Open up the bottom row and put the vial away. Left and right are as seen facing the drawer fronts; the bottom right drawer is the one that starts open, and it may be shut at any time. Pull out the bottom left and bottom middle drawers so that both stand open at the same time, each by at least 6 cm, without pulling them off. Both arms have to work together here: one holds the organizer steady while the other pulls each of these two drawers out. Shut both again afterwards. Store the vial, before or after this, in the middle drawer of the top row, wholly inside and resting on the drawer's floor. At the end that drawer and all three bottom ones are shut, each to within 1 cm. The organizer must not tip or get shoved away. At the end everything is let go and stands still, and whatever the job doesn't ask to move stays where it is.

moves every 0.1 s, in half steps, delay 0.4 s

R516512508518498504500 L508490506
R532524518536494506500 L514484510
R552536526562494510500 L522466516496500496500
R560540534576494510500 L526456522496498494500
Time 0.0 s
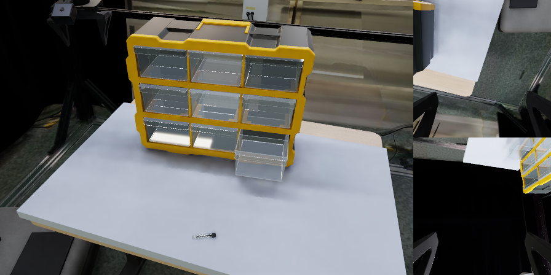C536 R427510340578563503500496600089e335525303 L430575448501600501400501500089e377487502

R560542532580498512500e508536506 L526452524496500488500e468448498
R554536530580502512500e508534506 L526450512492504484500e466446494
R548526528580506514500 L534452514494508480500
R544522522580508516500 L544456518496508476500
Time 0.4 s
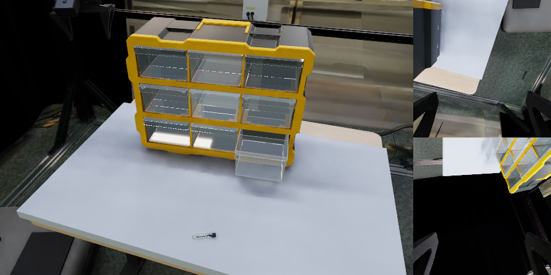C536 R434516344572564526498464593089e335528303 L433571450503600500400503500089e375484503

R538522520580508518500 L548464508498512474500
R534524516580510522500 L552468504500514472500
R530518516580510524500e502524508 L558478498500516474500
R528518514578510526500e504526510 L562484500500514478500e514494492
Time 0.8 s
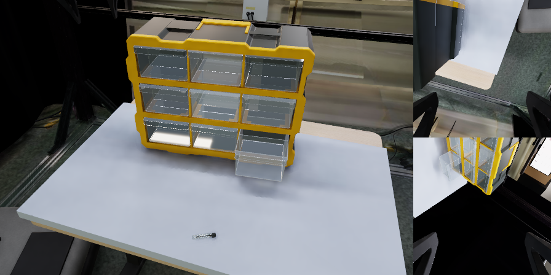C536 R444524351567547558505419559089e336534304 L439561452515599495401515503089e369476502

R526512512576508530500 L564492500502512482500e526498490
R526504512576506530500 L562494488502512486500
R526508516574506536500 L564496480500512488500
R526518518570504540500 L564504486500508490500
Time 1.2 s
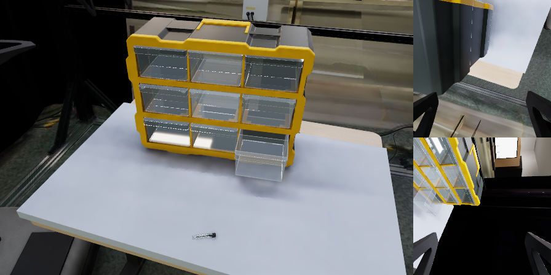C536 R450530356565520574525403505089e336537304 L449555453532595493406532512089e367474502

R526516524566500544500 L536508494
R528518528564498546500 L512506490
R532518532562498550500 L502504494
R534522534560498554500 L502502494
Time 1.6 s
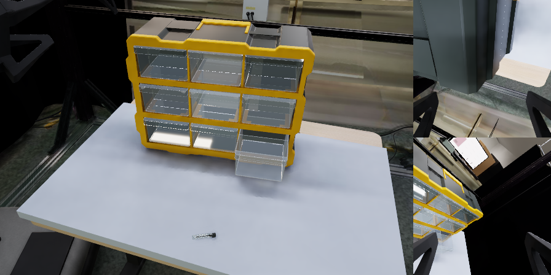C536 R455532359566495575547424454089e338540305 L462554453541591493411541518089e372475501

R538524538556500556500 L502502494
R542526540552500558500 L502502494
R546528542552502560500 L502502494
R552528542550504560500
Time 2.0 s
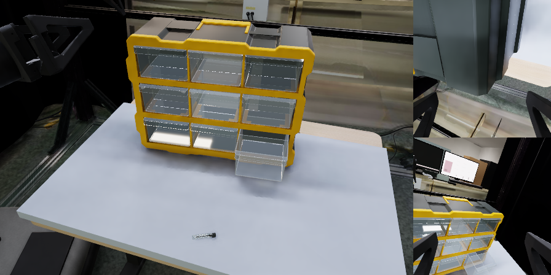C536 R461538365569485571566474430089e343542305 L464554453542591493411542519089e374476501

R560538542548506564500e566526528
R564540546548508564500e572530540
R568540550548510562500
R570544556550512562500
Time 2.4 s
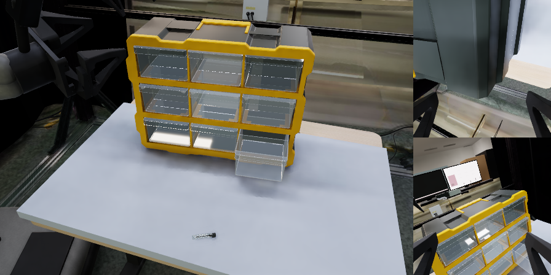C536 R468545374574490567566533432089e352545307 L464555452542591492412542519089e375477501

R574550560556514558500
R574550564560516552500
R564544556558516538500
R554534546554514526500
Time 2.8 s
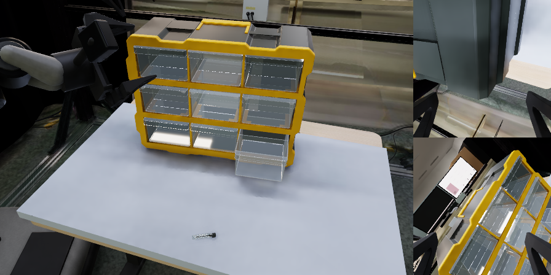C536 R480556384579504562535579450089e364551317 L465555452542591492412542519089e375477501

R538522530544512512500e522512548
R526514522534508504500e516506530
R514504508516504500500
R508502500
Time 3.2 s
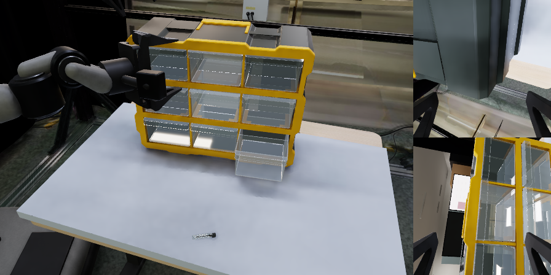C536 R492566396582507557502599485089e375560334 L465555452542591492412542519089e375477500

R504498496
R504498496
R504496496
R504496496
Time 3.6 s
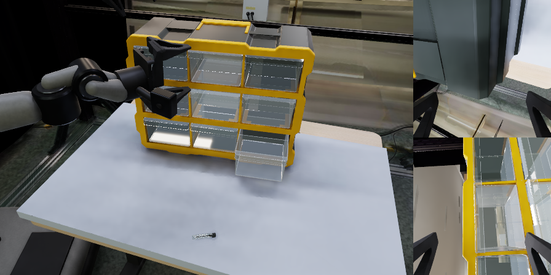C536 R496570401584500554497600504089e377561340 L465555452542591492412542519089e375477500

R504498496
hold
hold
hold
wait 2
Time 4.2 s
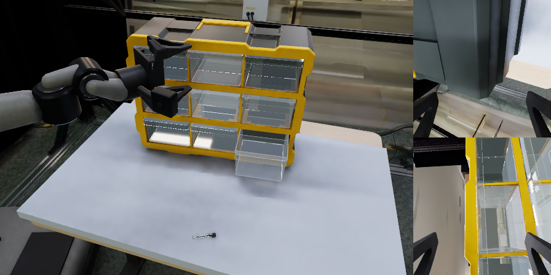C536 R497569401584499554498600505089e377561340 L465555452542591492412542519089e375477500

hold
R512500520500500500460 L514512496
R524500540500500500460 L528524492
R532494554500500500460 L534534488
R530490560500500498475 L532536486
R522492544500500498491 L524526490
R512494534 L514516494
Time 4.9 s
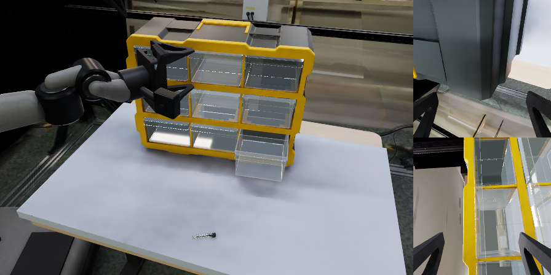C536 R499570401585500553497600505066e379561342 L467556452542590492412543519089e377478500

R504498520 L510510496
R500500516 L510510498
R498502510498500500470 L506508498
R500502506498500500470e506494494 L502504498
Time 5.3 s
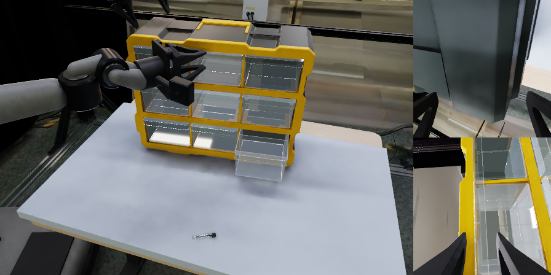C536 R504569411585499553497600506030e385560348 L472561450542591492412542520089e383483499

R498502504498500500483e504494492
R498500502498498500487
R498500502498498500487
R498500502498498500487
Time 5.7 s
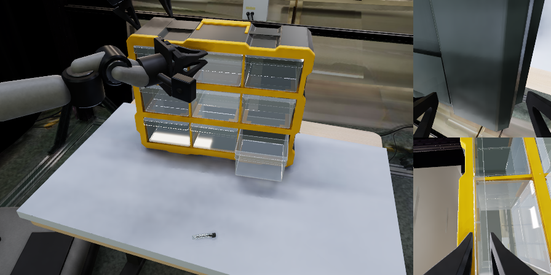C536 R504568413585499553497600506015e386559350 L474563450542591492412542520089e384485498

R496500494
R494500486
R490502464
R486502454
R484498446
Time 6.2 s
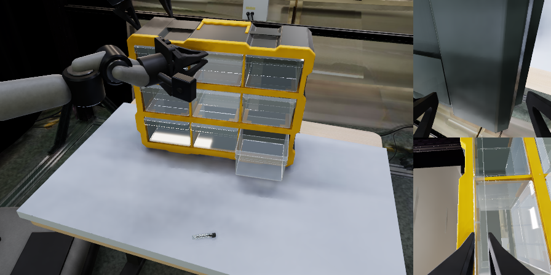C536 R504568413585500553497600505014e387559348 L474563450542591492412542520089e385485498

R484500448
R484500448
R484500448
R484500448
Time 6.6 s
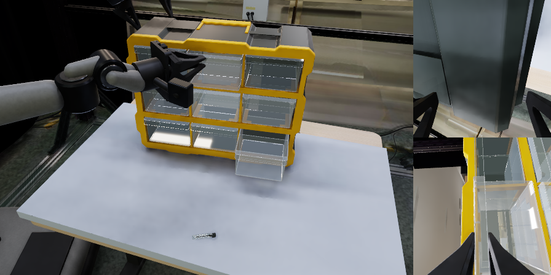C536 R503568406585500553498600504013e384559344 L474563450542591492412542520089e385485498

R484500448
R484502470500500500490
R484500492500502500490
R482498506502506500490 L500500504500502500500
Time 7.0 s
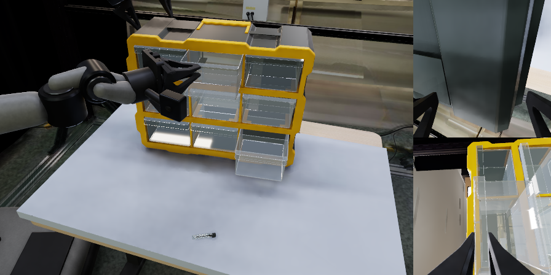C536 R501568395585500553498600504013e380559338 L474563450542591492412542520089e385485498

R482494508502508500490e484504494 L500500506500504500500
R480496510500508500490e484502492 L502500512500506500500
R478502510500506500490 L502500516500506502500
R478498508500506500490 L502502522500506502500
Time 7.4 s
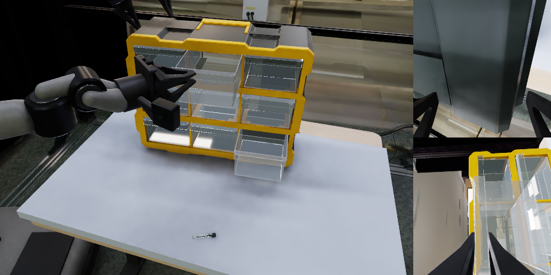C536 R498569390586500552498600504013e377559334 L474563450542591491412543520089e384485498

R476496512500508500490 L502502524502506500500
R476496514502508500490 L502500524502506500500
R478496514502506500490 L502500522502506500500
R484496512e492500496 L504500518
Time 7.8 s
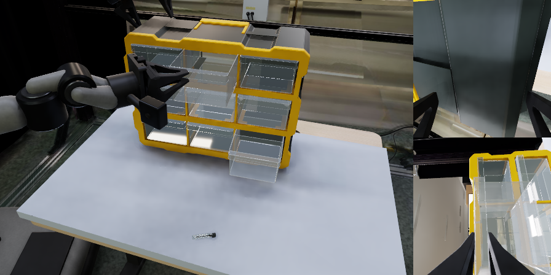C536 R495569391589500546498600504013e374560334 L474563449541590488413543524089e384484498

R486496512502502500490e494498494 L504500516502504500500
R484498512500502500490 L504498514500506500500
R484500510500502500490 L504498514
R484496512500502500490 L504498516502504500500
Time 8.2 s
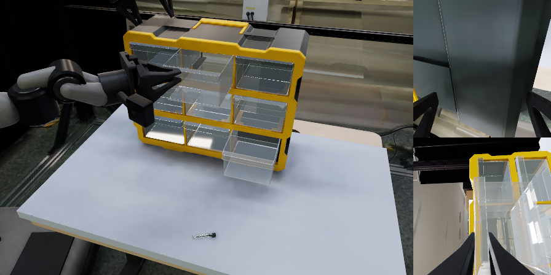C536 R492569391591500541498600504013e370562335 L475563452540590486414543528089e383484499

R486494510502504500490 L504498516502506500500
R488494512 L504498514
R492494510e502494492 L504498514500502500500
R496496510e506492488 L504498514500504500500
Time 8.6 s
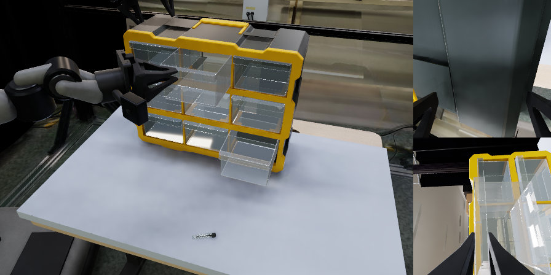C536 R490569392592500538498600504013e369562335 L475563453540591485415542531089e382484499

R494502510 L504498512
R496502506 L502498508
R496502506 L502498508
R496502504 L502498508
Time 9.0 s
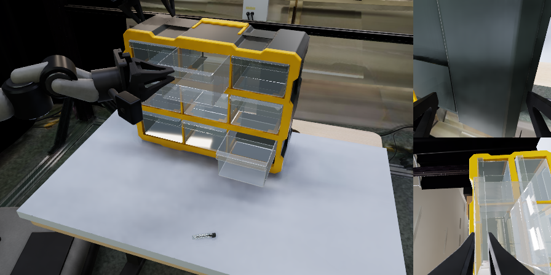C536 R489569393593500536498600505013e368562335 L475563455539591483416542534089e382484500

R496502504 L502498508
R496500504 L502498508
R498500504 L502498508
L500498504
L500500502
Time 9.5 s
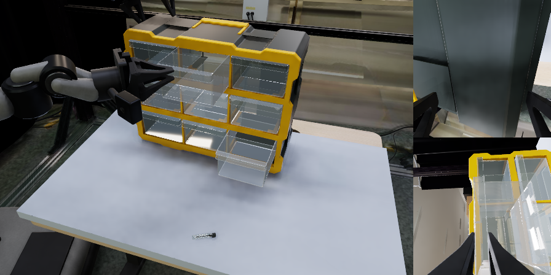C536 R489569393593500536498600505014e368562334 L475563455539591483416542535089e382484500

hold
hold
R500500500500500500517
R500500500500500500517
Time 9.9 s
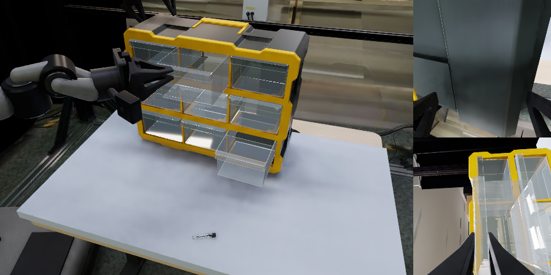C536 R488569393593500537498600505014e368562334 L476563456539591483416542535089e382484500

R500500500500500500516
R504498492
R504498494
R502500494
hold
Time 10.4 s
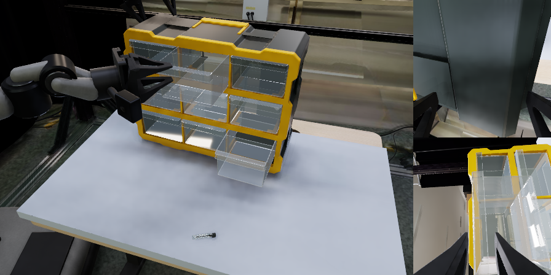C536 R488569394593500538497600506028e368562334 L476563456539591484416542535089e382484500

R486500484 L496502500
R472500472 L492506502
R466512458486496492519 L490508504
R466524456472494486519 L490508506
R470528452466492482511 L490512502
R470526456466490482500 L490516498
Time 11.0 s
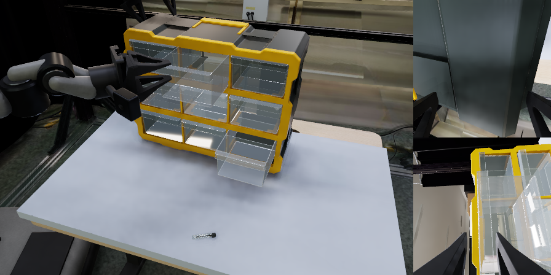C536 R487567393592499538499600505029e367561332 L476563456539591484416542535089e382484500

R470526452466490484500 L490518494
R468528454466488484500 L492518494
R468530454466488486500 L494516494
R470534452464488488500 L494516496
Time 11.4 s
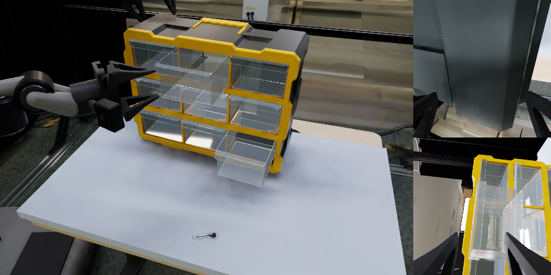C536 R481570384591497541509599489047e362557323 L476563458540590484416543534089e381483500

R472536450464488488500 L494514496
R474538452464488488500 L494512498
R476546450464490490500 L496508498
R478548448464490492500 L496508496
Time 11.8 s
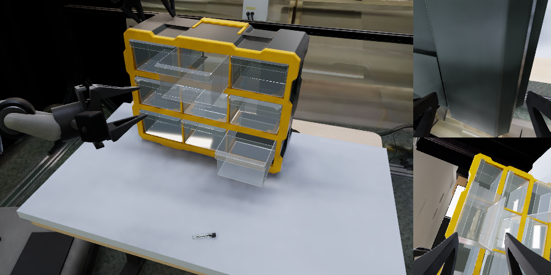C536 R476575375587497548521592467047e358551314 L475565458540590484416543534089e381484500

R484550450462490492500 L494508496
R490548450462490492500 L496506496
R498552454462492496500 L496504496
R504552456462492496500 L496504496
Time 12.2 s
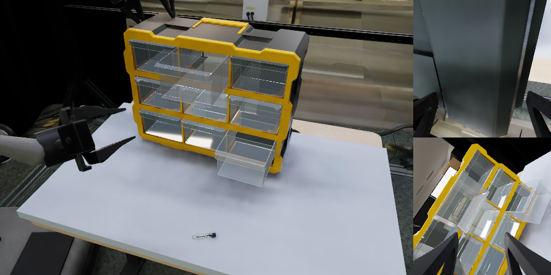C536 R471581366583502556532580449047e356544308 L475566458540590484416543534089e381484500

R516554464462492498500 L496504496
R522556474462492502500 L496504496
R532558488464496506500 L496504496
R540556488464500506500e532528530 L498504498
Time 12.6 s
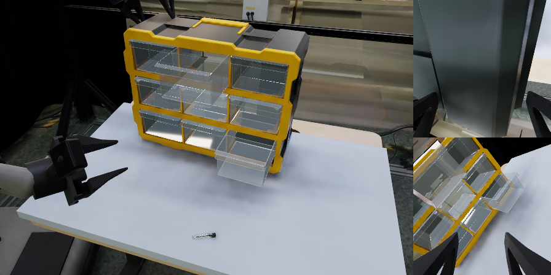C536 R468592357580514559539563432047e357541306 L475566458540590484417543535089e381484500

R548554492464504508500e538530534 L498504498
R550554498466506510500 L498504496
R556546498468508512500 L498504496
R554544502468510514500 L498504498
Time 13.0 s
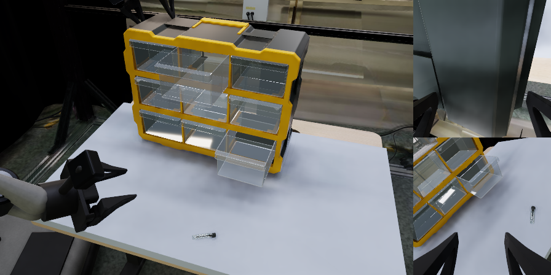C536 R472604353576532557542543420047e363542308 L475566458540590484417543535089e381484500

R550542504470514516500 L498504498
R546538506474516516500 L498504496
R532522506484512508500 L498504496
R526516506486512508500 L498504496
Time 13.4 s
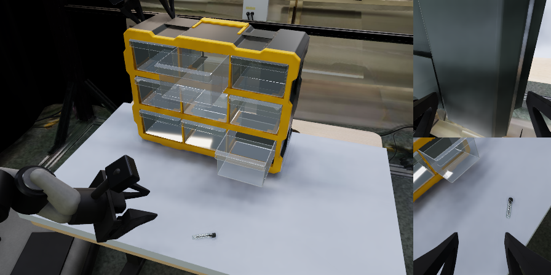C536 R481615351574551544536525410047e371547314 L475566458540590484417543535089e381484500

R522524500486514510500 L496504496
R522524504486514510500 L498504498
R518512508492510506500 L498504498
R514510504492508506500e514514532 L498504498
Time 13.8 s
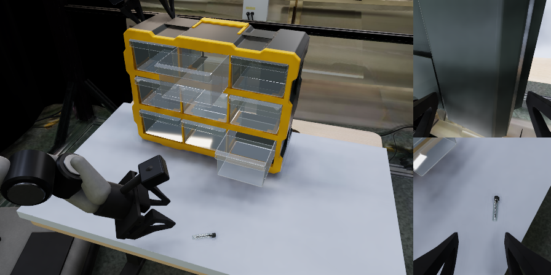C536 R488622352572563529526514404047e380549322 L475566458540590484417543535089e381484500

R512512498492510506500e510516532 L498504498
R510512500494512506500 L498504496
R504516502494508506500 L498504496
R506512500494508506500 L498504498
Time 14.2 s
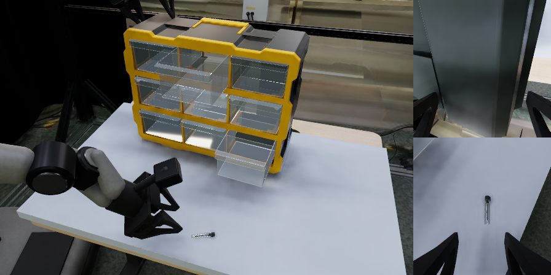C536 R492626352570569518518508402047e385550328 L475566458540590484417543535089e381484500

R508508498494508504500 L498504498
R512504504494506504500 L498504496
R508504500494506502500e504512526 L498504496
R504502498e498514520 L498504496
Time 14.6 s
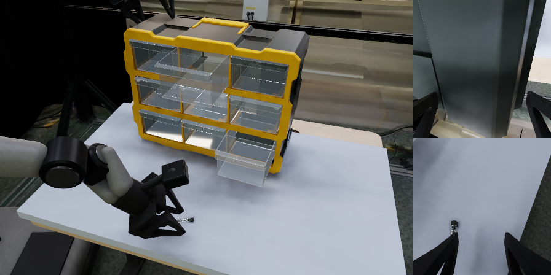C536 R493628352568572511512504401047e388552333 L475566458540590484417543535089e381484500

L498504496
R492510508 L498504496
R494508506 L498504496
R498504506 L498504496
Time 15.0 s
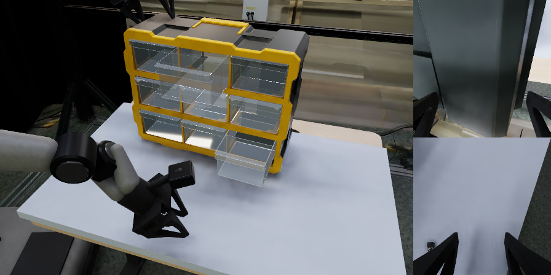C536 R496628351568573505508500400047e390552336 L475566458540590484417543535089e381484500

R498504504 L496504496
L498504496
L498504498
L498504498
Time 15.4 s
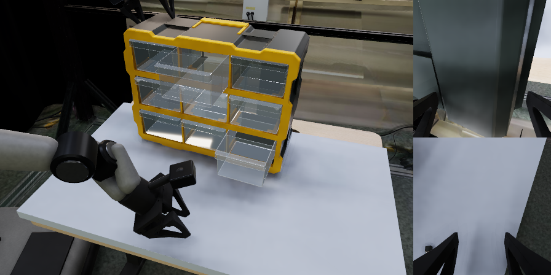C536 R496628351568573505507500400047e389553337 L475566458540590484417543535089e381484500

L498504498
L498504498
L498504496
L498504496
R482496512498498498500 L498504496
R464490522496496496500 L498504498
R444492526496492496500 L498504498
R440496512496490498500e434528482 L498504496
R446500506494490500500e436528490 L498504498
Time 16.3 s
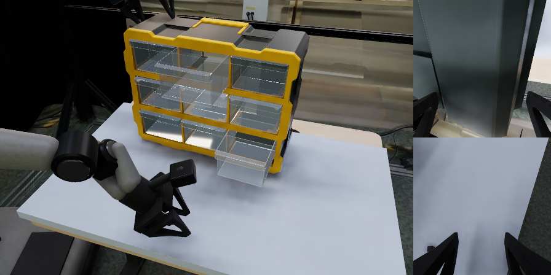C536 R496628352568573505508500400047e388554337 L475566458540590484417543535089e381484500

R466502506498494500500 L498504496
R478506512502494502500 L498504496
R484506516502492502500 L498504496
R488504516502492502500e482514514 L498504496
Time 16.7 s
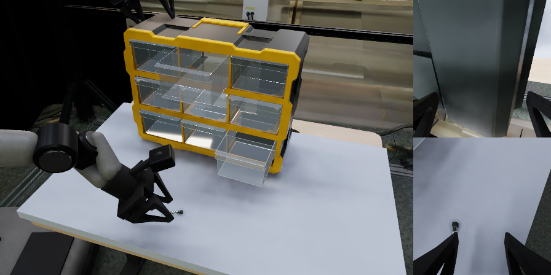C536 R486626358569572508514497401047e380557334 L475566458540590484417543535089e381484500

R490502514502494502500e480518518 L498504496
R490504514504496502500 L498504496
R494500516504496502500 L498504496
R496498514504496500500 L498504496
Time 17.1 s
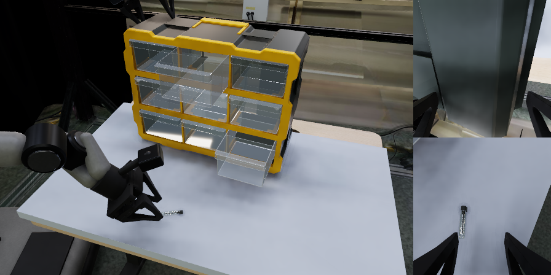C536 R481627361568573511518497402047e375560334 L475566458540590484417543535089e381484500

R496500514504494500500e488512516 L498504496
R494502514504494502500e486514518 L498504496
R496502510 L498504496
R502496506 L498504496
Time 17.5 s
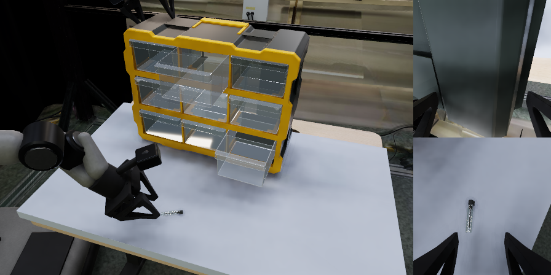C536 R480628362567574513521499402047e372562336 L475566458540590484417543535089e381484500

R506492500 L498504496
R504492500 L498504496
R504492498 L498504496
R502496498 L498504496
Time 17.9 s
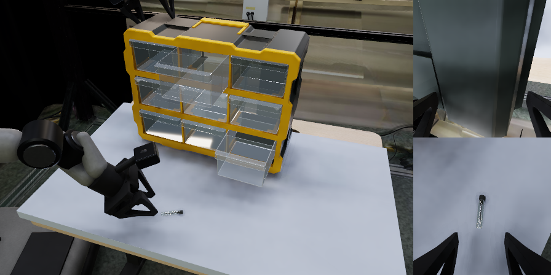C536 R478630365565574516524500403047e371563338 L475566458540590484417543535089e381484500

L498504496
L498504496
L498504496
L498504496
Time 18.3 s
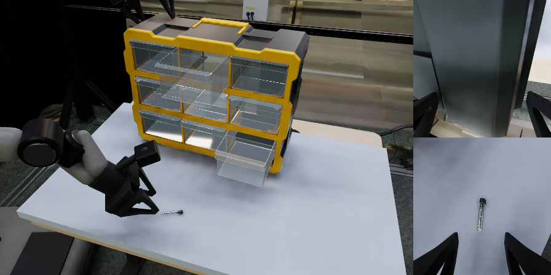C536 R478629365565574517524501403047e371564339 L475566458540590484417543535089e381484500

L498504496
L496504496
L498504496
L498504498
R514522506500514500500 L498506498
R528542512500526500500 L498508496
R528536516500520498500 L498510496
R526514516500506496500e518506546 L496512496
R528500504e512504532 L496512496
R520504506 L496510498
R510508508502500500494 L496510498
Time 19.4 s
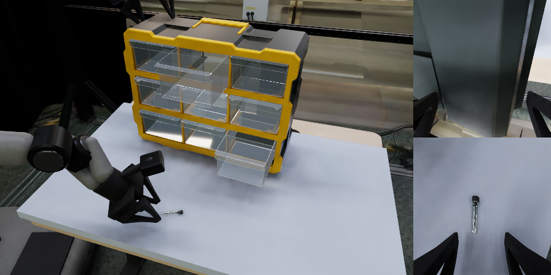C536 R480635366565575511514502401047e373565344 L475566458540590484417543535089e381484500

R508504506502500500494 L496512498
R510498506500500498489 L496510498
R512494506500500496489e502504520 L496510498
R510496506500500498489e500504518 L496510498
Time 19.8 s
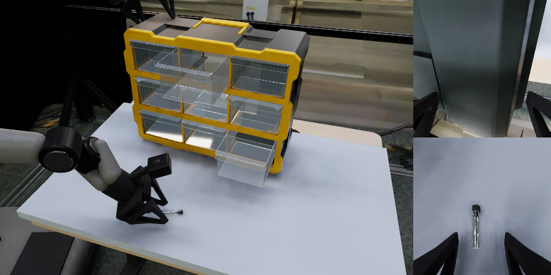C536 R483637366566575509513500401046e375566350 L475566458540590484417543535089e381484500

R506498508502500498489 L496510498
R502500508502500498489 L496510498
R500500506500500500489 L494510498
R502500506500500500490 L496510498
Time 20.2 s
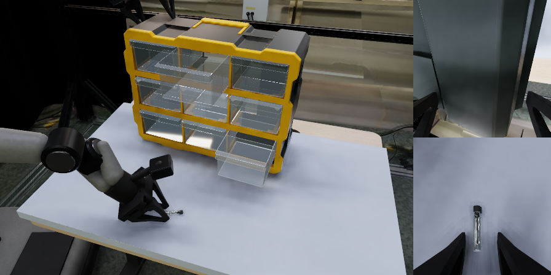C536 R484637366566574508513500401031e376566351 L475566458540590484417544535089e381484500

R502500504500500500492 L494510498
R502498502500500500494 L494510498
R500500500500500500495 L496510498
L496510498
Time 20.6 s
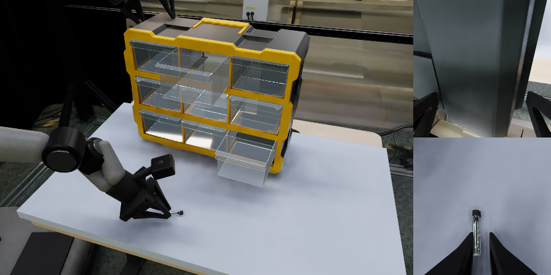C536 R485637366567574508512500401014e376566352 L475566458540590484417544535089e381484500

L496510498
L496510498
L496510498
R500488500 L496510498
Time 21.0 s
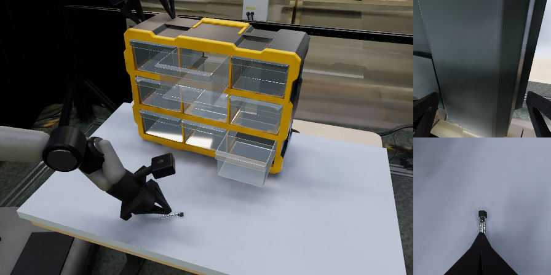C536 R485637366567574509512500401000e376566352 L475566458540590484417544535089e381484500

R500478500 L496510498
R500468500 L494510498
R498474494 L494510498
R494482492e486506508 L494510498
R494486494e486508512 L496510498
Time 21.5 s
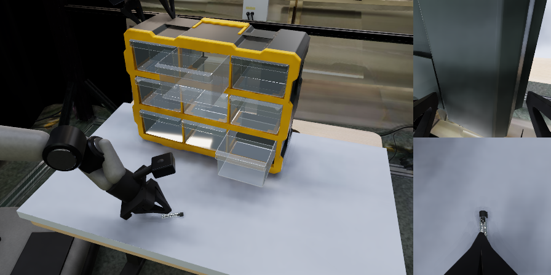C536 R485636367567574509513501401000e376566352 L475566458540590484417544535089e381484500

R496488500 L496510498
R500486502 L496510498
R502486500 L496510498
R500488500 L494510498
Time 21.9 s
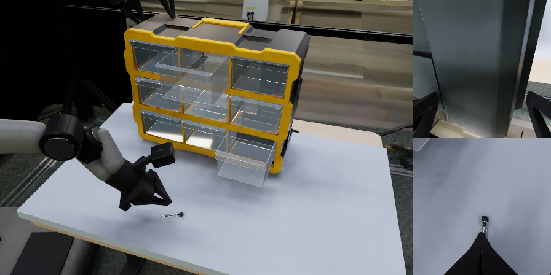C536 R485631367567574509513500401000e375566352 L475566458540590484417544535089e381484500

R498488498 L496510498
R498490498 L494510498
R498496498e494504510 L494510498
R498500496e494504510 L496510498
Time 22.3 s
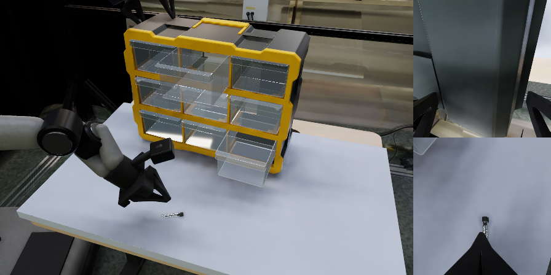C536 R485628367567574509513500401000e374567353 L475566458540590484417544535089e381484500

L496510498
L496510498
L496510498
L496510498
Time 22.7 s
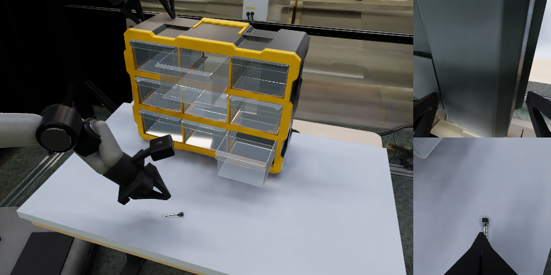C536 R485627367567574509513500401000e373567354 L475566458540590484417544535089e381484500

L496510498
L496510498
L496510498
L494510498
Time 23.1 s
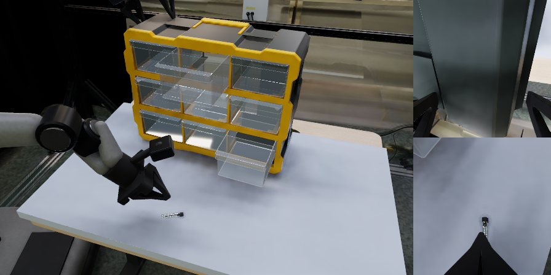C536 R485627367567574509513500401000e373567354 L475566458540590484417544535089e381484500

L494510498
L494510498
L496510498
R488494492500500500540 L496510498
R480488486500498500540 L494510498
R478492484498498500538 L494510498
R478508486498498502518 L496510498
R482516494500496502507 L496510498
R486516498 L494510498
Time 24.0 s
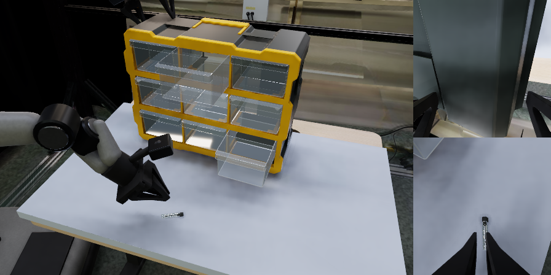C536 R484625367567573510513501401020e372568354 L475566458540590484417544535089e381484500

R488512498 L496510498
R490512498500496500500 L496510498
R490512498 L496510498
R492508498 L494510498
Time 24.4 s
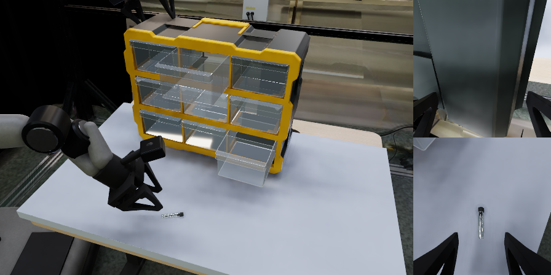C536 R481626365566574510515500401047e368568352 L475566458540590484417544535089e381484500

R494506500 L496510498
R498504500 L496510498
L494510498
L494510498
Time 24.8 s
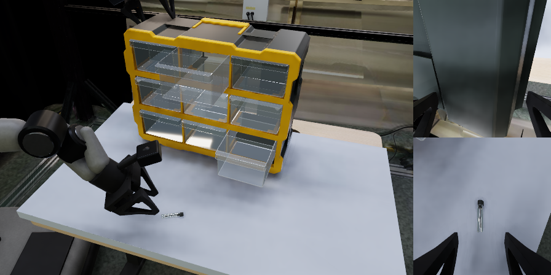C536 R479628364566575511516500401047e367568351 L475566458540590484417544535089e381484500

L496510498
L496510498
L494510498
L496510498
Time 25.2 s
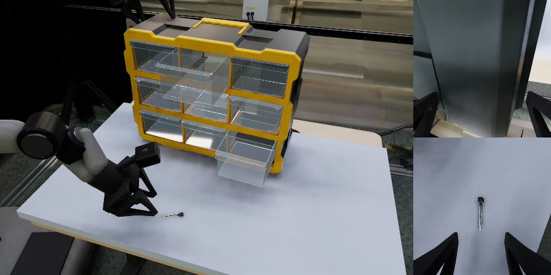C536 R478629364566575511516500401047e367569351 L475566458540590484417544535089e381484500

L496510498
L494510498
L496510498
L494510498
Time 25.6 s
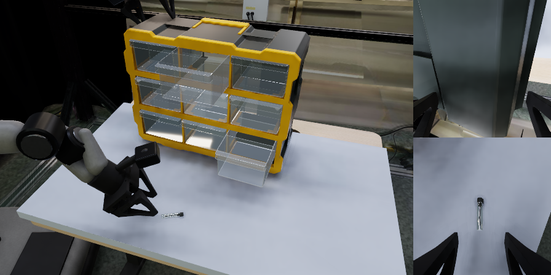C536 R479628364566574511516500401047e367568351 L475566458540590484417544535089e381484500

L496510498
R514520506500504500500 L496510498
R530540510500508500500 L496510498
R528536512500508500500 L496510498
R532508506 L494510498
R526498496 L496510498
R518504498 L496510498
R510504502498500500494 L494510498
R510502500500500500494 L496510498
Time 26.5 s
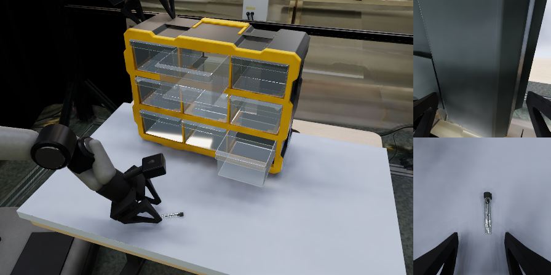C536 R481637367565575511514502401047e371568354 L475566458540590484417544535089e381484500

R512496500500502498489 L494510498
R510498500500502498489 L496510498
R506498504500500498489 L496510498
R504496500498500498489 L496510498
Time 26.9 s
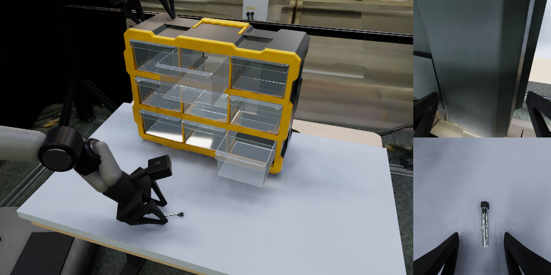C536 R483638366566575510514501401044e374567355 L475566458540590484417544535089e381484500

R504496500498500500489 L496510498
R504496500498500500489 L496510498
R504496502500500500490 L496510498
R502498502500500500491 L496510498
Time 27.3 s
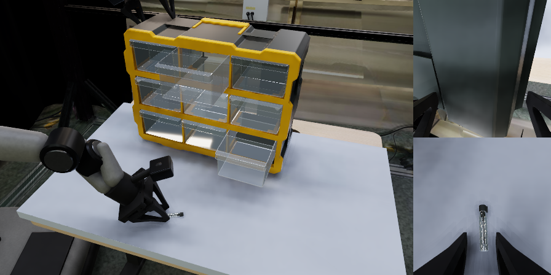C536 R484638366566574510513501401027e375567355 L475566458540590484417544535089e381484500

R500500500500500500494 L496510498
R500500500500500500495 L496510498
R500500500500500500495 L494510498
R500500500500500500495 L496510498
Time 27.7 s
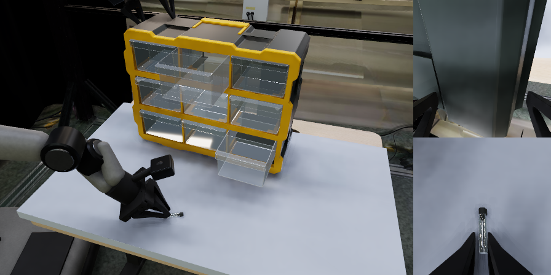C536 R485638366567574509513501401010e375567355 L475566458540590484417544535089e381484500

R500488500500500500504 L496510498
R500476500 L494510498
R500452498 L494510498
R496440496 L496510498
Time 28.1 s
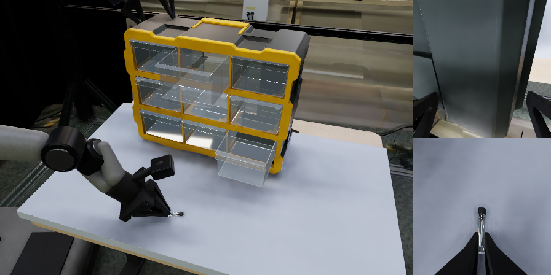C536 R485638366567574509513501401007e375567355 L475566458540590484417544535089e381484500

R496462498e486506502 L496510498
R490498498e490504506 L496510498
R486516502 L496510498
R490510502 L494510498
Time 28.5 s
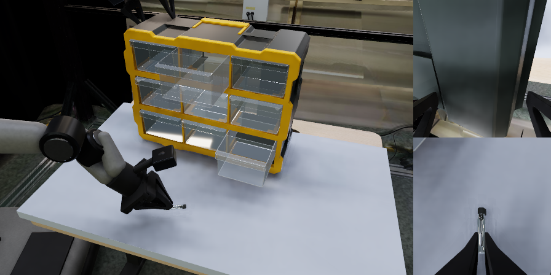C536 R486629366567573510513501401007e374567355 L475566458540590484417544535089e381484500

R494506502 L494510498
R494506502 L496510498
R496504500 L494510498
L496510498
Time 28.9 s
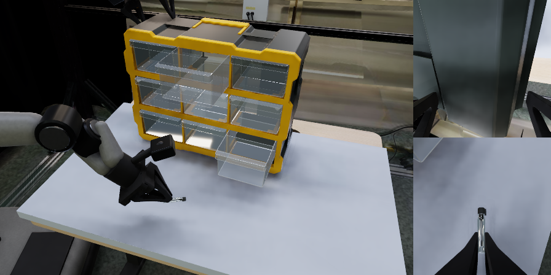C536 R486626366568573509513500401007e373567355 L475566458540590484417544535089e381484500

L496510498
L494510498
L496510498
L496510498
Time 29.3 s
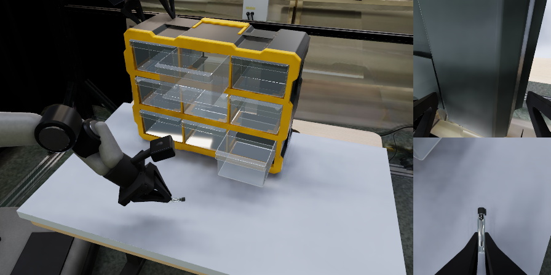C536 R486626366567573509513500401007e373567355 L475566458540590484417544535089e381484500

L496510498
R500494504508496500500 L496510498
R502486506514490500500 L496510498
R504470504520484500500 L494510498
R506460504524480500500 L494510498
R510448502524476500500 L494510498
R516434500524474500500 L496510498
R522418498522474502500 L496510498
R524412498518474504500 L496510498
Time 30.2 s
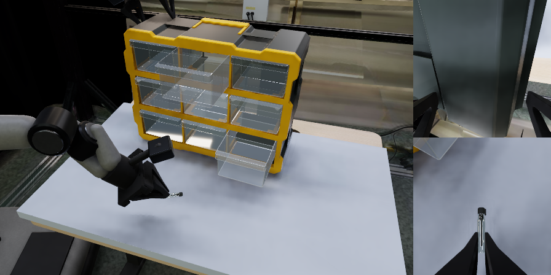C536 R484625369564573524521514403007e372567351 L475566458540590484417544535089e381484500

R528396498516472504500 L496510498
R530386496514470504500 L496510498
R532380494508472506500 L496510498
R530382496502474508500 L494510498
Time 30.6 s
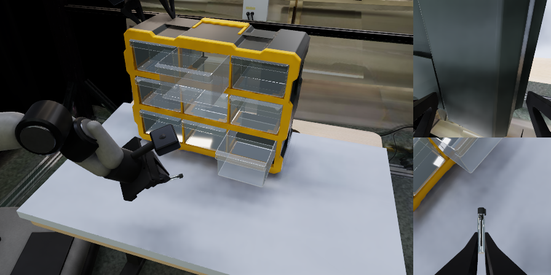C536 R486613370555568548537532413007e376563342 L475566458540590484417544535089e381484500

R528382502496476508500 L494510498
R526384510492476508500 L496510498
R528386516482478508500 L496510498
R526386520474480508500 L494510498
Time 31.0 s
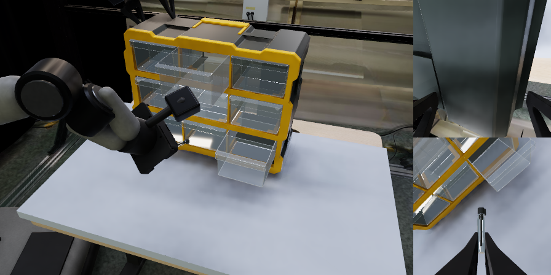C536 R490592370540565565551543425007e388552333 L475566458540590484417544535089e381484500

R522402528468484506500 L494510498
R520416530464490504500 L496510498
R512440542464494504500 L496510498
R506454552464494502500 L496510498
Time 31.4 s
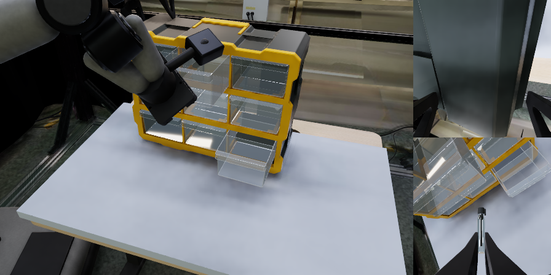C536 R493571374523572566559543432007e402534329 L475566458541590484417544535089e381484500

R504470550462498500500 L496510498
R504480546462502500500 L496510498
R502490550462504498500 L496510498
R498490554462502496500 L494510498
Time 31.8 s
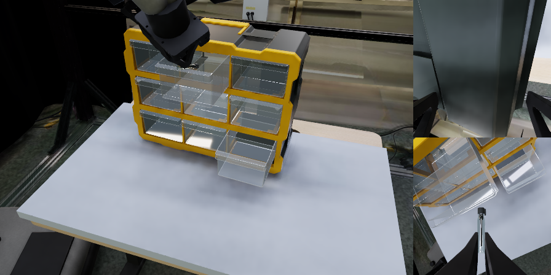C536 R495557381515586548562530428007e413515334 L475566458541590484417544535089e381484500

R496494554462502494500 L494510498
R494500556462504496500 L494510498
R492510556462506496500 L496510498
R490512560462506494500 L496510498
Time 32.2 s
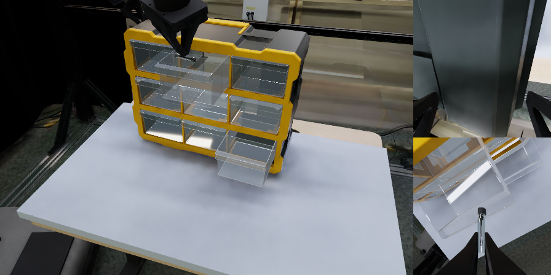C536 R494557390513596525560512421007e419505347 L475566458541590484417544535089e381484500

R496532542478502496500 L496510498
R504552520494498498500 L496510498
R516564492 L494510498
R514572486e494492536 L494510498
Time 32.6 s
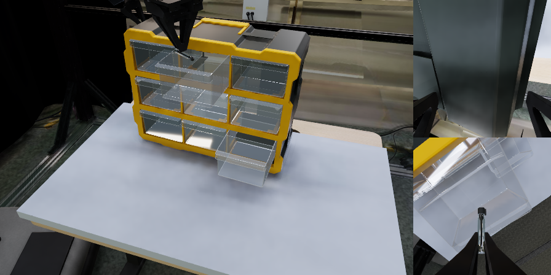C536 R493560399515599498556489418007e421498363 L475566458541590484417544535089e381484500

R508550500e492486540 L494510498
R506526510 L496510498
R514504506500498494500 L496510498
R508506504 L494510498
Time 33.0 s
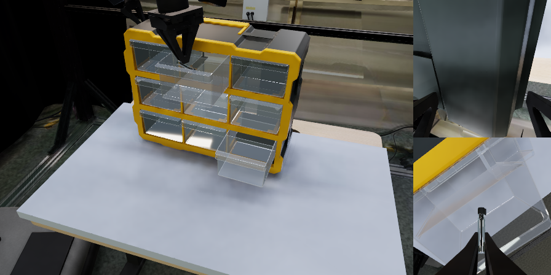C536 R494569401516598492555484418007e421498373 L475566458541590484417544535089e381484500

R506502502e496490514 L496510498
R506498500e496488516 L494510498
R504496502498498498514 L494510498
R508490504498498496511 L496510498
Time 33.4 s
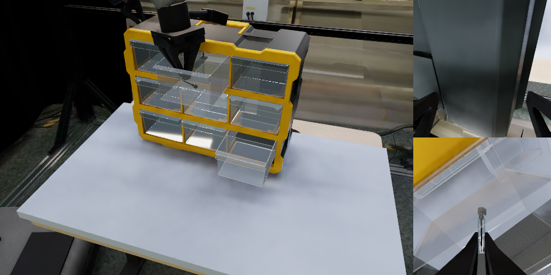C536 R494576401516598491556484419007e420497378 L475566458541590484417544535089e381484500

R506496504500498496508 L494510498
R504498502 L494510498
R506496498 L494510498
R504498496 L496510498
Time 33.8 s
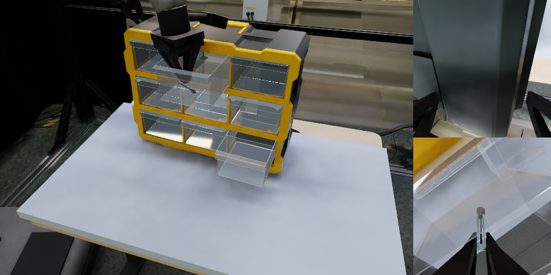C536 R494577401515598491556484418013e420497379 L475566458541590484417544535089e381484500

R498484498 L494510498
R494468500 L494510498
R498444500 L494510498
R498434496e492456502 L496510498
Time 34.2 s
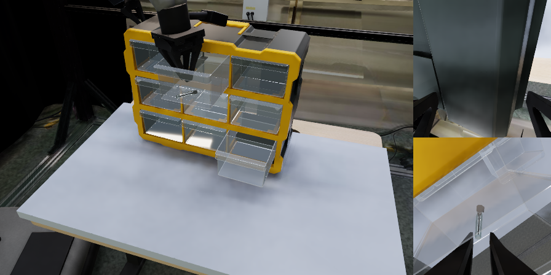C536 R494576402517598492556484419017e420496379 L475566458541590484417544535089e381484500

R494430498e490452504 L496510498
R496428498 L494510498
R502456492 L494510498
R500486490 L496510498
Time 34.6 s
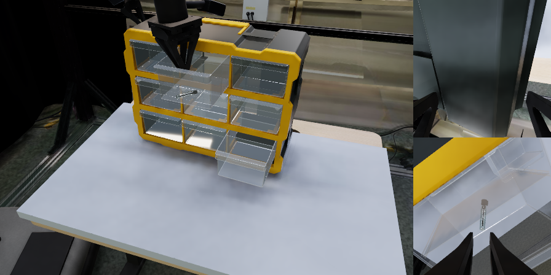C536 R492570403516599493556485419017e419492379 L475566458541590484417544535089e381484500

R498500492 L496510498
R496504494 L494510498
R498504492 L494510498
R498502494 L494510498
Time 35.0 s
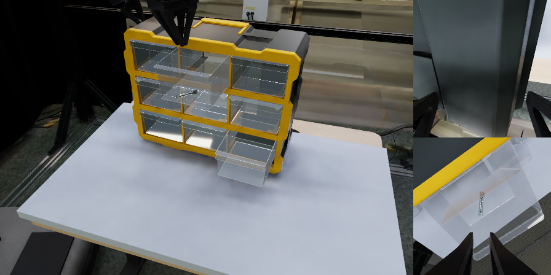C536 R492559404518598493556484419017e417485379 L475566458541590484417544535089e381484500

R498502496 L496510498
L496510498
L494510498
L494510498
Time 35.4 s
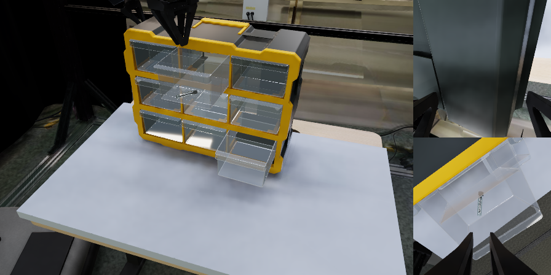C536 R492559404518598493556484419017e417484379 L475566458541590484417544535089e381484500

L496510498
L494510498
L494510498
R518494492500496502494 L496510498
R538488484502494504494 L496510498
R546486476506486510492 L494510498
R552488472510480514494 L496510498
R546488468510480514495 L494510498
R550484450516476514500e514528484 L494510498
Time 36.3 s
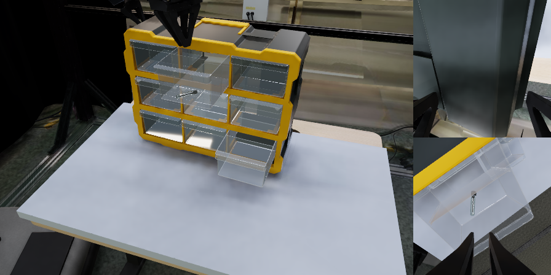C536 R495558401519598491557482420013e418485379 L475566458541590484417544535089e381484500

R550482442520468512500e514518464 L496510498
R534490448516474510500 L496510498
R514504440512488502500 L494510498
R504508470514496496500 L494510498
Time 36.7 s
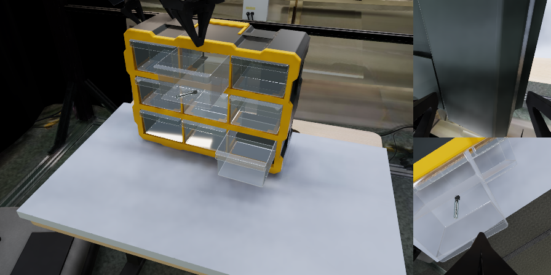C536 R502556396516599496563487424000e419488380 L475566458541590484417544535089e381484500

R512494450520498488500e482422518 L494510498
R520476450512498486500e486442514 L496510498
R496494462510506484500 L496510498
R494504486514508482500 L496510498
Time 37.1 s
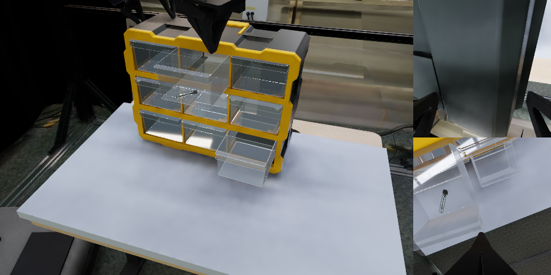C536 R507557388509599510575500433000e420488374 L475566458541590484417544535089e381484500

R492504484510510490500 L494510498
R506490498502500494500e498484490 L494510498
R506490504e500488492 L496510498
R506494500 L496510498
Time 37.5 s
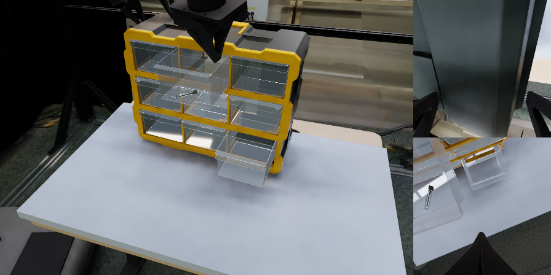C536 R508557378518596520573500431000e418477377 L475566458541590484417544535089e381484500

R506494498 L496510498
R506494500 L496510498
R504496504 L494510498
R502496504 L494510498
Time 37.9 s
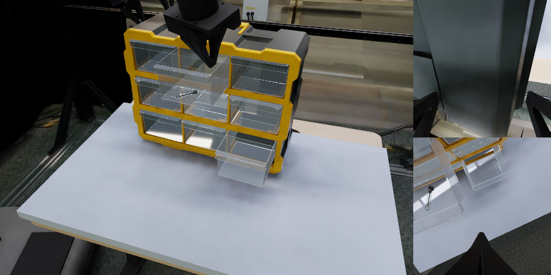C536 R507558377520595522571501430000e417473377 L475566458541590484417544535089e381484500

L494510498
L496510498
L494510498
L496510498
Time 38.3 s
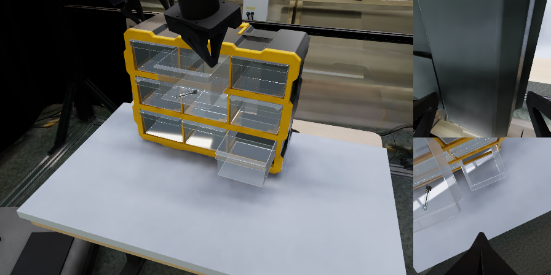C536 R508557377521595522571500430000e417473377 L475566458541590484417544535089e381484500

L496510498
L494510498
R502500502502500500500e500502498 L496510498
R508502504504502498500e504506494 L494510498
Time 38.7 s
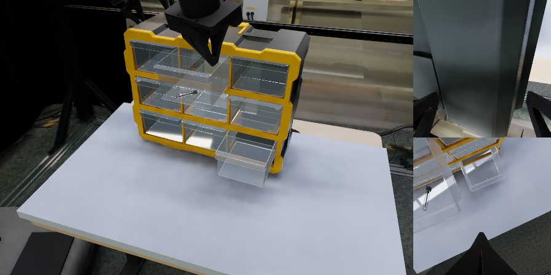C536 R508557377522595522571500430000e417473377 L475566458541590484417544535089e381484500

R518502506510502494500e506512488 L494510498
R530502508514502492500e510518480 L496510498
R534508506518504490500e514526472 L494510498
R540510506522506488500e514532468 L496510498
R544506508526506486500e514538464 L496510498
R550504508528506484500e514546460 L494510498
R552502504528506482500e514552456 L496510498
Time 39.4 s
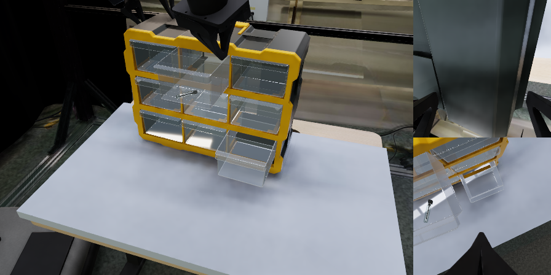C536 R513555380527592528571500430000e418475375 L475566458541590484417544535089e381484500

R552502500532508480500e512556450 L494510498
R548500498534510480500e508560448 L494510498
R544500492534510480500e504566446 L494510498
R540498490536510480500e500570444 L496510498
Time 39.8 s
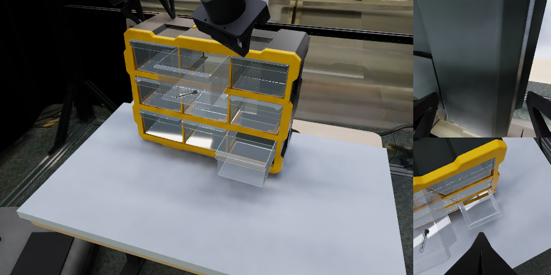C536 R523554383538582543569506428000e420482368 L475566458541590484417544535089e381484500

R532498486538512482500e496574444 L496510498
R522496484540512482500e488576442 L494510498
R512496482540512482500e482578440 L496510498
R502500480540512486500e476578442 L494510498
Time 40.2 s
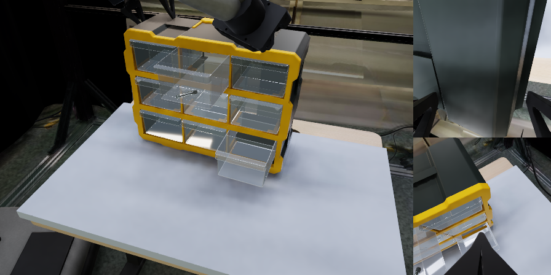C536 R533552385552562558567512427000e422494358 L475566458541590484417544535089e381484500

R490504478540514490500e470578444 L494510498
R480506480542512492500e462578444 L494510498
R468508478544512494500e456574446 L494510498
R458516480546512498500e450572448 L494510498
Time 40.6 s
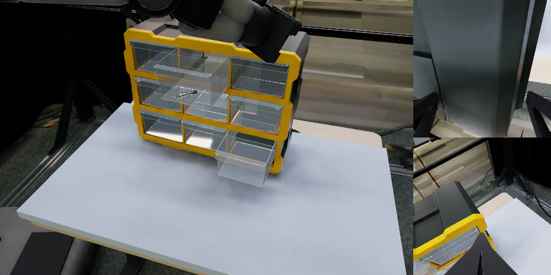C536 R538547383565535568564524427000e419508347 L475566458541590484417544535089e381484500

R450522480544512504500e446566450 L496510498
R444526484544510508500e442562454 L496510498
R438530486544510512500e440556458 L496510498
R434536488544510516500e436552460 L494510498
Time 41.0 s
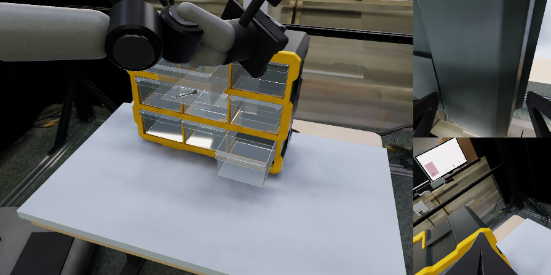C536 R534544380572508569560542432000e412522337 L475566458541590484417544535089e381484500

R430540492544508520500e436546462 L494510498
R428544496542506522500e436540466 L494510498
R426548498540506526500e436534468 L494510498
R426550500540506528500e438528470 L496510498
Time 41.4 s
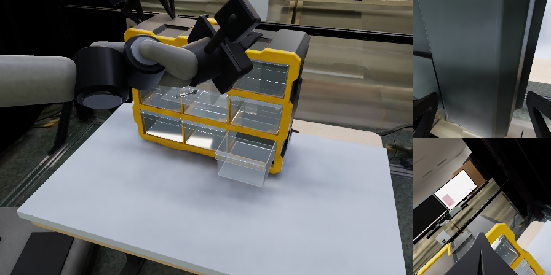C536 R524545378578490562553565445000e402534328 L475566458541590484417544535089e381484500

R426552504538506530500e440524474 L496510498
R428552508534504532500e444520476 L494510498
R432548510532502532500e448516480 L494510498
R436546512530502530500e454512482 L496510498
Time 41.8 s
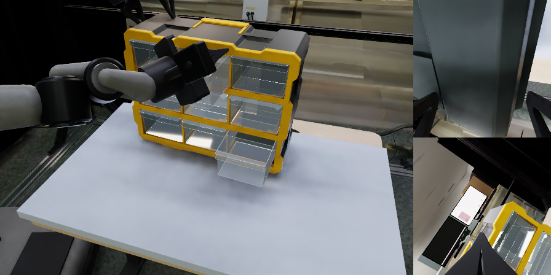C536 R511551377582484554539585465000e390541322 L475566458541590484417544535089e381484500

R440544512526502528500e458508484 L496510498
R444540514524500526500e462506486 L496510498
R452534512520500524500e468504488 L494510498
R460528512514500520500e474502490 L496510498
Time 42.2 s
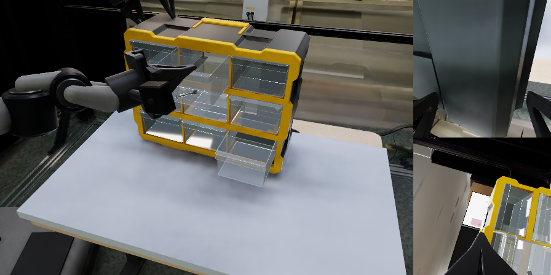C536 R498559378587489548520597486000e379545317 L475566458541590484417544535089e381484500

R468522510510498514500e482502494 L494510498
R480516506508498510500e488500496 L494510498
R488510504504498506500e494500498 L496510498
R492504506 L496510498
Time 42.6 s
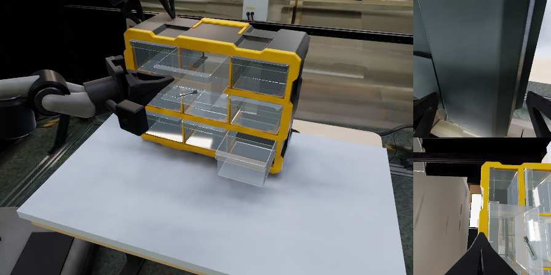C536 R489565380588496547504600501000e373546315 L475566458541590484417544535089e381484500

R494504506 L494510498
R494504504 L494510498
R496504504 L494510498
R494504504 L494510498
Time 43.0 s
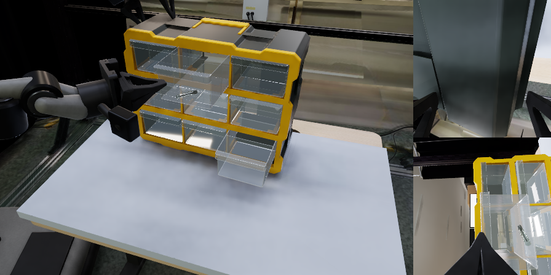C536 R486567381588499547499600505000e371546314 L475566458541590484417544535089e381484500

R496504502 L496510498
L494510498
L494510498
L496510498
L494510498
L496510498
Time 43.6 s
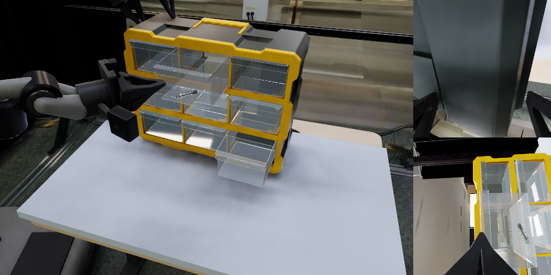C536 R486567381588499547498600505000e371547315 L475566458541590484417544535089e381484500

L496510498
L494510498
R502504528500500500509 L494510498
R506510556500500500509 L494510498
R514506566502500500508 L496510498
R524494550e518536552 L494510498
R532486546e522532554 L494510498
R532490554 L494510498
R528494562 L494510498
R528492564 L494510498
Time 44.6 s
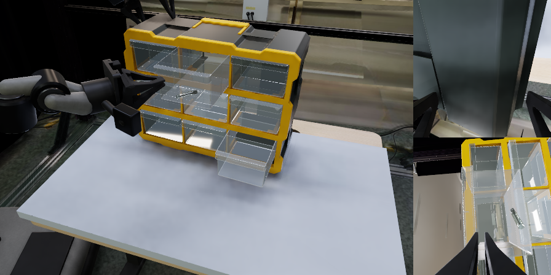C536 R485571392587501549496600506007e373550320 L475566458541590484417544535089e381484500

R530490564 L494510498
R530490564 L494510498
R526490552 L494510498
R520490542 L494510498
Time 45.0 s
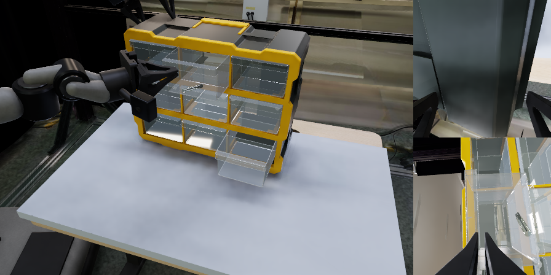C536 R491571401588500548497600506007e378555329 L475566458541590484417544535089e381484500

R516490530 L494510498
R514490526 L494510498
R510490516 L494510498
R508490512 L494510498
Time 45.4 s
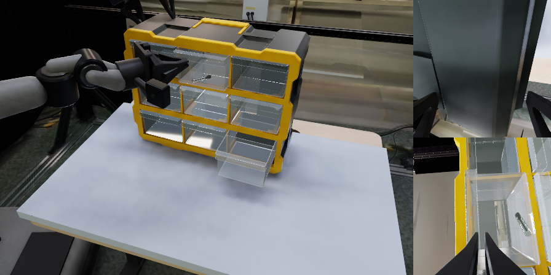C536 R495571411588500548497600506007e383556337 L475566458541590484417544535089e381484500

R506492506 L494510498
R506492506 L494510498
R486492480 L494512498
R468492456 L494510498
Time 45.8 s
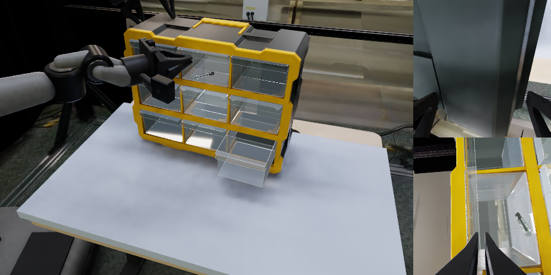C536 R496570415588500548496600506007e385556341 L475566458541590484417544535089e381484500

R474496460 L494510498
R496542462498508506540 L494510498
R514558464502512508540 L494510498
R520564460504512510540 L494510498
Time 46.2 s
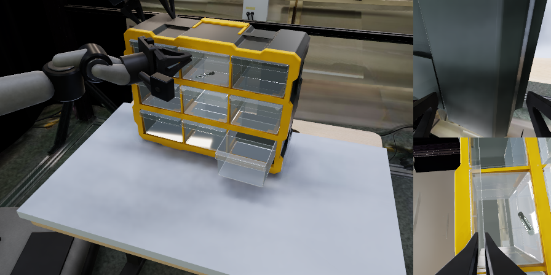C536 R495568414587498549498600507007e385556340 L475566458541590484417544535089e381484500

R518556464506512510540 L494510498
R518548462506514508538 L496510498
R518548464506514508523 L494510498
R518550460508514510508 L494510498
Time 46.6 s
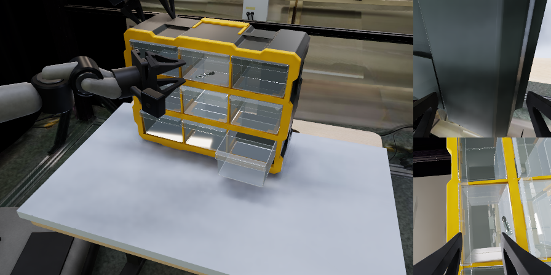C536 R493576407589503545494600506045e381557336 L475566458541590484417544535089e381484500

R522546456508516510500 L494510498
R522542454508516508500e496516526 L496510498
R524540456508516508500e498516532 L494510498
R522542458508516510500 L494510498
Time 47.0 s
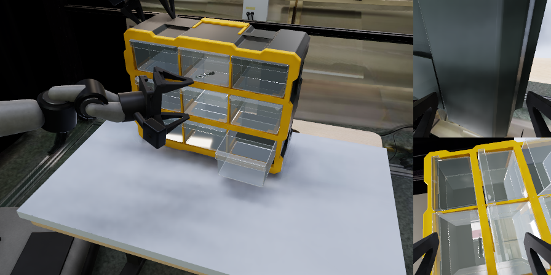C536 R497588398593509537487599510087e380558338 L475566458541590484417544535089e381484500

R522538464506514510500 L494510498
R518522476506510504500 L494510498
R522512486504508502500e510506530 L494510498
R528504490506508502500e514506534 L494510498
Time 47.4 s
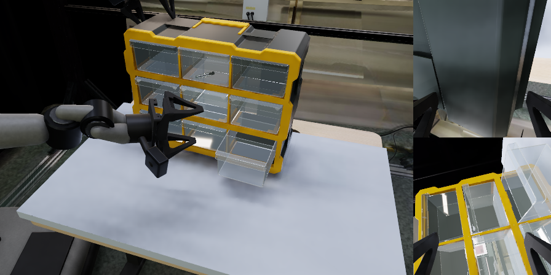C536 R501597388595514527481597516088e380560342 L475566458541590484417544535089e381484500

R526506492504508502500 L494510498
R520510496502506504500 L496510498
R520504496 L494510498
R520496494502504500500 L494510498
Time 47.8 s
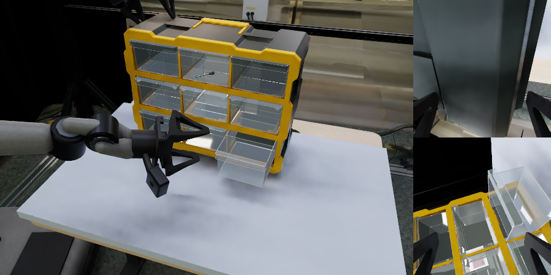C536 R504603381596518520478595521088e381561346 L475566458541590484417544535089e381484500

R518496494e510500522 L494510498
R516496496504504500500e508502524 L494510498
R514500500 L494510498
R510506502502504502500 L494510498
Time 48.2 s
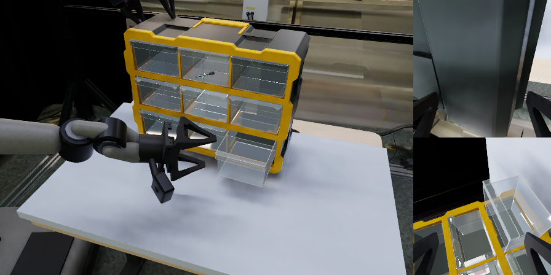C536 R507607380596521517475594523088e384561349 L475566458541590484417544535089e381484500

R508502502 L494510498
R506496504 L494510498
R504496502 L494510498
R504496502 L494510498
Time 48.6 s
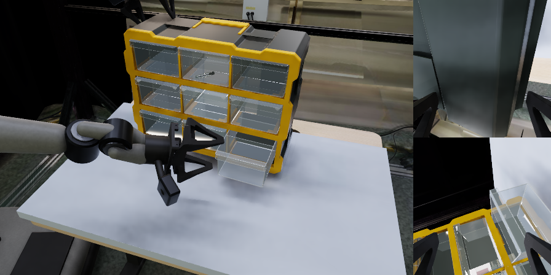C536 R510606378597520515476594525088e386560352 L475566458541590484417544535089e381484500

R504496502 L494510498
R504496500 L496510500
R504496498 L494510498
R502496498 L496510498
R502498498 L496510498
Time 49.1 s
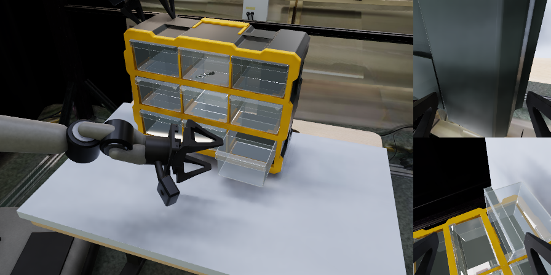C536 R510607379597521515475594525088e386560352 L475566458541590484417544535089e381484500

L494510498
L494510498
L494510498
L494510498
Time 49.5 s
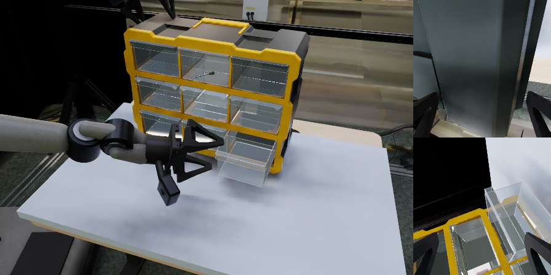C536 R510607379597521514476594526088e387560353 L475566458541590484417544535089e381484500

R510496514 L494510498
R520492526 L494510498
R528488544 L494510498
R528490554 L494510498
R526494560 L494510498
R524496562 L494510498
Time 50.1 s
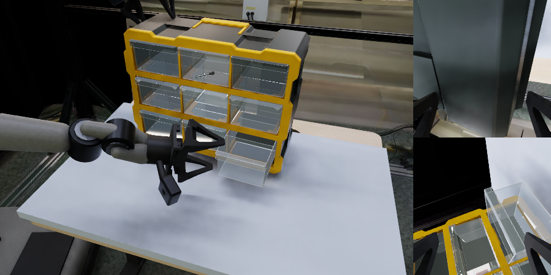C536 R511607380597521514476594525088e388560354 L475566458541590484417544535089e381484500

R524494564 L494510498
R524494564 L494510498
R520494556 L494510498
R518492550 L494510498
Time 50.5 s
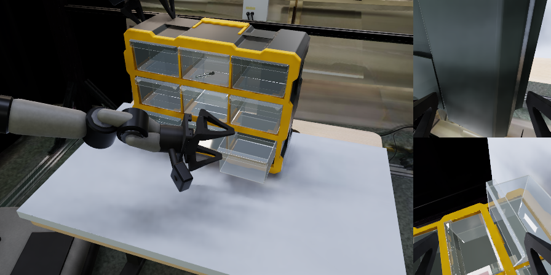C536 R516607388597521513476594525088e395555360 L475566458541590484417544535089e381484500

R514492538 L494510498
R512488536 L494510498
R510486534 L494510498
R504488530 L494510498
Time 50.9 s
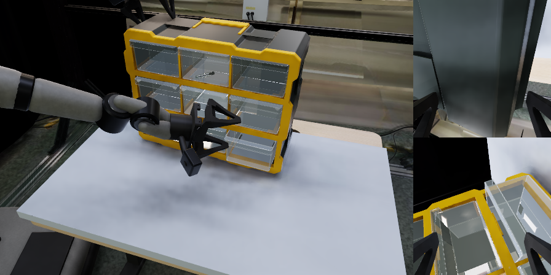C536 R520607398597522512476594525088e404547369 L475566458541590484417544535089e381484500

R504494524 L494510498
R504498514 L494510498
R502502510 L494510498
R502500508 L494510498
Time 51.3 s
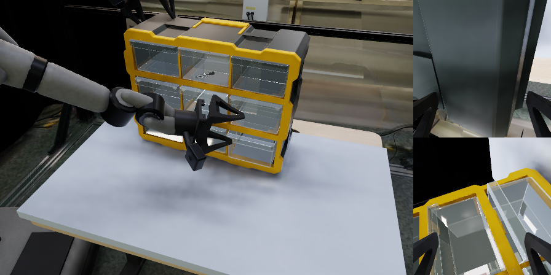C536 R522606401597521512477594524088e409541375 L475566458541590484417544535089e381484500

R502502508 L494510498
R482502486 L494510498
R462500468 L494510498
R452514458e402594500 L494510498
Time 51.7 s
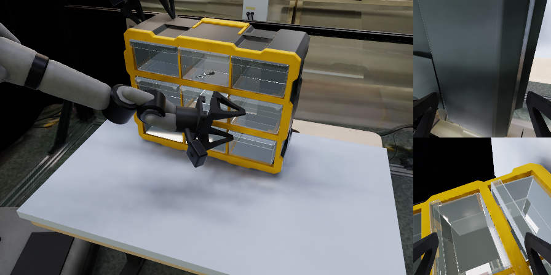C536 R523605402597520512477594525088e408542376 L475566458541590484417544535089e381484500

R442568446492498502494e436554494 L494510500
R440584468486488496494 L494510498
R454554488486486490489 L494510500
R448546480484486488489 L494510498
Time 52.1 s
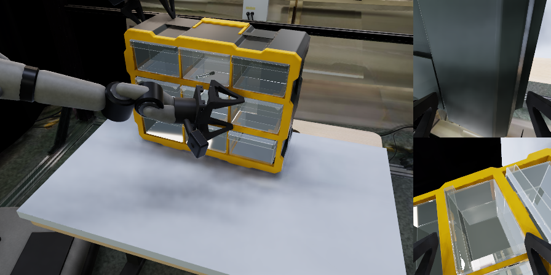C536 R521599403597516516480594526088e399552375 L475566458541590484417544535089e381484500

R438536486482480484489 L494510500
R430532496482474482489 L494510500
R428538494484476484489 L494510500
R456524490488486490489 L494510500
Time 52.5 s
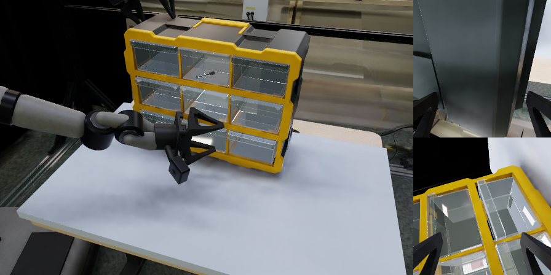C536 R511611398597515521481596519077e389560372 L475566458541590484417544535089e381484500

R468510498492486492489 L494510500
R468502508494482490489 L494510500
R468502506494482490489 L494510500
R480508494494490494489 L494510500
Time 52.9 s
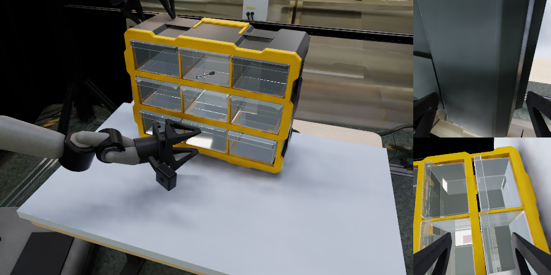C536 R499615400593506536490599508059e382564365 L475566458541590484417544535089e381484500

R488506498498492496489 L494510500
R492504506500490498491 L494510500
R490506508500490498495 L494510500
R494504500498492498500 L494510500
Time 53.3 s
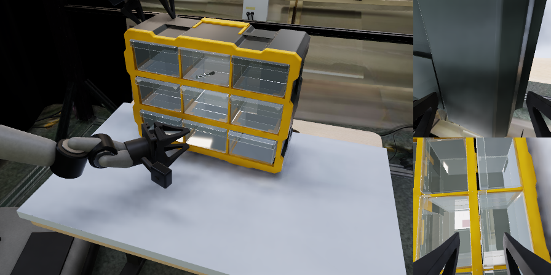C536 R494615404589502546495600505042e379565362 L475566458541590484417544535089e381484500

R496504498498492498500 L494510500
R496506500498492498500 L494510500
R494506498498494498500 L494510500
R496506498498494498500 L494510500
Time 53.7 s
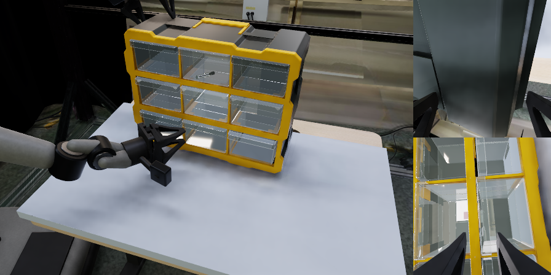C536 R491615407585501552495600507031e380565361 L475566458541590484417544535089e381484500

R498506492 L496510500
R500506488 L494510500
R500506486 L494510500
R500506486 L496510500
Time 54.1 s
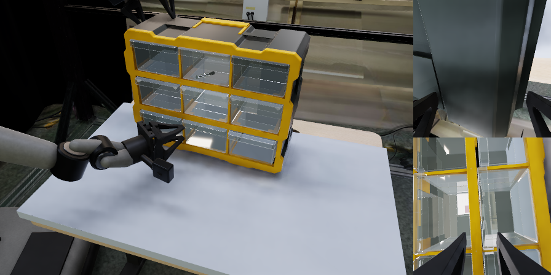C536 R491614410582499557496600507031e381564360 L475566458541590484417544535089e381484500

R500506486 L496510500
R500504488 L494510500
R500504494 L496510500
R500502496 L494510500
L494510500
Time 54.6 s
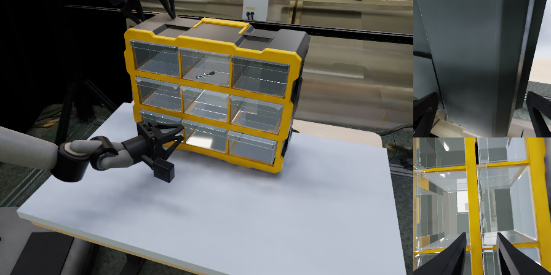C536 R490615410582499558496600507031e382564360 L475566458541590484417544535089e381484500

L494510500
L496510500
L494510500
L494510500
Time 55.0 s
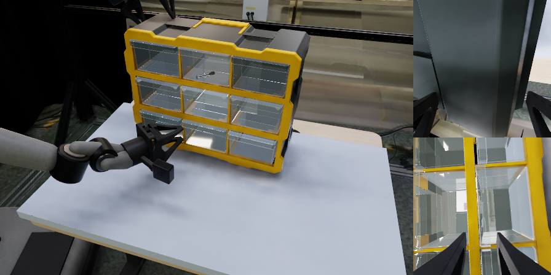C536 R490615409581499558496600506031e382564360 L475566458541590484417544535089e381484500

R508502512 L496510500
R516502524 L494510500
R524496536 L494510500
R530486540 L494510500
R528486534 L494510500
R520490532 L494510500
R514492524 L494510500
R510492516 L494510500
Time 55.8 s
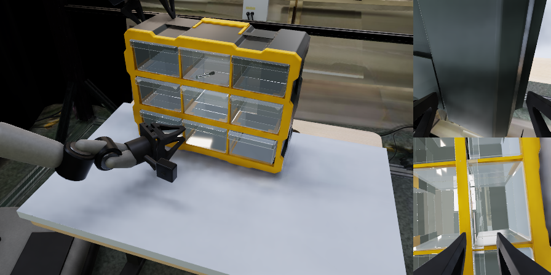C536 R492617413581501559495600506031e386562362 L475566458541590484417544535089e381484500

R508492506500502498469 L494510500
R506494504500502498469 L494510500
R504496504500500498483 L494510500
R502498504500500500487 L494510500
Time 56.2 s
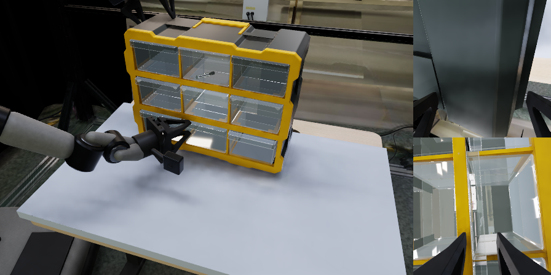C536 R494616418581500559495600506031e392558365 L475566458541590484417544535089e381484500

R502498504500500500486 L494510500
R502498504500502500486 L496510500
R500500496 L494510500
R498498488 L494510500
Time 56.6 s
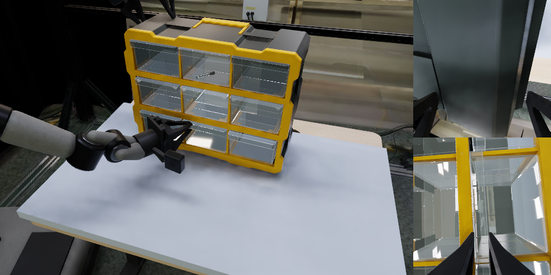C536 R495616418581499559497600506014e392558365 L475566458541590484417544535089e381484500

R490496466 L494510500
R482498444 L494510500
R476498436 L494510500
R474500438 L494510500
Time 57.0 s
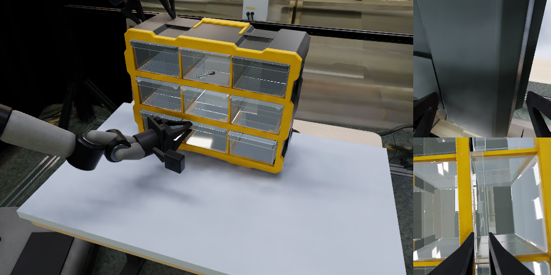C536 R495616418581500558497600505014e391559365 L475566458541590484417544535089e381484500

R474500438 L494510500
R476500438 L494510500
R484498460502498500521 L494510500
R494498482502500500520 L494510500
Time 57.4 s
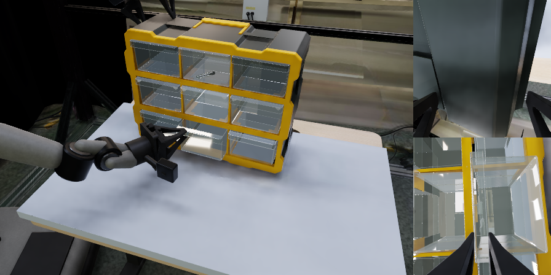C536 R491616409582500558497600505014e384563360 L475566458541590484417544535089e381484500

R498500494500500500518 L494510500
L494510500
L494510500
L494510500
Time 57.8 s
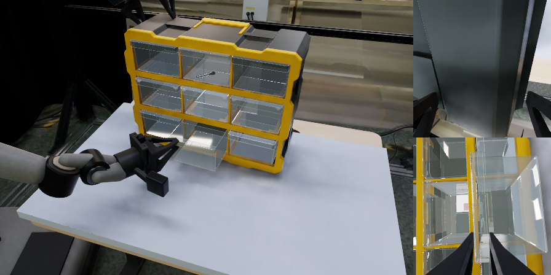C536 R488616400582499558497600506023e379565354 L475566458541590484417544535089e381485500

L494510500
R484502484 L494510500
R470502472 L494510500
R444510482500498504500 L494510500
R424518502500496506500 L494510500
R428520510500494508500e440512478 L494510500
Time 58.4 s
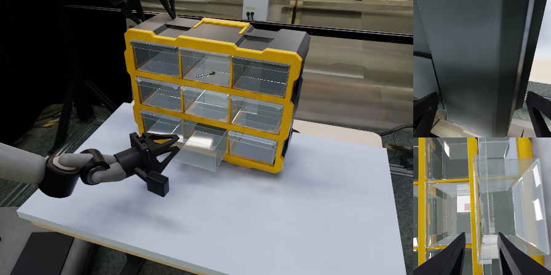C536 R488615400582499558498600506032e378565354 L475566458541590484417544535089e381485500

R432518526500492508500e452506480 L494510500
R436512534500490508500 L494510500
R450506532500492506500 L494510500
R456508544498492502500 L494510500
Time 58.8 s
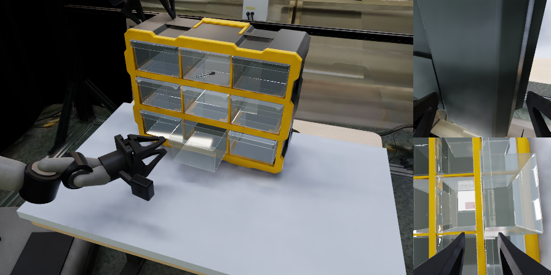C536 R479614397581499559497600506033e369568350 L475566458541590484417544535089e381485500

R464506552496494498500 L494510500
R470502556494494494500 L494510500
R484500532 L494510500
R496494528498500494500 L494510500
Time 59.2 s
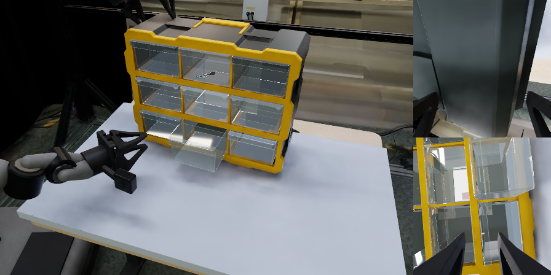C536 R468616403577502564492600506033e361569348 L475566458541590484417544535089e381485500

R502492530500502494500 L494510500
R500492536500500494500 L494510500
R500492530500502494500 L494510500
R500498520 L494510500
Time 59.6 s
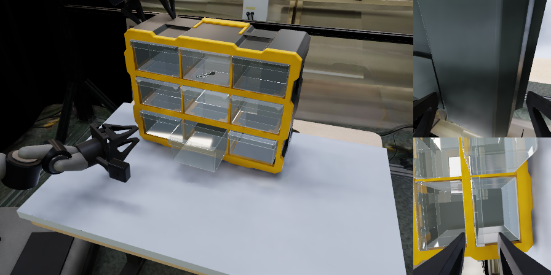C536 R463617411574503567494600502033e358570350 L475566458541590484417544535089e381485500

R498498518500500496500 L494510500
R498500518 L494510500
R500500518500500496500 L494510500
R500496518500502494500 L494510500
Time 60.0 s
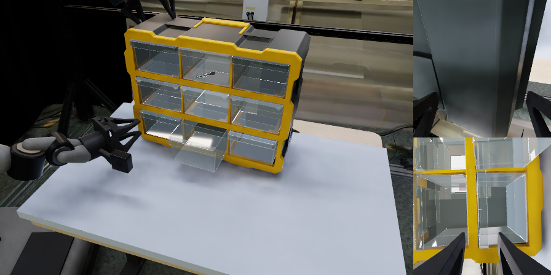C536 R463615417575501566497600501033e358570352 L475566458541590484417544535089e381485500

R500494516 L494510500
R502496510 L494510500
R500498506 L494510500
R498500504 L494510500
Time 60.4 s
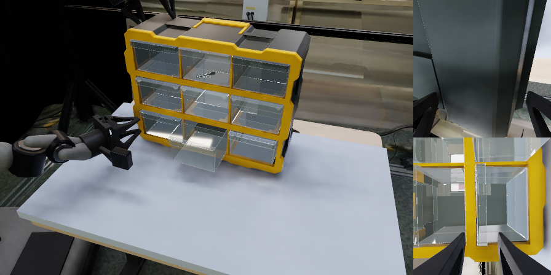C536 R463616419574501567499600500033e358570353 L475566458541590484417544535089e381485500

L494510500
L494510500
L494510500
L494510500
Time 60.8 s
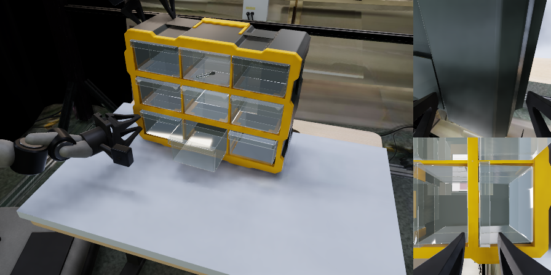C536 R463615420575500566500600500033e359570354 L475566458541590484417544535089e381485500

L494510500
L494510500
L494510500
L494510500
L494510500
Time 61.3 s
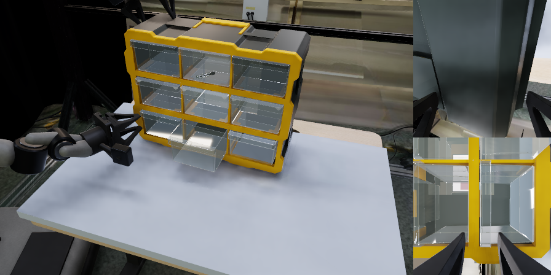C536 R463615421575499566501600500033e359570355 L475566458541590484417544535089e381485500

L494510500
R506502512 L494510500
R512504524 L494510500
R516502532 L494510500
R522496530 L494510500
R522492526 L494510500
R518492526 L494510500
R512494518 L494510500
R510494510 L494510500
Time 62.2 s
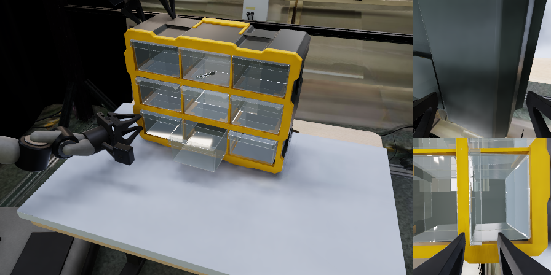C536 R463617426575501566499600500033e360570358 L475566458541590484417544535089e381485500

R508496502500498498467 L494510500
R506498500500498500467 L494510500
R504498498500498500480 L494510500
R502502496498500502487 L494510500
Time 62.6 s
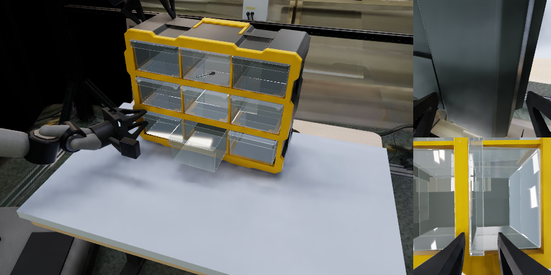C536 R465617430575500566499600501033e363570361 L475566458541590484417544535089e381485500

R502502498498500502487 L494510502
R504502496498500502487 L494510500
R500504490 L494510500
R496502484 L494510502
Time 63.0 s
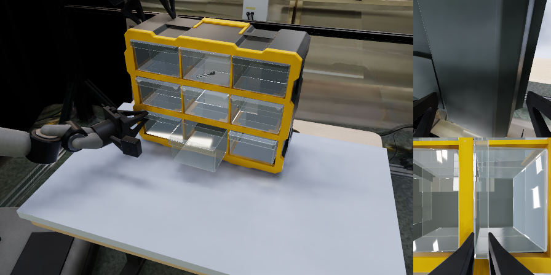C536 R466616431575498566501600502013e364570361 L475566458541590484417544535089e381485500

R486504464 L494510500
R478502446 L494510502
R486498460 L494510502
R488498464 L494510502
R486500462 L494510502
R486498458 L494510502
R492498474 L494510502
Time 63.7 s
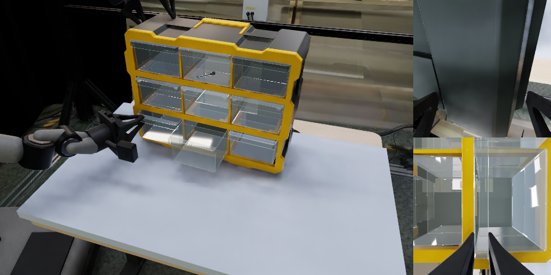C536 R464616425574499567501600501013e361570357 L475566458541590484417544535089e381485500

R494498476 L494510502
R494498476 L494510502
R494498474 L494510504
R494500478 L494510502
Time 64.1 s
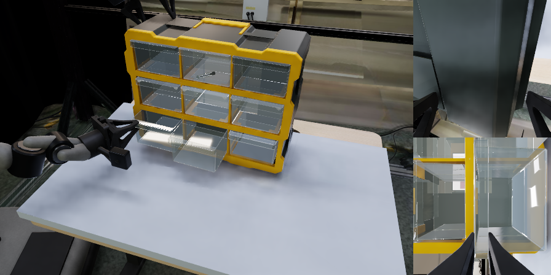C536 R462616419574499567500600500013e358570353 L475566458541590484417544535089e381485500

R494500478 L494510502
R494500478 L494510504
R494500478 L494510504
R496500482 L494510504
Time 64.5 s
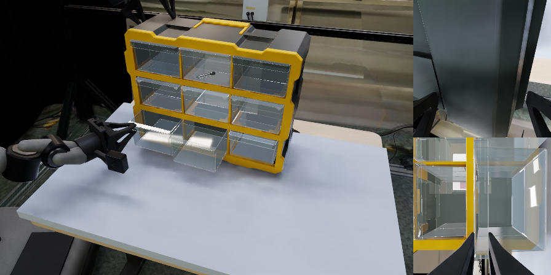C536 R461616416574500567500600500013e357570351 L475566458541590484417544535089e381485500

R496500486 L494510502
R498500490 L494510504
R498500490 L494510504
R500500492 L494510504
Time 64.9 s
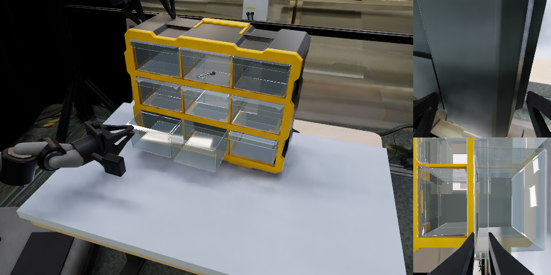C536 R460616414574500567500600500013e355570350 L475566458541590484417544535089e381485500

R500500492 L494510504
R500500492 L494510504
R500500494 L494510504
R500500496 L494510504
L494510504
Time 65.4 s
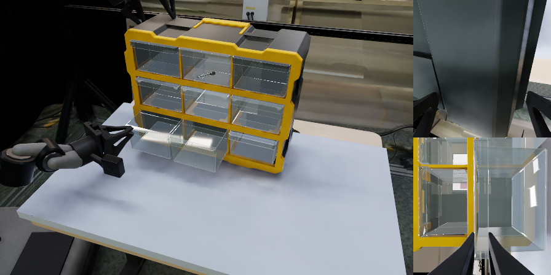C536 R459616413574500567500600500013e355570349 L475566458541590484417544535089e381485500

L492510504
L494510502
L494510504
L494510504
R506500512 L492510504
R510500522 L494510504
R518498546 L494510502
R524500566 L494510504
R528502572 L494510504
R528500572 L494510504
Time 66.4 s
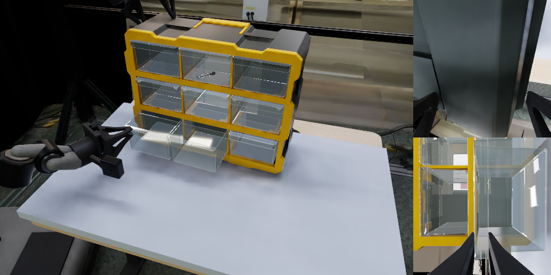C536 R459616413574499567500600501013e355570349 L475566458541590484417544535089e381485500

R524500560 L494510502
R518498548 L494510504
R512498536 L494510504
R508500528 L494510504
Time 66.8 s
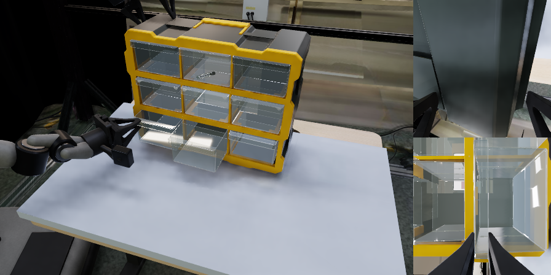C536 R463616423574498567501600502013e360570356 L475566458541590484417544535089e381485500

R504500522 L494510504
R502502520 L492510502
R502502516 L492510502
R502502516 L492510502
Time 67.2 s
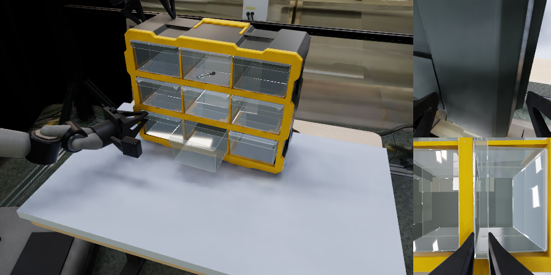C536 R466616430575498567501600502013e364570361 L476566458541590484417544535089e381485500

R500502514 L492508502
R500502514 L492508502
R500502514498498500517 L490510500
R500502514498498500517 L490510500
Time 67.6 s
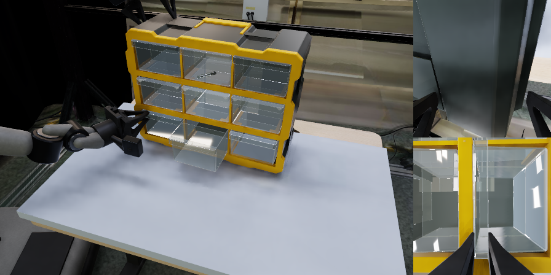C536 R467616431575498566501600502013e365570362 L476566458541590484417544535090e381485500

R500500514498498500516 L492508502
R502494512 L492510504
R502494508 L492510504
R502494508 L492510502
R504494508 L490508500
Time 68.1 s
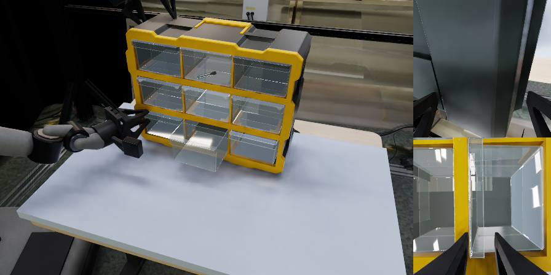C536 R466617431575499566500600502028e365570362 L476566458541590484417544535090e381485500

R492494482 L490510500
R482494458 L492510502
R492498432498500502500 L492510504
R504508422494500508500 L492510502
R512502428494500508500 L490510502
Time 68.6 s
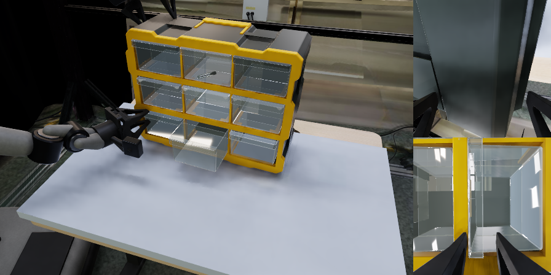C536 R467617431575499566500600501030e365570361 L476566458541590484417544535090e381485500

R516498434496498506500 L490508500
R522500432496500506500e516490456 L490508502
R526500430496500506500 L492510504
R528502430498502504478 L492510504
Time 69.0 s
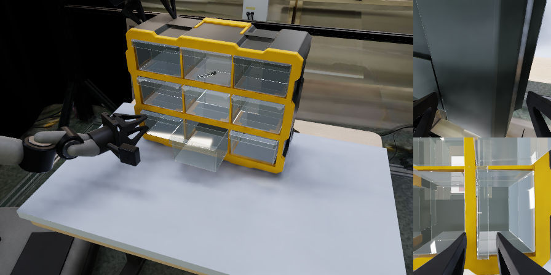C536 R467615420575501566499600499030e363570355 L476566458541590484417544535090e381485500

R532504430502504504478 L492510502
R530508436502504504489 L492508502
R538506444508506500500 L490508502
R550502450512510494500 L492508500
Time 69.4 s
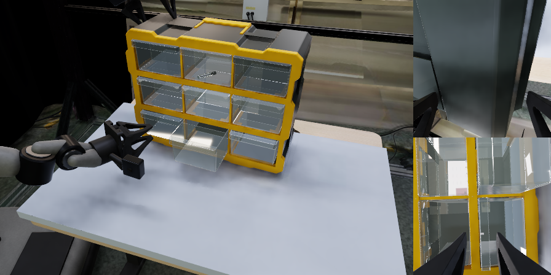C536 R473614408576505565495600498025e365568349 L476566458541590484417544535090e381485500

R552500458514510492500 L492510502
R538492504510504494500 L492510502
R526490534 L490508502
R518494550 L490508500
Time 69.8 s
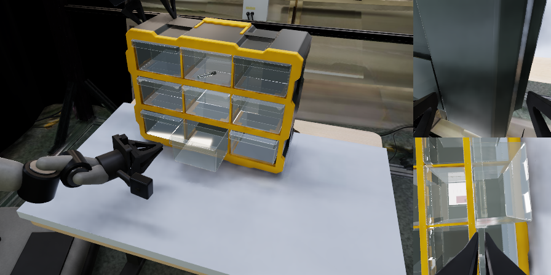C536 R480616395579505561493600500006e371566346 L476566458541590484417544535090e381485500

R518498552 L492510502
R518500548 L492510504
R520496550 L492510504
R520494552 L490510502
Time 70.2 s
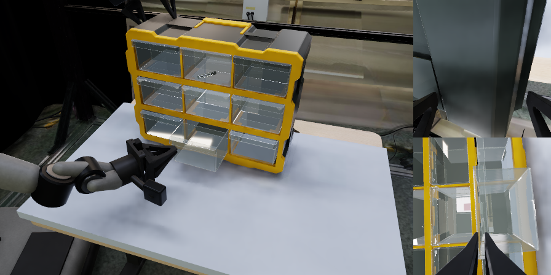C536 R488616396581500559496600506006e379564350 L476566458541590484417544535090e381485500

R520494554 L490508500
R516494546 L492510502
R514494542 L492510504
R512496530 L492508502
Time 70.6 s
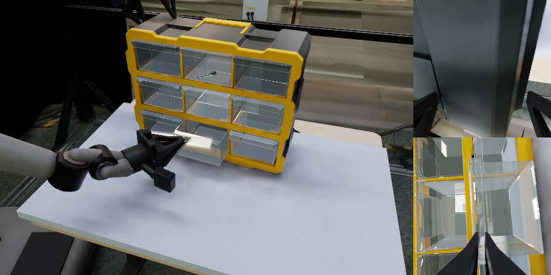C536 R492616405581501558495600505006e385562356 L476566458541590484417544535090e381485500

R508496524 L492508502
R506494514 L492510502
R504496508 L492508502
R502496504 L490508502
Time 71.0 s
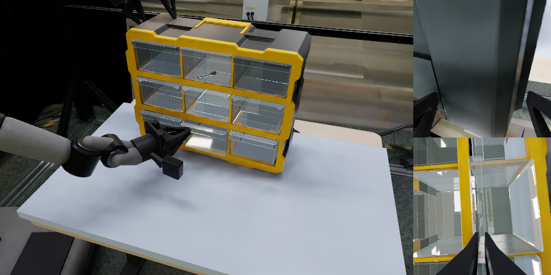C536 R494616414581501559495600505006e391559362 L476566458541590484417544535090e381485500

R502496504 L490508500
R482494482 L486494504
R460494462 L480480510
R440490452500500500540 L468462510
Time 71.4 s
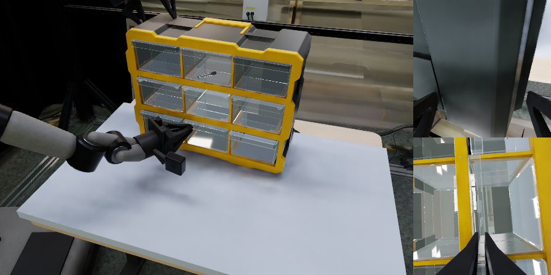C536 R495616417581501559495600506006e393557363 L476566458541590484417544535090e381485500

R424512454496500506540 L470448518
R426510466498500506540 L480442524
R456504482500500502540 L496452520502498494500
R466500486500498502539e468506470 L492462516
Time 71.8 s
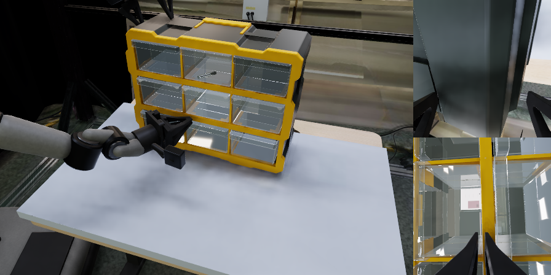C536 R494610414581496559500600507013e387561360 L473566457539591483416542535090e380483500

R468496484500498502524e470504470 L488466514
R470494480498500500508 L484466516
R470504484 L494464516500498494500
R474510486 L496468512
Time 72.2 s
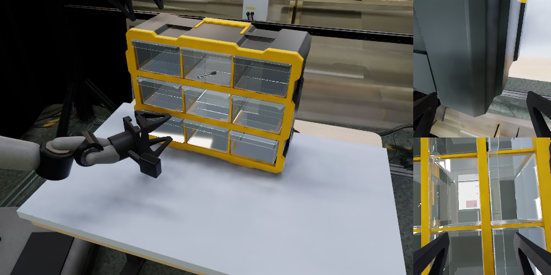C536 R483611409581499559497600507074e372567353 L467560459538591484416541535090e374478502

R480504488 L498472512
R484502488 L500472510
R484502488 L502472508
R484504488 L502472508
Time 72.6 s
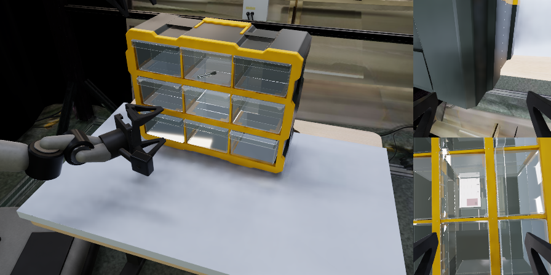C536 R479608407581498559498600506089e368568349 L463558461537591484416541535090e370476502

R484504490 L502472508
R486504490 L504472508
R488506492 L506476506
R492508494 L508478504
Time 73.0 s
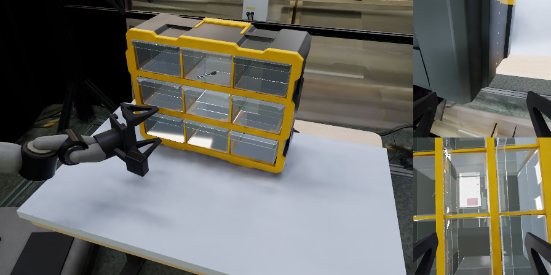C536 R477607406581498559498600506089e365568348 L461557462537592484416540535090e368474502

R494506494 L508480504
R494508494 L508480504
R494508494 L508484502
R496506496 L506488500
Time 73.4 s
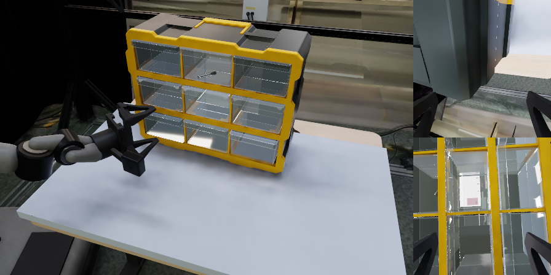C536 R476606406581498559498600506089e364568347 L460556462537591484416540535090e367473502

R498502498 L506492500
L506494500
L504496502
hold
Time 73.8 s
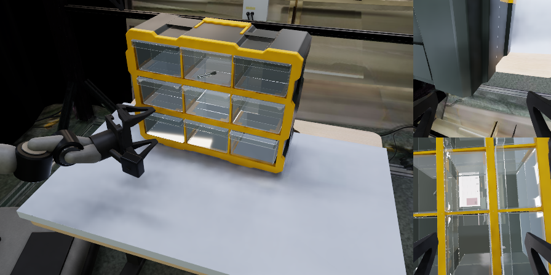C536 R475607405581499559497600506089e363568347 L460555463538591484416541535090e366473502

hold
hold
hold
hold
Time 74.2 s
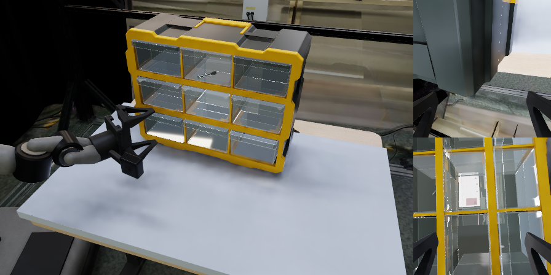C536 R475607405581499559497600506089e363568347 L461554463539591484416542535090e366473502

hold
hold
hold
hold
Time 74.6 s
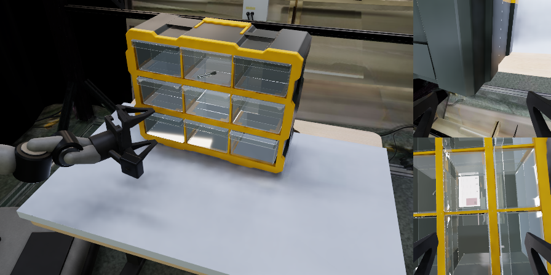C536 R475607405581499559497600506089e363568347 L461554463539591484416542535090e366473502

hold
hold
hold
hold
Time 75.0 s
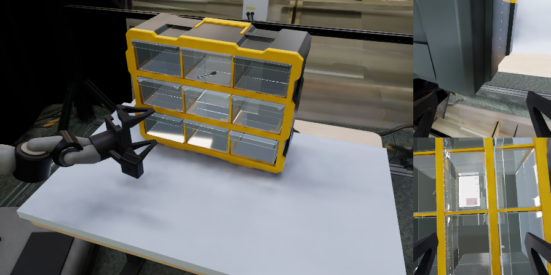C536 R475607405581499559497600506089e363568347 L461554463539591484416542535090e366473502

done
